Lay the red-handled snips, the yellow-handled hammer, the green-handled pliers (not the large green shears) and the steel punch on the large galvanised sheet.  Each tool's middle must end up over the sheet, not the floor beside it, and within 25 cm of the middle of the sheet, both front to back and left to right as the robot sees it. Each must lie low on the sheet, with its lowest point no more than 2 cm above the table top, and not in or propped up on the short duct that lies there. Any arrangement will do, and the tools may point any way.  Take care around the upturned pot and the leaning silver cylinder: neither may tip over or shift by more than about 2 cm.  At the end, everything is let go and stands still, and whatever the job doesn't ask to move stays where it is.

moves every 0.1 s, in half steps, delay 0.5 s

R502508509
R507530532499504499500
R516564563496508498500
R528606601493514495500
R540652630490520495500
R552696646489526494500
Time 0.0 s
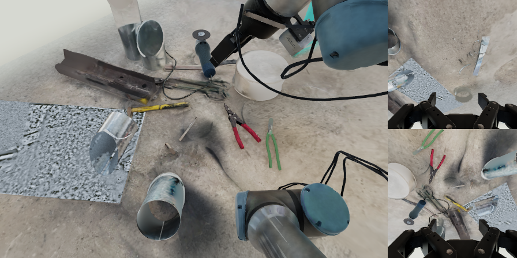C556 R517582356465587535431502427087 L395584222466588533432501427088

R544664616490522495500
R553692614489524494500
R561718601488526492500
R549678577490522495500
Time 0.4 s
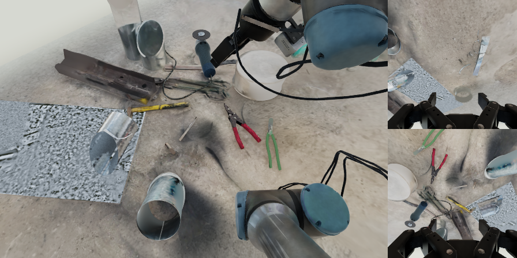C556 R519589362466587535429501429087 L395584222466588533432501427088

R558706569489524494500
R564724551489526494500
R570744534488530492500
R557694519489524494500
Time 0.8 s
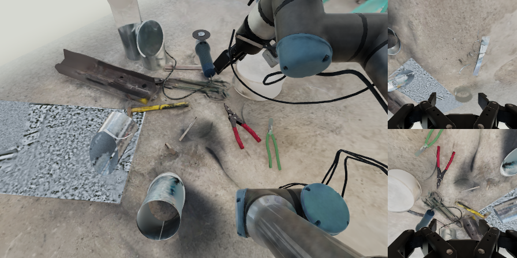C556 R524610378472590534423500437087 L395584222466588533432501427088

R557690501489524494500
R553676485489522494500
R551666473490522495500
R544646469492520494500
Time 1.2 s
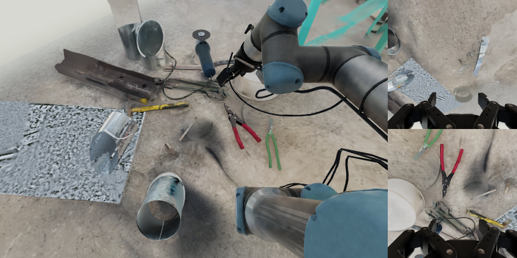C556 R531635387478592533417499445087 L395584222466588533432501427088

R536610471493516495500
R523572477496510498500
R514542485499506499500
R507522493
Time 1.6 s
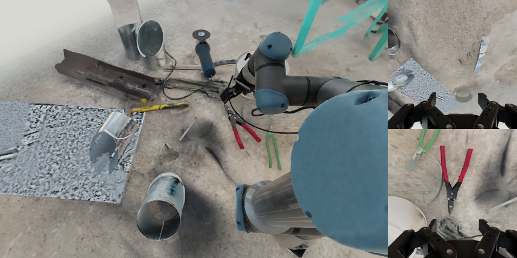C556 R538659389484594530411500454087 L395584222466588533432501427088

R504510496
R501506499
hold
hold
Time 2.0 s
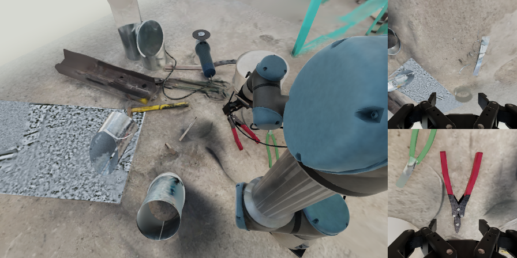C556 R543674385487595529408500460087 L395584222466588533432501427088

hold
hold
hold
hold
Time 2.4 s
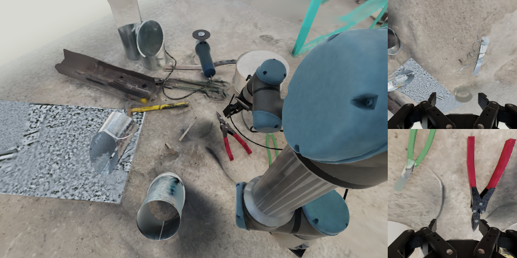C556 R543676385488595529408500461087 L395584222466588533432501427088

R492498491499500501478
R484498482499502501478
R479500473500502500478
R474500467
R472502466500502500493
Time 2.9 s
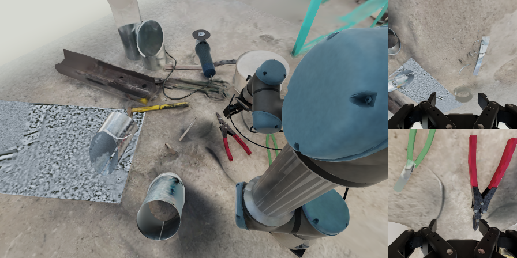C556 R543676385488595529408500461087 L395584222466588533432501427088

R471502464
R470502463500504500500
R470504463
R470508463
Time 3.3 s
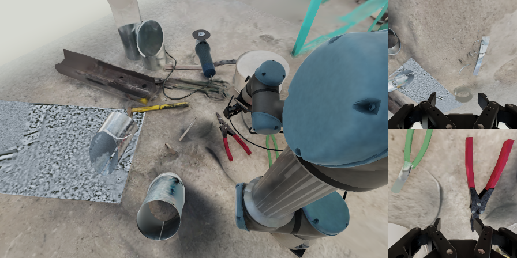C556 R542676383488595528408500462069 L395584222466588533432501427088

R469510466500504500500
R472516469
R473520470
R480528478500504500500
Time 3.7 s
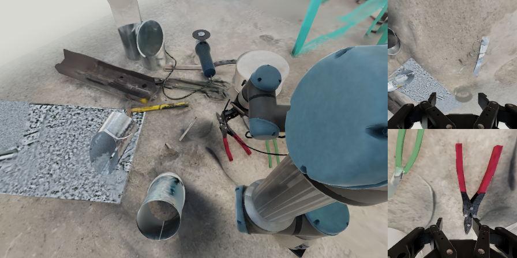C556 R539676379488595529407500462066 L395584222466588533432501427088

R487534482
R492530488
R495530494
R496530496
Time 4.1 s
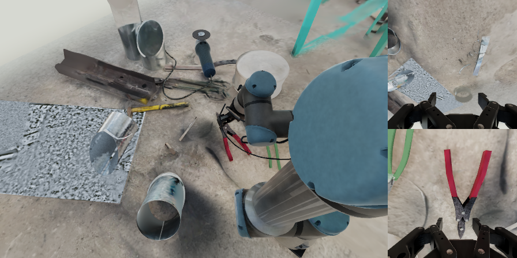C556 R535678375489595529407500464066 L395584222466588533432501427088

R497524497
R499522499
R499520499
R500516500
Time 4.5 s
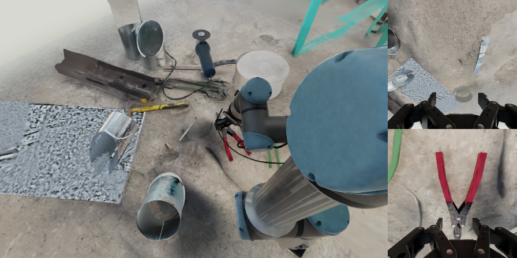C556 R533681372489595529406500465066 L395584222466588533432501427088

R500514500
R500508500500500500460
R500502500500500500460
R500496500500500500460
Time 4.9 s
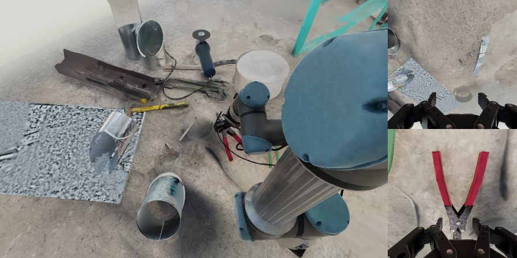C556 R533684372489595529406500465066 L395584222466588533432501427088

R500490500
R500484500500500500460
R500478500500500500460
R500468503500500500460
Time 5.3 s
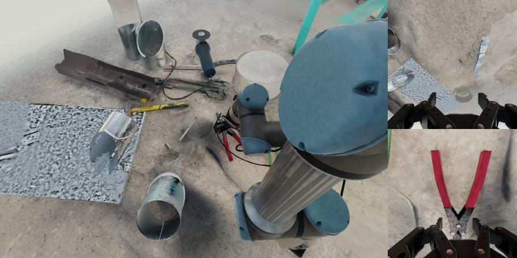C556 R533686372489595529406500465066 L395584222466588533432501427088

R500460503500500500460
R500466503
R500476503
R499484501
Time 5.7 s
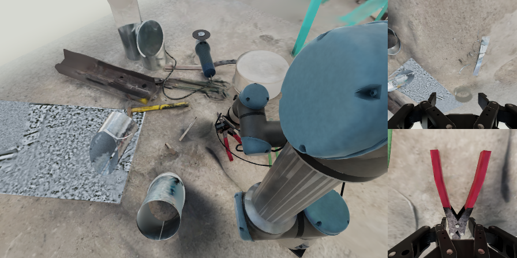C556 R533685372489595528406500465050 L395584222466588533432501427088

R499492501
R499494501
R500496503
hold
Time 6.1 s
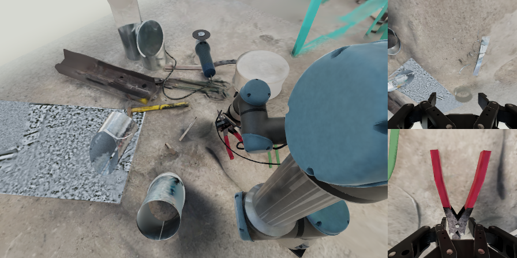C556 R533682372489595528406500465050 L395584222466588533432501427088

hold
hold
hold
hold
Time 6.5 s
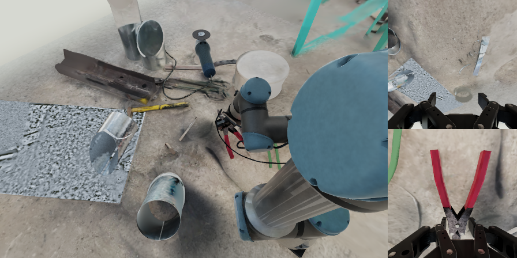C556 R533680372489595528406500466050 L395584222466588533432501427088

R496498504
R479490519500494500490
R452478540500488500490
R417466563500478500490
R377450585500470500490
R333434598500462500490
R289420602500454500490
R323436577500464500490
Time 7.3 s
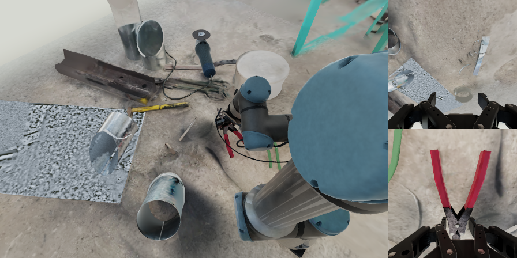C556 R532679373489595529406500465050 L395584222466588533432501427088

R291428568500460500490
R257420552500456500490
R300436536500464500490
R261424520500458500490
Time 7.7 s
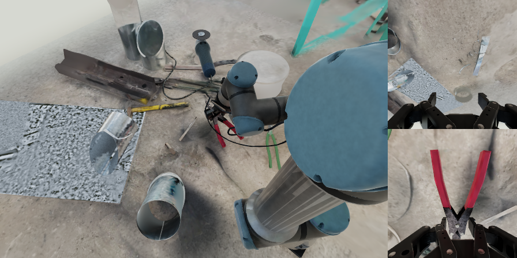C556 R519674382486595527411500454050 L395584222466588533432501427088

R230416497500454500490
R280432490500462500490
R248424467499458499490
R232420439499456499490
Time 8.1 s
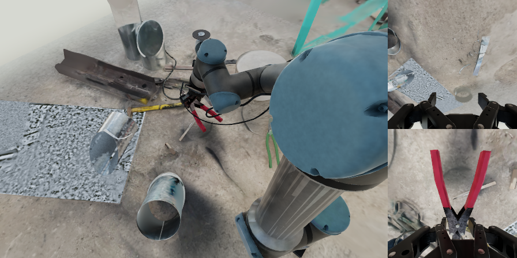C556 R494665392481595525420500440050 L395584222466588533432501427088

R284438443499464499490
R270432418500462500490
R271432399500462500490
R321448413500470500490
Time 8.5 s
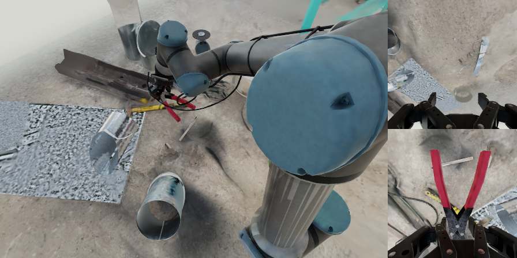C556 R465655394477595521432500427050 L395584222466588533432501427088

R320448400500470500490
R336452397500472500490
R354456399500474500490
R385466415500478500490
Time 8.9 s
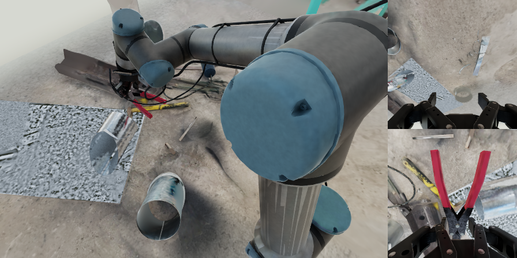C556 R437646387474595517445500416050 L395584222466588533432501427088

R423478440499486499490
R454488463499492499490
R476496479
R488500489
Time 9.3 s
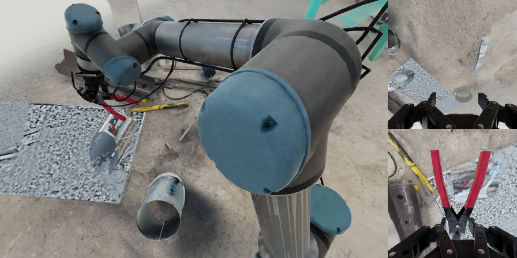C556 R414640376472595514456500410050 L395584222466588533432501427088

R495502494
R497502497
hold
hold
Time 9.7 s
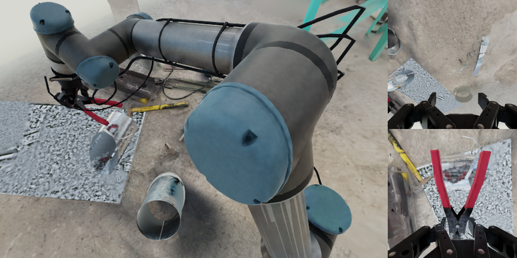C556 R403636368471595511463500407050 L395584222466588533432501427088

hold
hold
R489508502
R451526506
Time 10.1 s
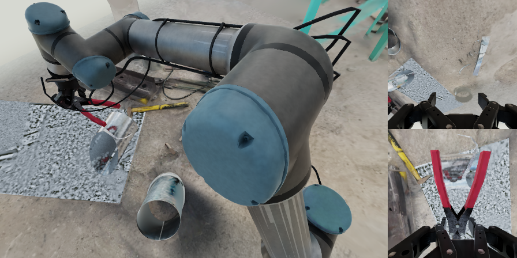C556 R402636366471595511463500407050 L395584222466588533432501427088

R398556505
R340592500
R295634489
R329616486
R316644471
R316664455
R355634460
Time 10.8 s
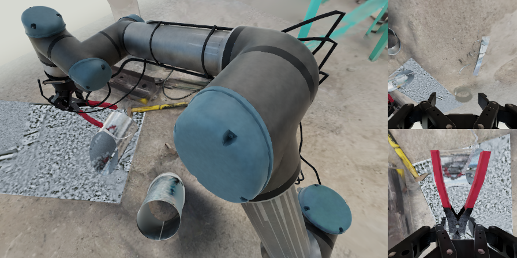C556 R397639367472595511463500407050 L395584222466588533432501427088

R357646448
R377640443
R401620449
R430586460
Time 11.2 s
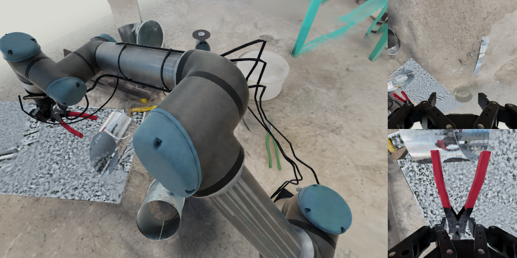C556 R374654366472595511463500407050 L395584222466588533432501427088

R459554475
R478528487
R489514494
R495506497
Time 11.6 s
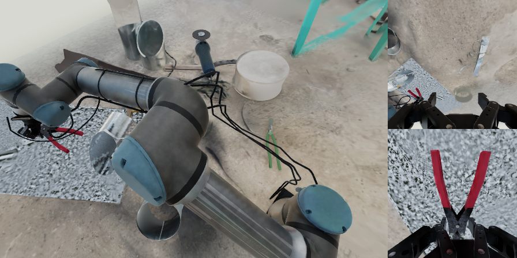C556 R357671360472595511463500407050 L395584222466588533432501427088

R497502497
hold
hold
hold
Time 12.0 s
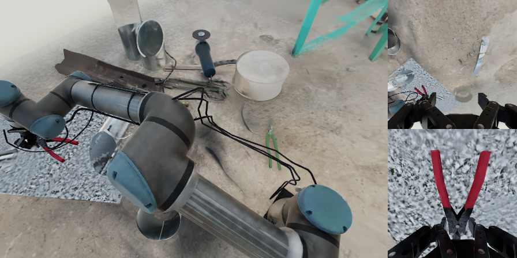C556 R350680356472595511463500407050 L395584222466588533432501427088

hold
hold
R501510501
R501522501
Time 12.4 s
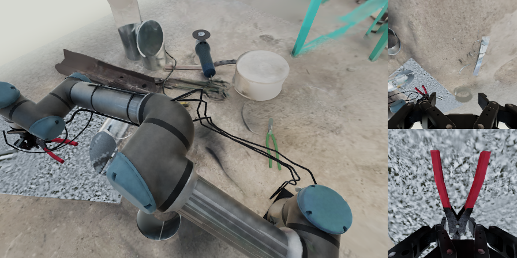C556 R350680356472595511463500407050 L395584222466588533432501427088

R501526501
R501528501
R501524501500500500520
R501516501500500500520
R501510501500500500520
R500504500500500500520
R501496501500500500514
R501488501
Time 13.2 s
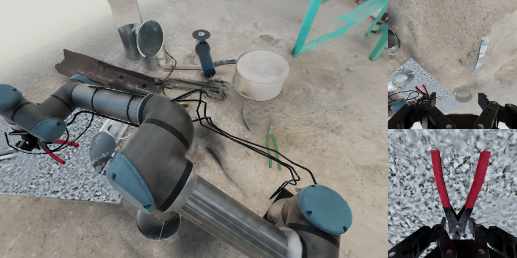C556 R350683356472595511463500407050 L395584222466588533432501427088

R501478501
R501468501
R499458501
R499454501
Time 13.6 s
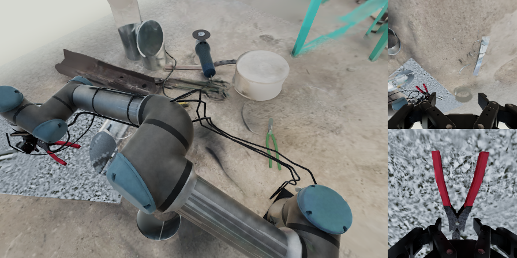C556 R350684356471595511463500407070 L395584222466588533432501427088

R499452501
R499452501
R499452501
R499452501
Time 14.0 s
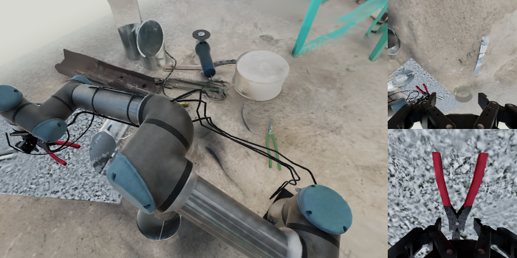C556 R350682356472595511463500407070 L395584222466588533432501427088

R499462501
R501472501
R501480501
R501486501
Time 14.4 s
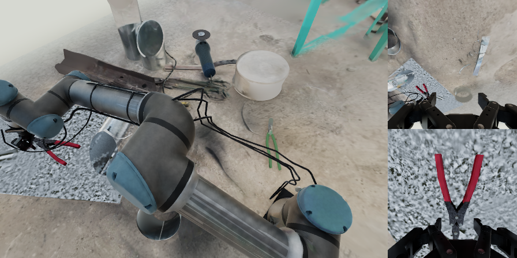C556 R350678356472595511463500407070 L395584222466588533432501427088

R500490500
R500494500
R500496500
R499496501
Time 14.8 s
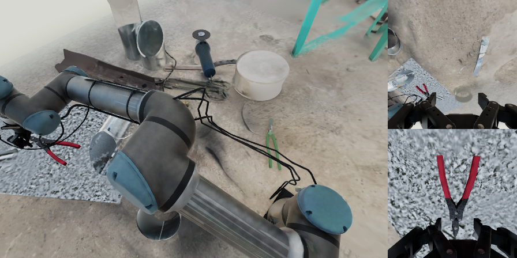C556 R350674356472595511463500407070 L395584222466588533432501427088

hold
hold
hold
hold
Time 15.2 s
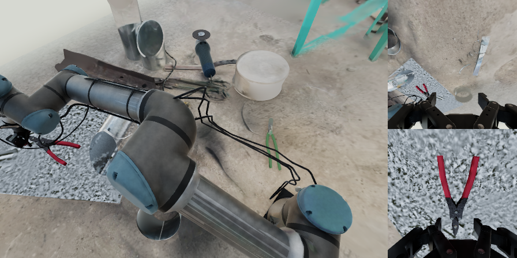C556 R350673356471595511463500407070 L395584222466588533432501427088

R507502507
R525502528500496497500
R553500557500490497500
R589492592500484494500
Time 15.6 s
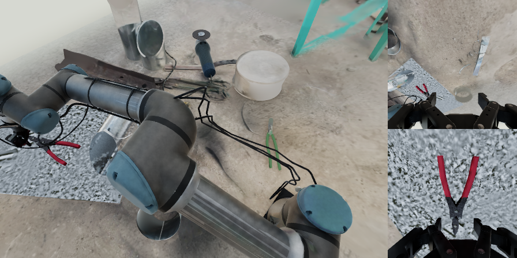C556 R350672356471595511463500407070 L395584222466588533432501427088

R629486624500478494500
R668484647499472493500
R707482661499466493500
R670486625499472496500
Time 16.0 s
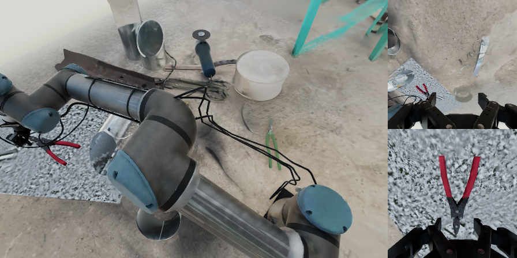C556 R351672357472595511464500407070 L395584222466588533432501427088

R694486622499470496500
R717488615497468497500
R754488611497464500500
R708490583497470500500
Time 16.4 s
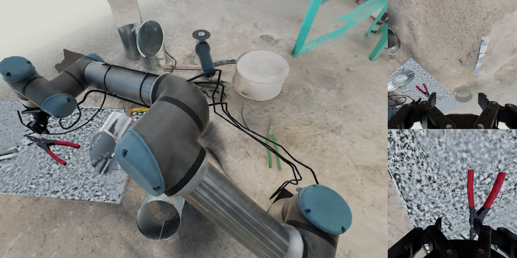C556 R364671371473596509472501404070 L395584222466588533432501427088

R723492570499470501500
R731496552498468504500
R746498539498466504500
R749502522500466506500
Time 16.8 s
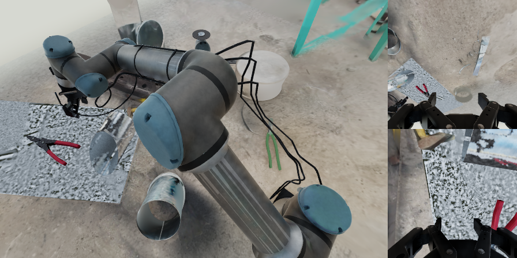C556 R388669387474597504484500401070 L395584222466588533432501427088

R735504505499468508500
R706506491499472508500
R668506482501476507500
R623504482501482507500
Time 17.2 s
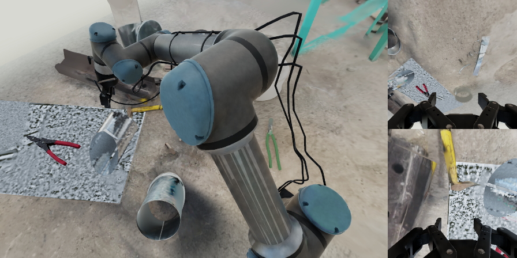C556 R416668397474597500498499400070 L395584222466588533432501427088

R577504485501488504500
R545502490500494503500
R522502494
R510500496
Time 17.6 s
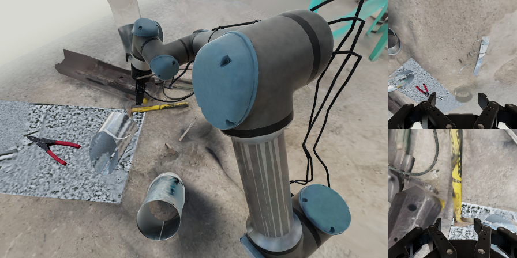C556 R444668399471596496511499401070 L395584222466588533432501427088

R506500498
hold
hold
hold
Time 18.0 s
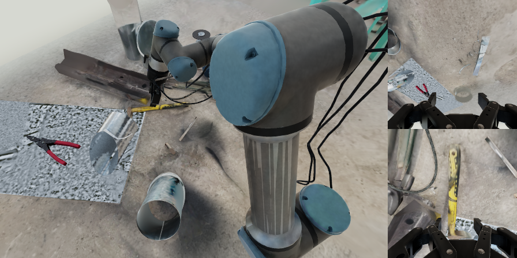C556 R456669398470595495517500401070 L395584222466588533432501427088

hold
hold
hold
R505504506500500500476
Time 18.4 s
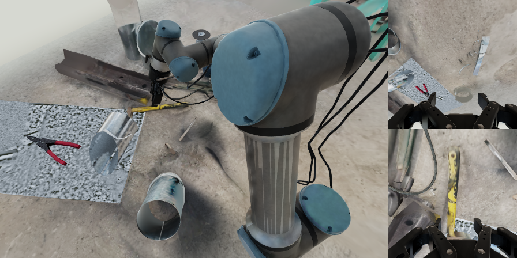C556 R457669397470595494517500402070 L395584222466588533432501427088

R512508511500500500476
R515518514500500500476
R516528512
R514536509500502500490
R509540508
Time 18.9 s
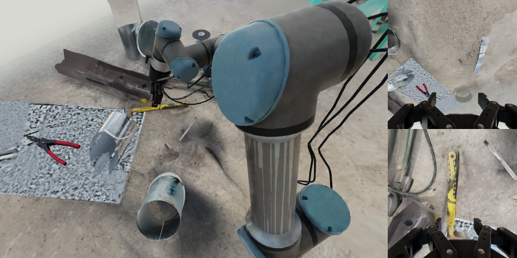C556 R457669397470595494517500402070 L395584222466588533432501427088

R507542505
R503544503
R501546501
R501546501
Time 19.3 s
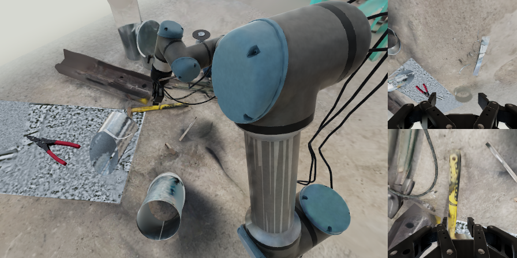C556 R458670399469595494517500402046 L395584222466588533432501427088

R500546500
R500544500
R500536500
R500534500
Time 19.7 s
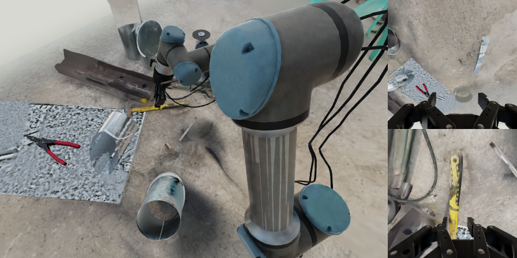C556 R459675399469595495517500401046 L395584222466588533432501427088

R501532499
R501526499
R501526499
R500524500
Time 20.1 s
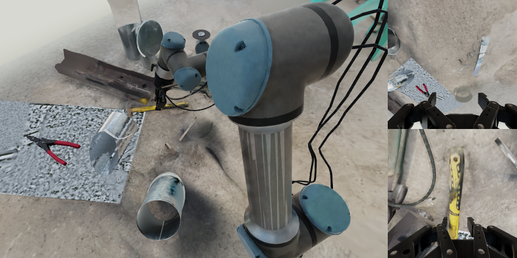C556 R459680399469595495517500401046 L395584222466588533432501427088

R500520500
R500518500
R500512500500502500460
R500506500500502500460
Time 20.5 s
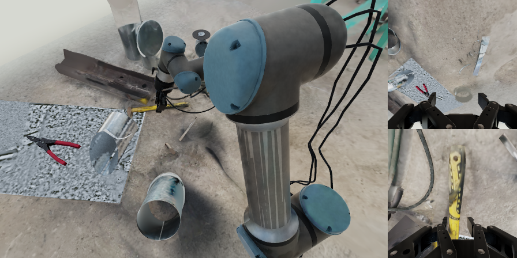C556 R459683399469595495517500401046 L395584222466588533432501427088

R500500500500502500460
R500494500
R500488500499500499469
R500480500499500499478
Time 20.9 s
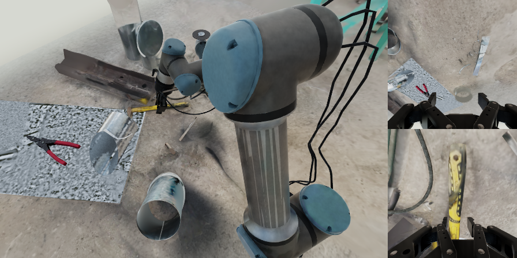C556 R459685399469595495517500401046 L395584222466588533432501427088

R500470500500500500478
R500462503500500500478
R499468501
R499476501
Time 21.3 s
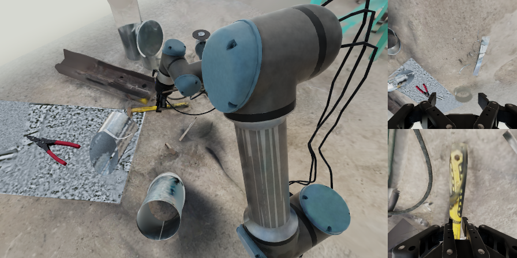C556 R459685399469595495516500401022 L395584222466588533432501427088

R499484501
R499490501
R499494501
R499496501
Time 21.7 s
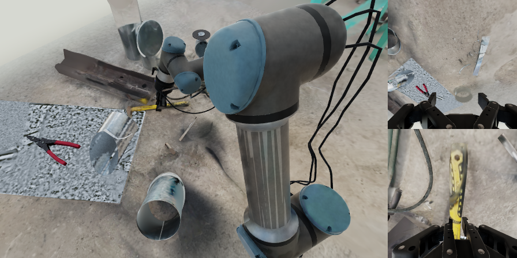C556 R460683399470595494516499401022 L395584222466588533432501427088

hold
hold
hold
hold
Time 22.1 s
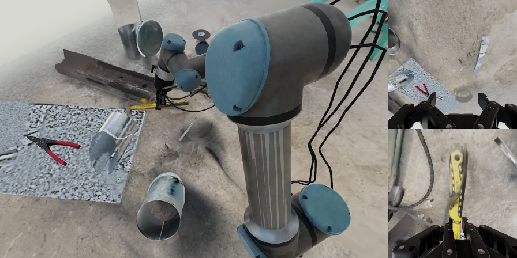C556 R460680399470595494516499401022 L395584222466588533432501427088

hold
R478478511501506499490
R430420533501518499490
R383362545501532499490
R371346545500534500490
R396376531500528500490
R431418519500518500490
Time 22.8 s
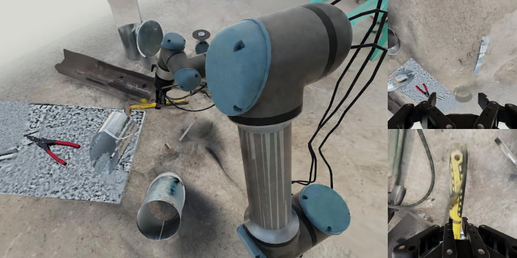C556 R459680399469595495516499401022 L395584222466588533432501427088

R461456508500510500490
R481480503
R493494501
hold
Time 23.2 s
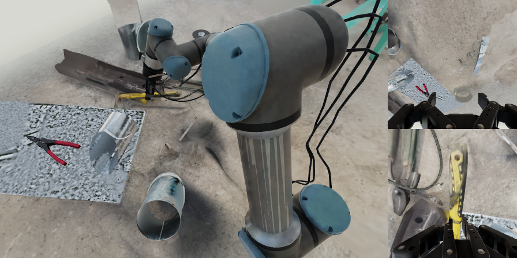C556 R448667404469595499506500400022 L395584222466588533432501427088

hold
hold
hold
hold
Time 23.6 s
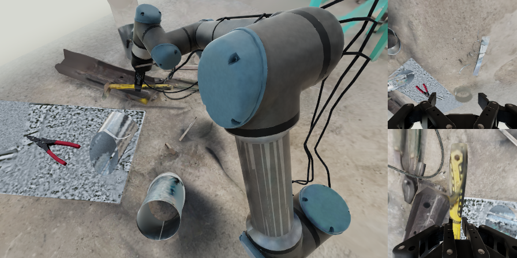C556 R442659406469595501500501400022 L395584222466588533432501427088

hold
R491502502
R464506508499502499490
R421512514
R370520519499506499490
R322530516500508500490
R281544507500510500490
R251558491500510500490
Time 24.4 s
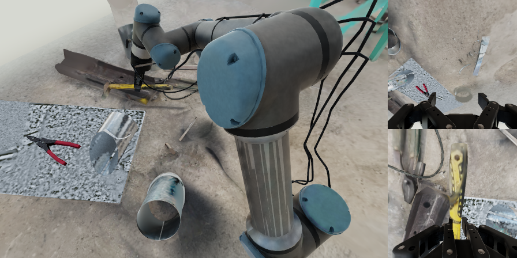C556 R441659406469595500499500400022 L395584222466588533432501427088

R303548485500508500490
R295556468500508500490
R293564451500508500490
R287570435500510500490
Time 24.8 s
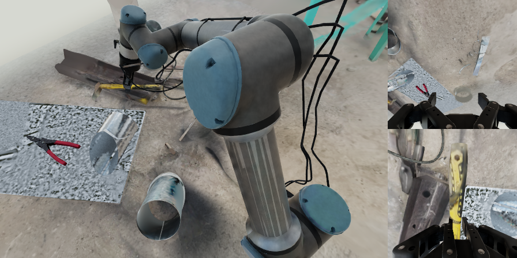C556 R428661408470595500498500400022 L395584222466588533432501427088

R295574423501510501490
R323568422501508501490
R367554434501506501490
R413536454
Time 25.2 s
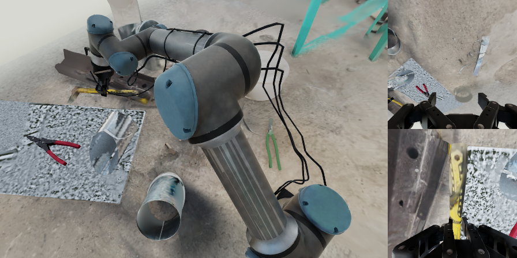C556 R402668407470595502494500400022 L395584222466588533432501427088

R451520472
R474510486
R488502492
R495500497
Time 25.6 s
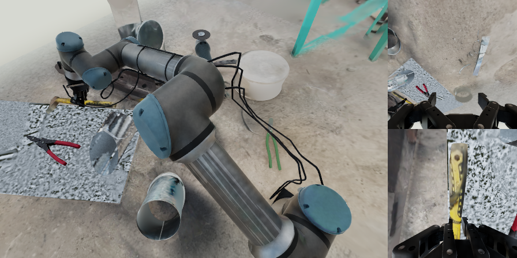C556 R378676399470595503490500400022 L395584222466588533432501427088

R496498498
hold
hold
hold
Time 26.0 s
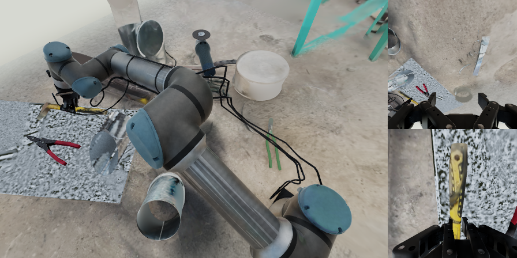C556 R370680394470595504489500401022 L395584222466588533432501427088

hold
hold
R501512501
R501524501
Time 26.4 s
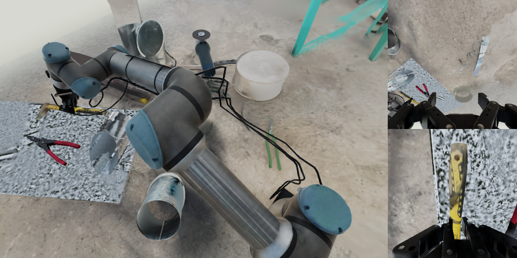C556 R369680394470595504489500401022 L395584222466588533432501427088

R501528501
R503530500
R503522500500500500520
R501516499500500500520
R500508500500500500520
R500504500500500500520
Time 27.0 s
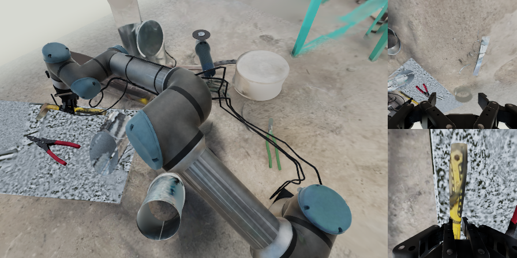C556 R369681394470595504489500401022 L395584222466588533432501427088

R501496501500500500512
R501488501
R501476501
R500466500
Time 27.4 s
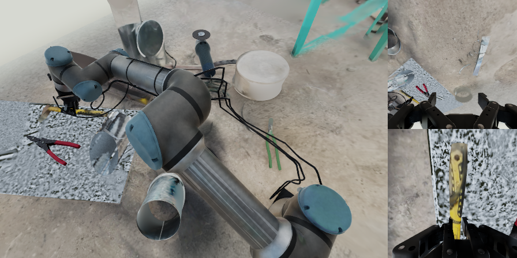C556 R369683394469595504489500401026 L395584222466588533432501427088

R500456500500500500510
R499450501500500500510
R499448501500500500510
R499448501500500500509
R500448503
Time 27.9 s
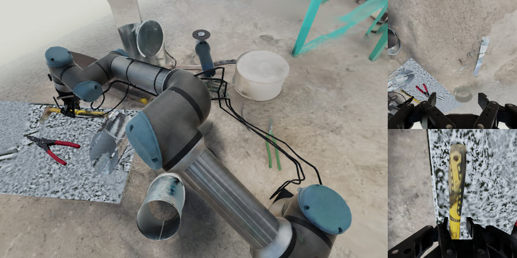C556 R369684394470595504489500401042 L395584222466588533432501427088

R500448503
R501458501
R500466500
R500476500
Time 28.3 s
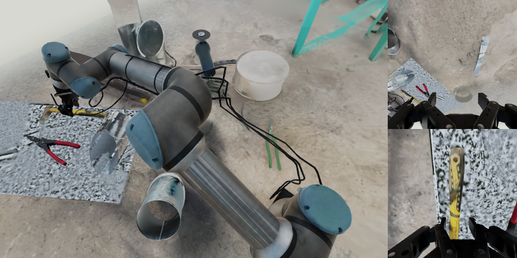C556 R369679394470595503489500401052 L395584222466588533432501427088

R499482501
R499486501
R499488501
R500490503
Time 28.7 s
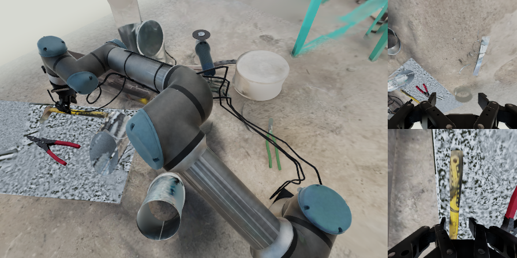C556 R369675394470595503489500401052 L395584222466588533432501427088

R501492501
R500496500
R500498500
hold
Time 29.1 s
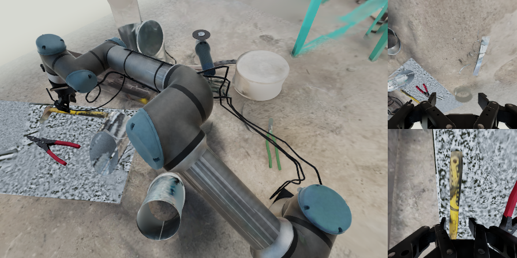C556 R369673394470595503489500401052 L395584222466588533432501427088

hold
hold
R505502503
R518500508501496499500
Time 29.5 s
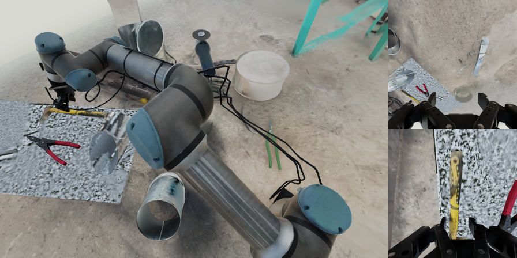C556 R369672394470595504489500401052 L395584222466588533432501427088

R539496519503490497500
R565490528506482495500
R593484538509476492500
R622480544512468489500
R652478547515462487500
R679478545515456484500
R703478539514450482500
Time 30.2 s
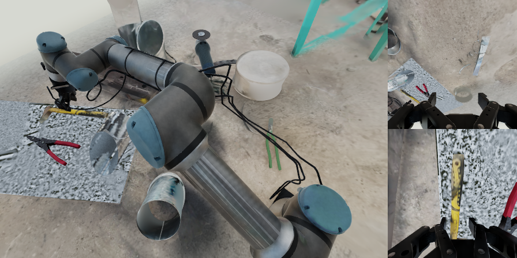C556 R371672395470595503491501400052 L395584222466588533432501427088

R725480528514446480500
R743484514514442480500
R755488498511438479500
R765494479510436478500
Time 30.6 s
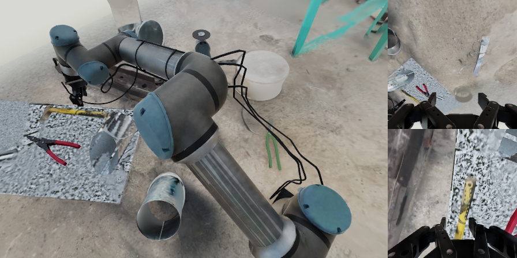C556 R384669400474596504503505400052 L395584222466588533432501427088

R704496477507450483500
R705502463505450485500
R707506447504450483500
R721512432503446482500
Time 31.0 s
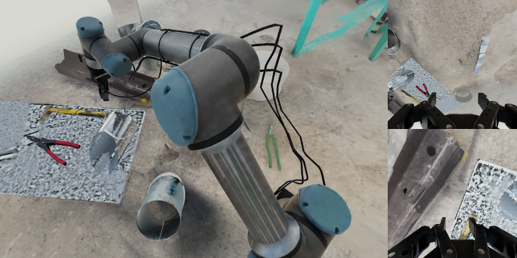C556 R410667404480598505525510404052 L395584222466588533432501427088

R730518416501442483500
R725522404501442483500
R713526396500444484500
R693528395498448486500
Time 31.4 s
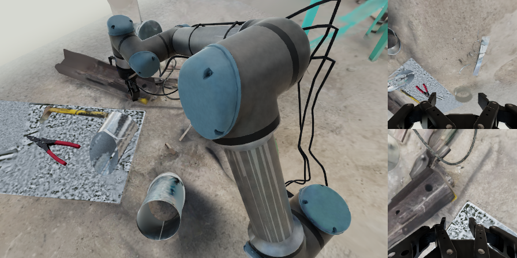C556 R438666401487599505548510413052 L395584222466588533432501427088

R669528398497454487500
R643528408496462490500
R612524422496470493500
R580518442498478494500
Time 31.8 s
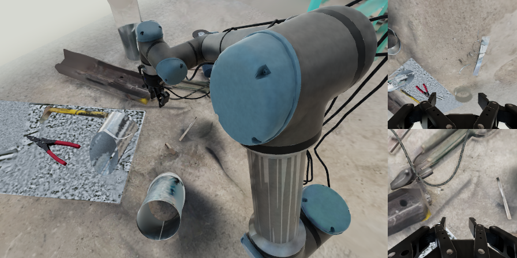C556 R465668392493600503567507426052 L395584222466588533432501427088

R550512463497486497500
R530508479499492499500
R515504490
R507504496
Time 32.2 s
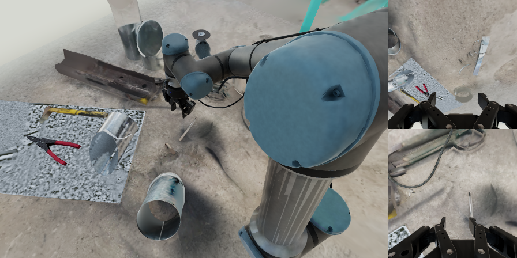C556 R486671381498600501581502441052 L395584222466588533432501427088

R503502497
hold
hold
hold
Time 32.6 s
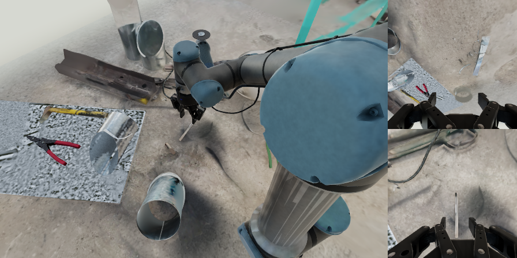C556 R494672375500600500585500447052 L395584222466588533432501427088

hold
R497510500
R493520498
R493530498
R493540498
R496544498
R496546498
R499536499
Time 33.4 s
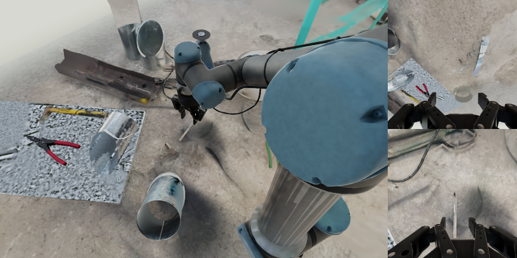C556 R495673375500600500585500448052 L395584222466588533432501427088

R499536499
R499534499
R499532499
R499532499
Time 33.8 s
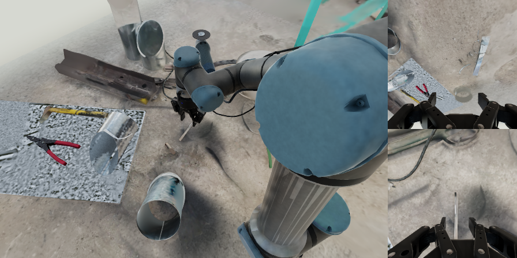C556 R494677375500600500585500448052 L395584222466588533432501427088

R499530499
R499526499
R499524499
R499522499
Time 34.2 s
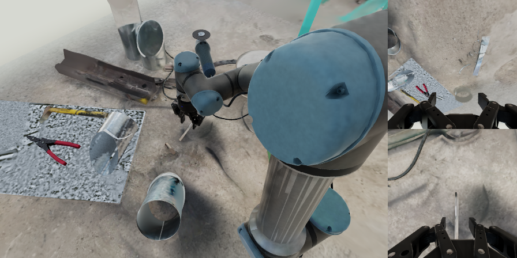C556 R494681375500600500585500448052 L395584222466588533432501427088

R499520499
R499516499
R499512499499500499460
R499508499499500499460
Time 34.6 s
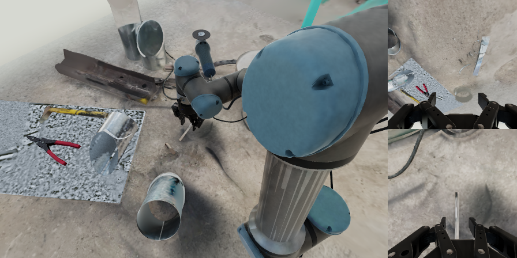C556 R494684375500600500585500448052 L395584222466588533432501427088

R499506499499500499460
hold
R500502500500500500463
R500502500500500500476
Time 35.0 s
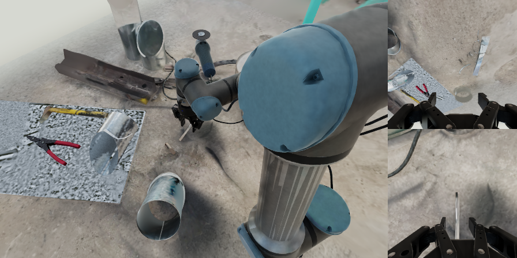C556 R494686375500600500585500448052 L395584222466588533432501427088

R500500500500500500488
R500500500500500500488
R500500500500500500491
R500500500500500500492
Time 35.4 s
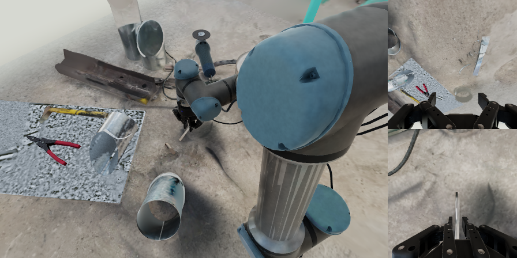C556 R494687374500600500585500448017 L395584222466588533432501427088

R500500500500500500492
hold
hold
hold
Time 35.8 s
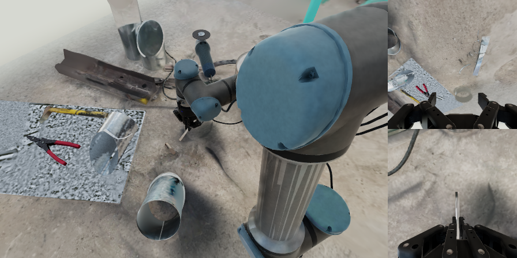C556 R494687374500600500585500448009 L395584222466588533432501427088

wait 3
R500498500
hold
R500494500
R500492500
R500486500
R500478500
R500476500
R500474500
R500472500
R499472501
R499478501
R499484501
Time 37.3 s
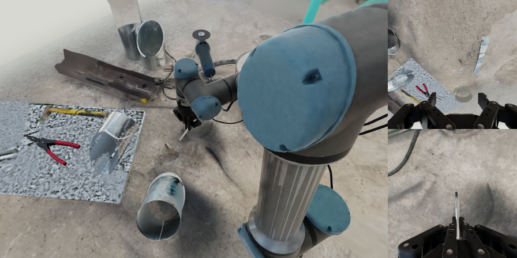C556 R494686374500600500585500448009 L395584222466588533432501427088

R499490501
R500494500
hold
hold
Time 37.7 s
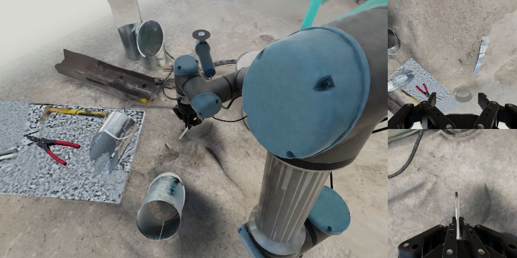C556 R494683374500600500585500448009 L395584222466588533432501427088

hold
hold
hold
hold
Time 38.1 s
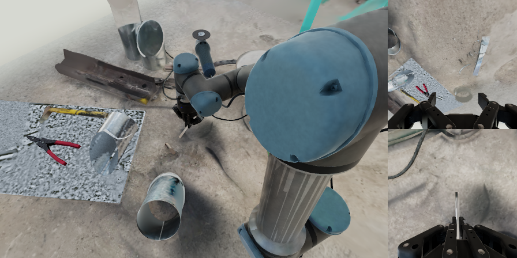C556 R494682374500600500585500448009 L395584222466588533432501427088

R490498506500502500492
R463482525500512500492
R422462545500524500492
R380438564500536500492
R341418574500546500492
R319404573500552500492
R312400563500554500492
R326406548500550500492
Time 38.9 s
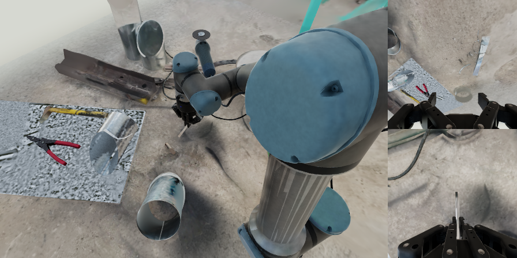C556 R492681375500600500584500446009 L395584222466588533432501427088

R361426530500540500492
R405450517500528500492
R443470508499516499492
R471486504499508499492
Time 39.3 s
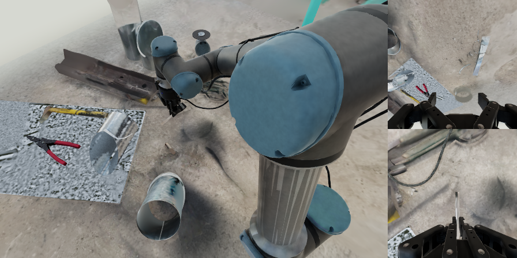C556 R475672384500600500574500432009 L395584222466588533432501427088

R486494502
R493498501
hold
hold
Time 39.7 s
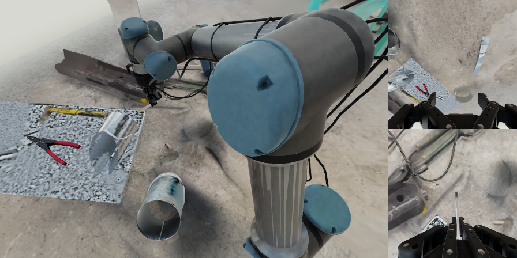C556 R458662388500600500561500420009 L395584222466588533432501427088

hold
hold
hold
hold
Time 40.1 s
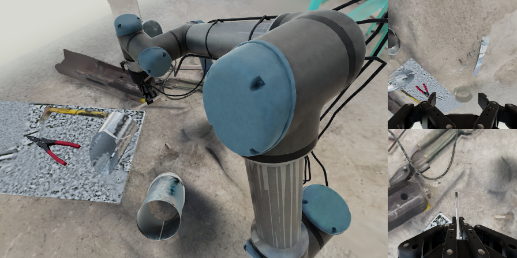C556 R455661389500600500558500419009 L395584222466588533432501427088

R494500502501502501492
R471502507501508501492
R438504515500516500492
R395506521500526500492
R354512523500536500492
R318520518500544500492
R287530507500552500492
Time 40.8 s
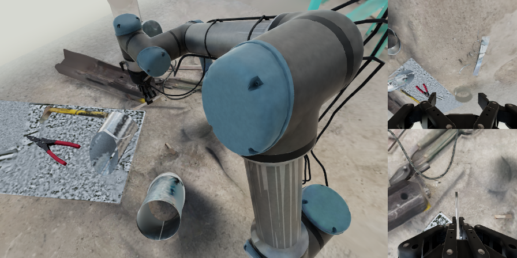C556 R455661389500600500558500419009 L395584222466588533432501427088

R265542492500558500492
R255554474500560500492
R255564453500562500492
R263572432500562500492
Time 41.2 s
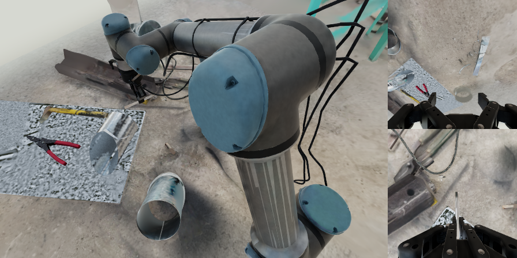C556 R444662391500600500550500414009 L395584222466588533432501427088

R280576417500560500492
R304576409500556500492
R335572408500550500492
R370562417500540500492
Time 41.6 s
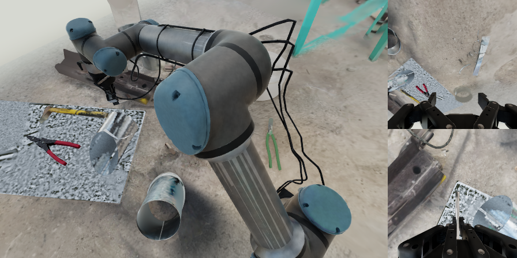C556 R416666391500600500529500404009 L395584222466588533432501427088

R408548435500530500492
R442532455500520500492
R466518474500512500492
R482510486
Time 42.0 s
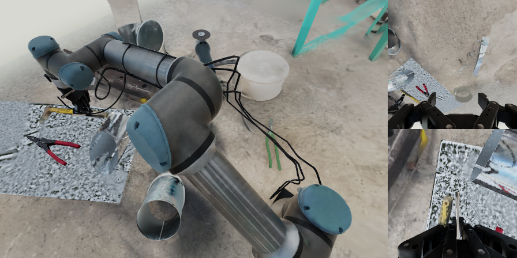C556 R389675383500600500505500400009 L395584222466588533432501427088

R492504494
R497502497
hold
hold
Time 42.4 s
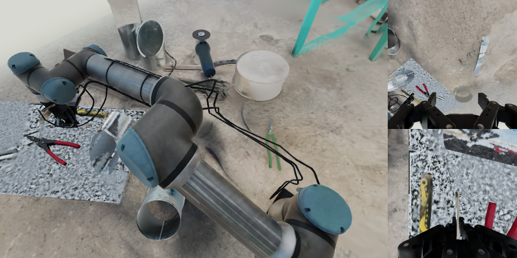C556 R377681374500600500491500400009 L395584222466588533432501427088

hold
hold
R500510500
R500520500
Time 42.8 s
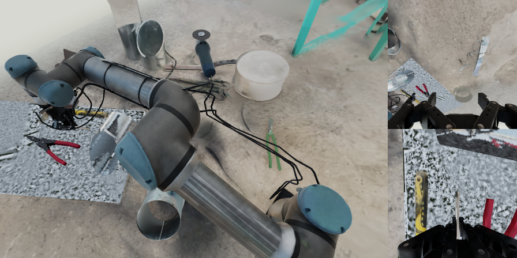C556 R375682373500600500489500401009 L395584222466588533432501427088

R500522500
R500524500
R500522500
R500516500500498500528
R500512500500498500528
R500506500500498500528
R500502500500500500528
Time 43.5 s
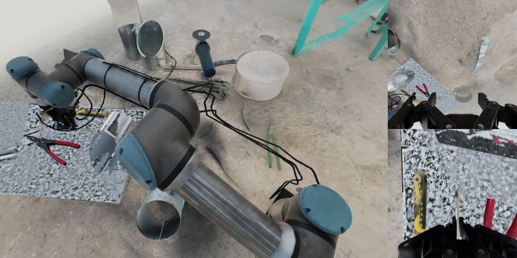C556 R375683373500600500488500401009 L395584222466588533432501427088

R500494500500500500516
R500486500
R500478500
R500468500
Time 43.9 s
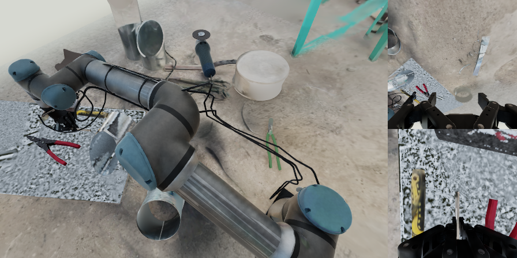C556 R375685373500600500489500401014 L395584222466588533432501427088

R499462501500500500527
R499456501501500501527
R499454501501500501527
R499452501501500501526
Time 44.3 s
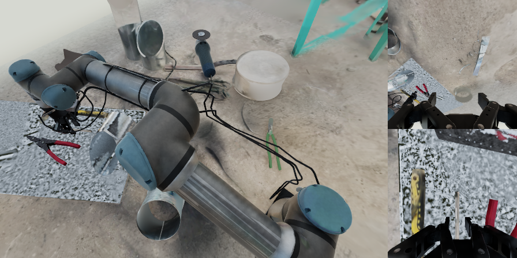C556 R375685373500600500489500401036 L395584222466588533432501427088

R499462501501500501512
R499470501
R499480501
R499484501
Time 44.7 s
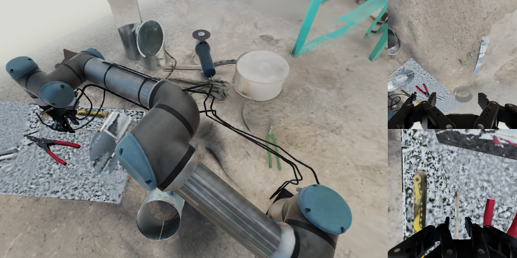C556 R375682373501600500489500401044 L395584222466588533432501427088

R500488500
R500490500
R500492500
hold
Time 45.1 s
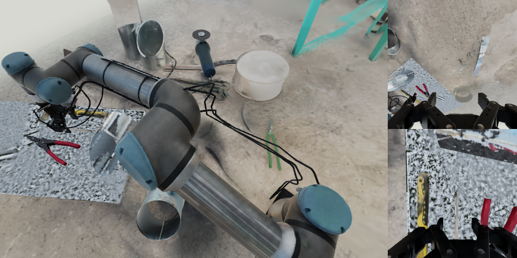C556 R375679373500600500489500401063 L395584222466588533432501427088

hold
hold
hold
hold
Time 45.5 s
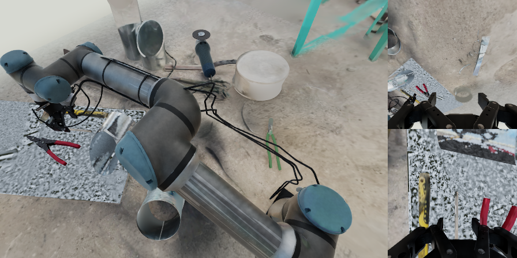C556 R375677373500600500489500401063 L395584222466588533432501427088

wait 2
R503500503499502499500
R515494514499508499500
R535484528499518499500
R562474546500528500500
R590458562500542500500
R619444574501552501500
R648438580500564500500
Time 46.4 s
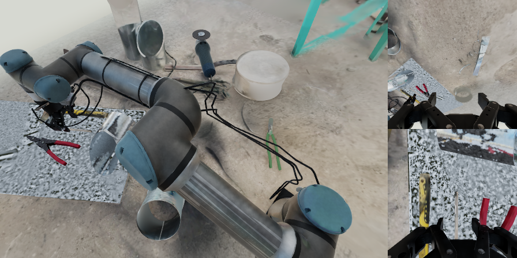C556 R375677373500600500489500401063 L395584222466588533432501427088

R677434578500572500500
R705434572500580500500
R729436559500586500500
R747442543500590500500
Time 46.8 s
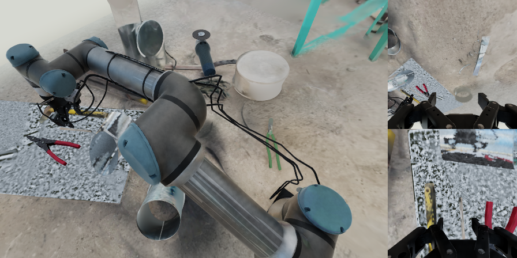C556 R381674378501600500478500402063 L395584222466588533432501427088

R694456526500570500500
R703464509501572501500
R710472493501574501500
R731478474501580501500
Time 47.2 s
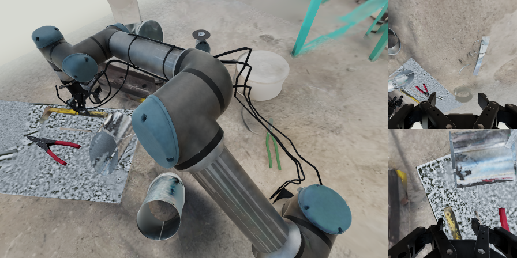C556 R401667387501600500451500413063 L395584222466588533432501427088

R743486458500584500500
R743496439500584500500
R732506427500582500500
R713514418500576500500
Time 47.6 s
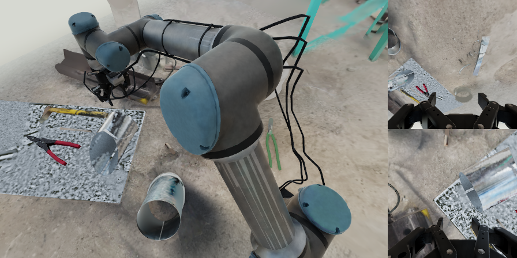C556 R427661391500600500426500433063 L395584222466588533432501427088

R688518416500568500500
R658520422500560500500
R626520431500548500500
R591516449500534500500
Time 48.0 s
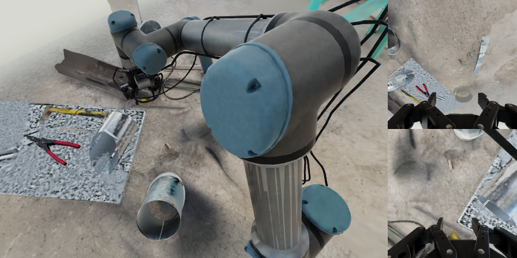C556 R456658387500600500407500462063 L395584222466588533432501427088

R557512465500522500500
R532506482500512500500
R516504491500506500500
R507500496
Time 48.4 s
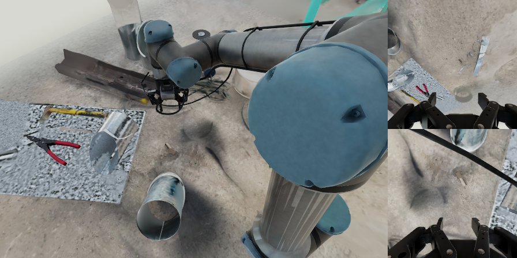C556 R479660377500600500400500491063 L395584222466588533432501427088

R504500499
hold
hold
hold
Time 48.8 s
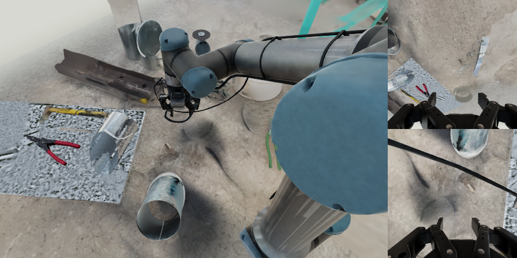C556 R488662372500600500400500502063 L395584222466588533432501427088

hold
R510500505
R540502512
R588504524
R643508531500502500500
R695512533
R739518523
R772526505
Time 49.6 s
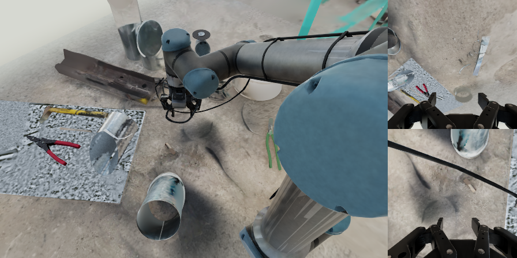C556 R489662372500600500400500503063 L395584222466588533432501427088

R716522496
R724528475500502500500
R725534452
R735542430500504500500
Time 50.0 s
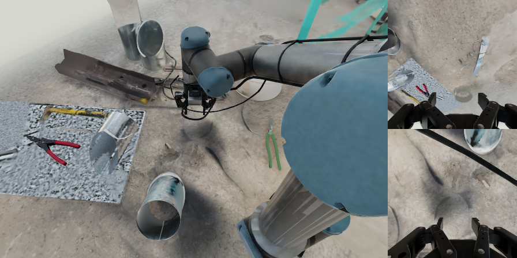C556 R504663376500600500400500503063 L395584222466588533432501427088

R732550409
R713556394
R682556389
R648554393500502500500
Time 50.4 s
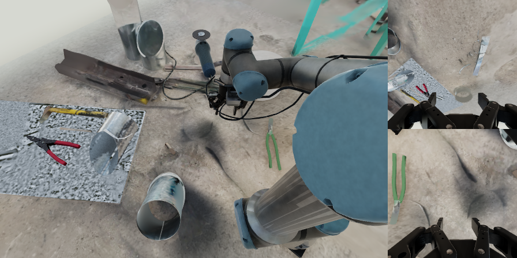C556 R533665376500600500400500504063 L395584222466588533432501427088

R612548406
R575536428
R545524452
R524514473
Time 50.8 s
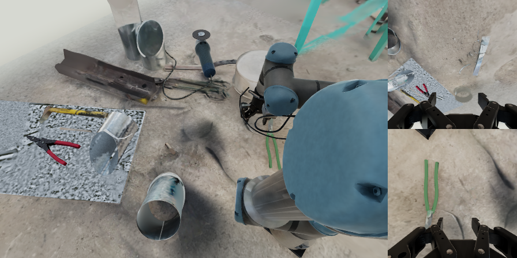C556 R561671367500600500400500505063 L395584222466588533432501427088

R512508487
R505504493
hold
hold
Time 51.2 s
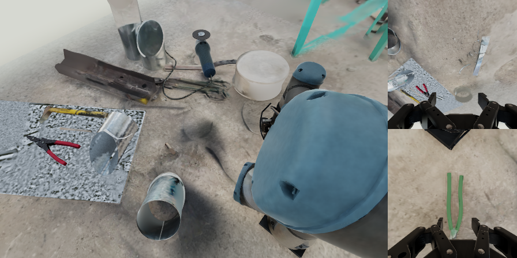C556 R576676355500600500400500506063 L395584222466588533432501427088

hold
hold
hold
R497502511
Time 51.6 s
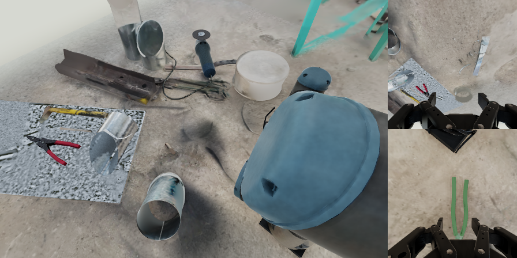C556 R579678353500600500400500506063 L395584222466588533432501427088

R492504521
R489514526
R488522529
R490530522500502500500
R493534517
R497530511
R498532504
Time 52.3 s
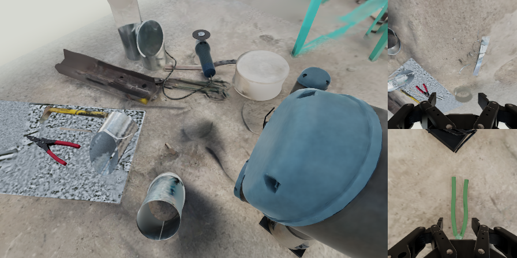C556 R578678353500600500400500506063 L395584222466588533432501427088

R499530501
R499524501
R499522501
R499520501
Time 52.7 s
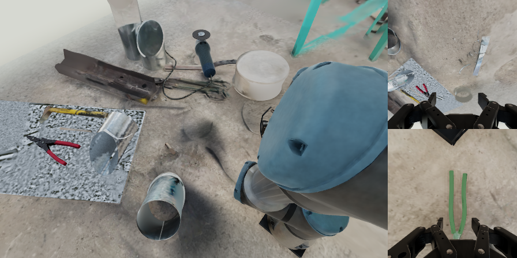C556 R577681356500600500400500507063 L395584222466588533432501427088

R500518500
R499516499
R499508499500500500460
R499502499500500500460
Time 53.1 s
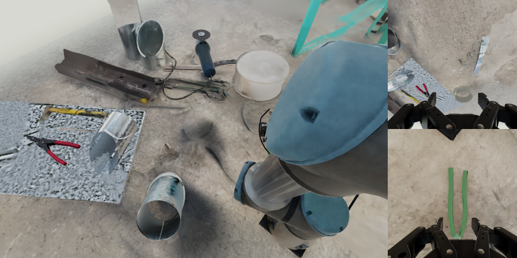C556 R577685357500600500400500507063 L395584222466588533432501427088

R500496500500500500460
R500490500
R500484500500500500460
R501478501500500500460
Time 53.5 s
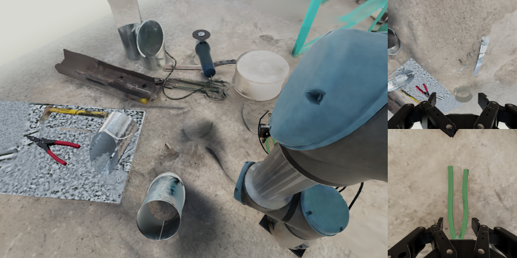C556 R577687357500600500400500507063 L395584222466588533432501427088

R501470501500500500460
R501462501500500500460
R500468503
R500476503
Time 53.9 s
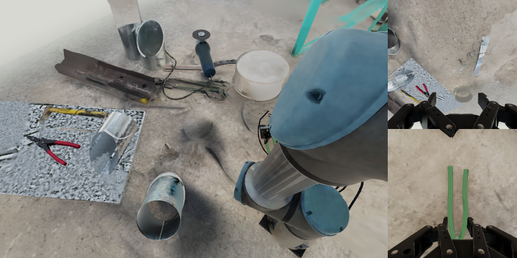C556 R577687356500600500400500507044 L395584222466588533432501427088

R500486503
R500492503
R500496500
hold
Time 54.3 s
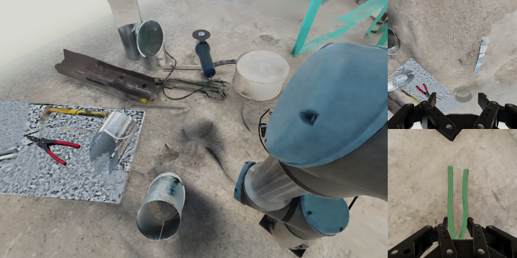C556 R577684356500600500400500507044 L395584222466588533432501427088

hold
hold
hold
hold
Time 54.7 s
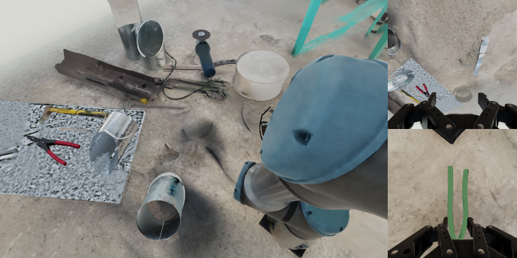C556 R577682356500600500400500507044 L395584222466588533432501427088

R497500503
R487494512
R470486524
R447474539500496500490
R420464552
R392454562500492500490
R360444565500492500490
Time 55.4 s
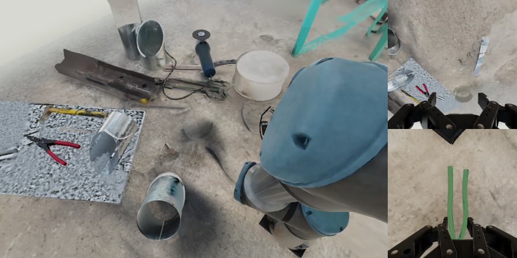C556 R577681357500600500400500507044 L395584222466588533432501427088

R326436566500490500490
R294430560500490500490
R262424545500490500490
R308440528500492500490
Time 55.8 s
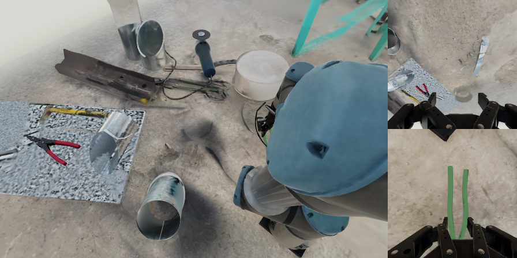C556 R571679361500600500400500506044 L395584222466588533432501427088

R287436510500492500490
R267434488499490501490
R232426463499490501490
R281440462499492501490
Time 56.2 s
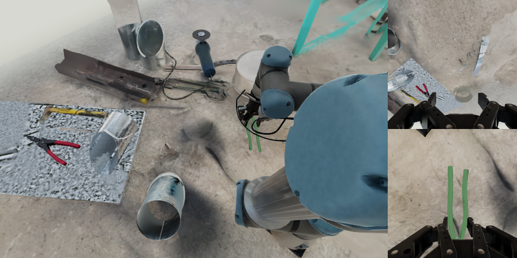C556 R552671369500600500400500502044 L395584222466588533432501427088

R265436434500490500490
R255434405500490500490
R305448416500492500490
R291444388500492500490
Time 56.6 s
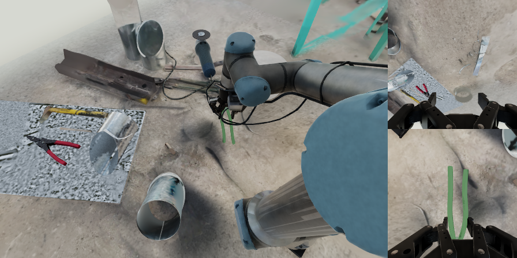C556 R526663371500600500400500499044 L395584222466588533432501427088

R286442361500492500490
R331454385500494500490
R324452359499492499490
R330450341499492499490
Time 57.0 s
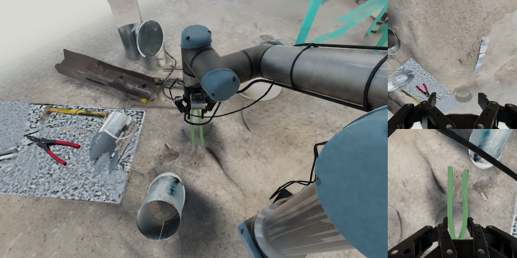C556 R497655365500600500400500495044 L395584222466588533432501427088

R331450321499492499490
R342450314500492500490
R363456322500494500490
R393464346
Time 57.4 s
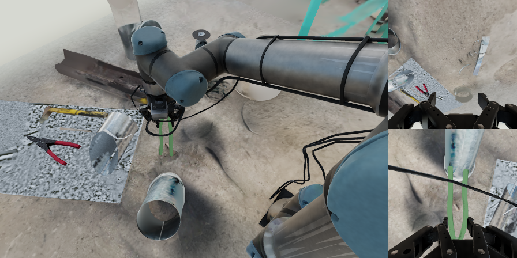C556 R473649351500600500400500491044 L395584222466588533432501427088

R423474384
R454484424
R474490456
R487496477
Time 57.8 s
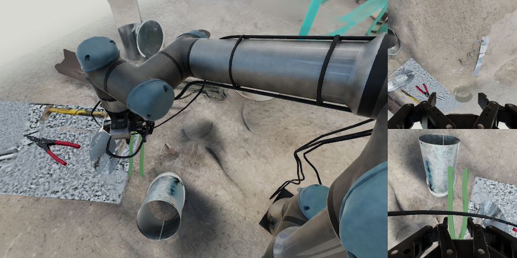C556 R453643331500600500401500488044 L395584222466588533432501427088

R495498488
R498500494
hold
hold
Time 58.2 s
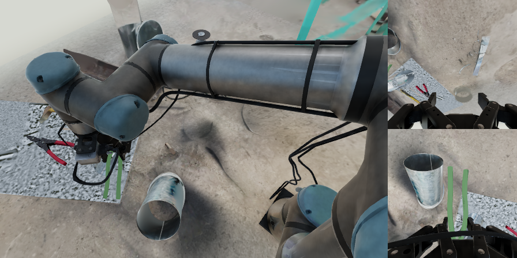C556 R442639316500600500401500487044 L395584222466588533432501427088

hold
hold
R493500501500496500490
R474502507500488500490
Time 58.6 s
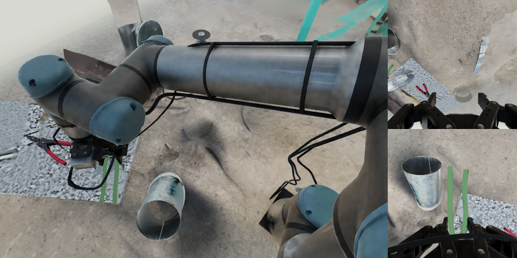C556 R441638314500600500401500487044 L395584222466588533432501427088

R443504514500476500490
R408508520500462500490
R371516526500448500490
R338528529500434500490
R310544530500422500490
R292562527500414500490
R278582521500406500490
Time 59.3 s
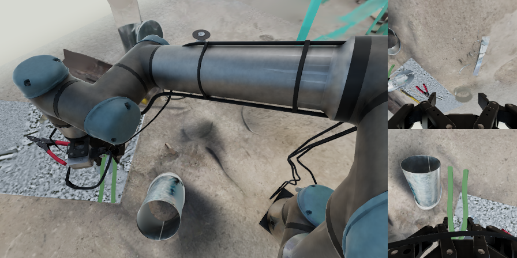C556 R438639315500600500402500482044 L395584222466588533432501427088

R275600512500402500490
R279618501500400500490
R289632492500400500490
R306642483500402500490
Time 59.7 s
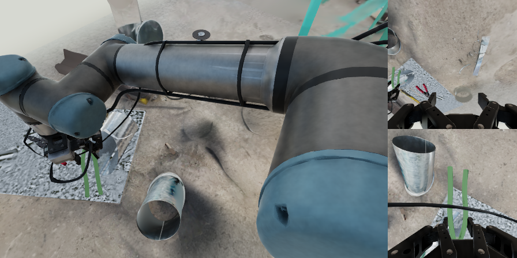C556 R420641318500600500409500458044 L395584222466588533432501427088

R329644476500408500490
R352640471500416500490
R380628470500426500490
R407608473500440500490
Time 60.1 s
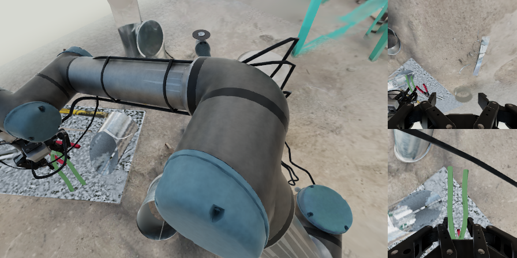C556 R393652320500600500433500426044 L395584222466588533432501427088

R435582478500456500490
R460554485500472500490
R476532492500484500490
R489516497500492500490
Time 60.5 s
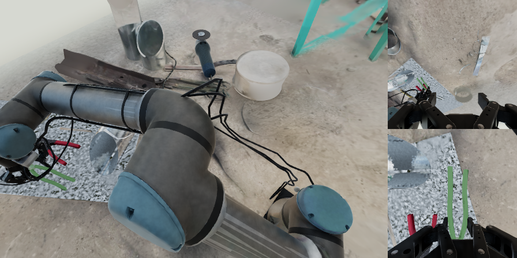C556 R371669318500600500466500406044 L395584222466588533432501427088

R494508500
hold
hold
hold
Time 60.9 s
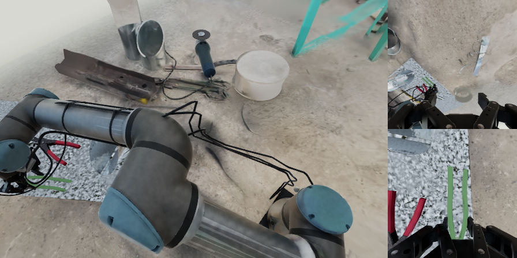C556 R362680315500600500486500401044 L395584222466588533432501427088

hold
hold
R500508500
R500516500
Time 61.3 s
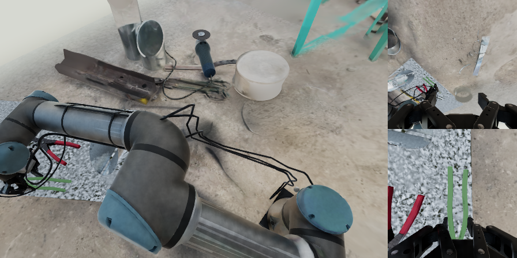C556 R361681314500600500489500401044 L395584222466588533432501427088

R500522500
R501524499
R503524500
R503518500500500500520
R500512500500500500520
R500506500500500500520
R500502500500500500520
R500494500500500500514
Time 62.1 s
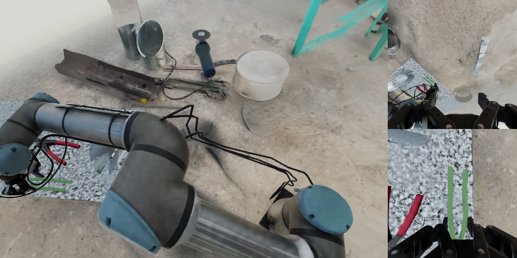C556 R361683314500600500489500401044 L395584222466588533432501427088

R500486500
R500478500
R500470500
R500464500
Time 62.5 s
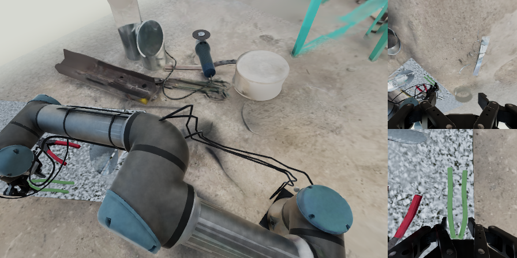C556 R361685314500600500489500401056 L395584222466588533432501427088

R500460500
R500468500
R500476500
R500482500
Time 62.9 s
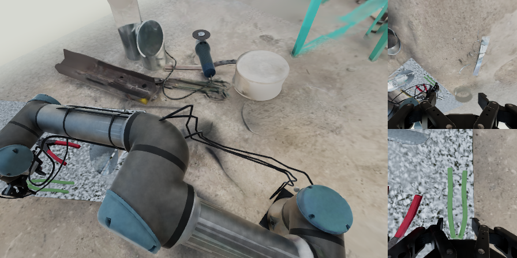C556 R361684314500600500489500401063 L395584222466588533432501427088

R500488500
R499490501
R499494501
hold
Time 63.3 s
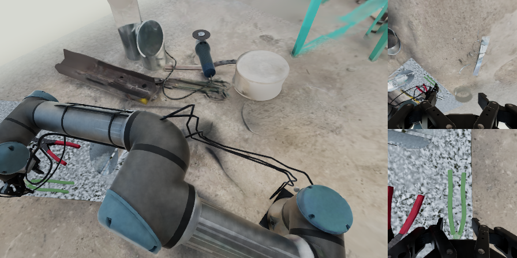C556 R361681314501600500489500401063 L395584222466588533432501427088

hold
hold
hold
hold
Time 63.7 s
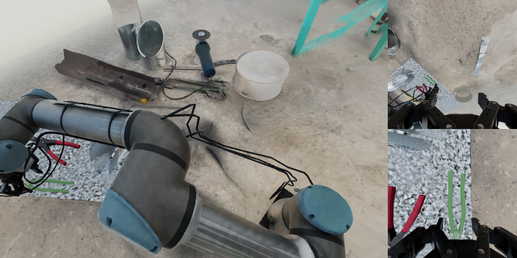C556 R361679314500600500489500401063 L395584222466588533432501427088

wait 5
R510454499
R534348496
R564244491
R559258491
R563266490
R547340490
R532396493
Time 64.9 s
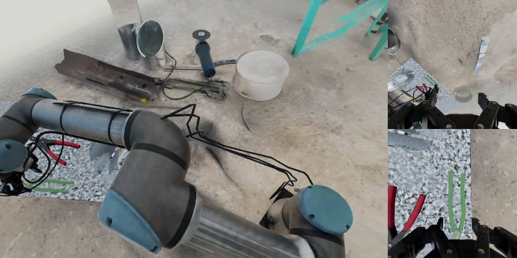C556 R361678314500600500489500401063 L395584222466588533432501427088

R519440497
R509466498
R504480499
R503488500
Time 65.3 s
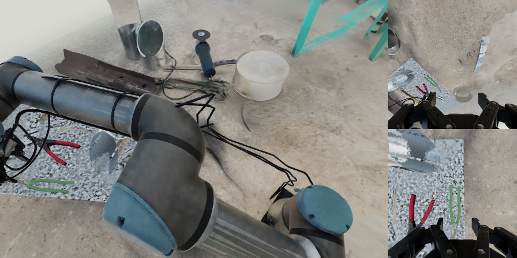C556 R368651313501600500489500401063 L395584222466588533432501427088

R501492499
R500496500
hold
hold
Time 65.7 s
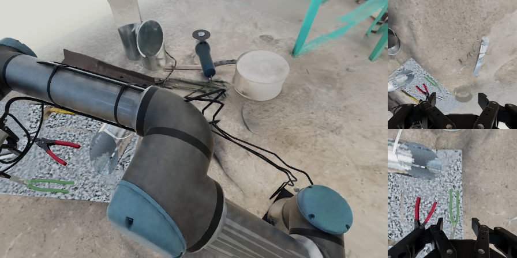C556 R370642313501600500489500401063 L395584222466588533432501427088

hold
hold
hold
hold
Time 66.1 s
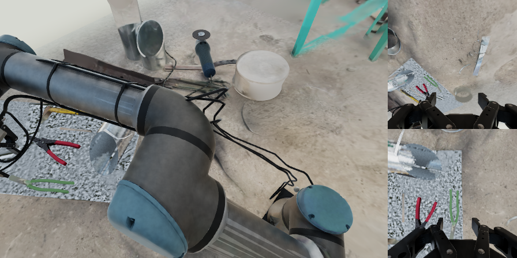C556 R371640313500600500489500401063 L395584222466588533432501427088

hold
hold
hold
hold
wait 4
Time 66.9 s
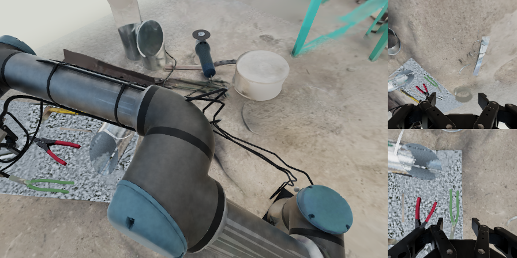C556 R371641313500600500489500401063 L395584222466588533432501427088

done
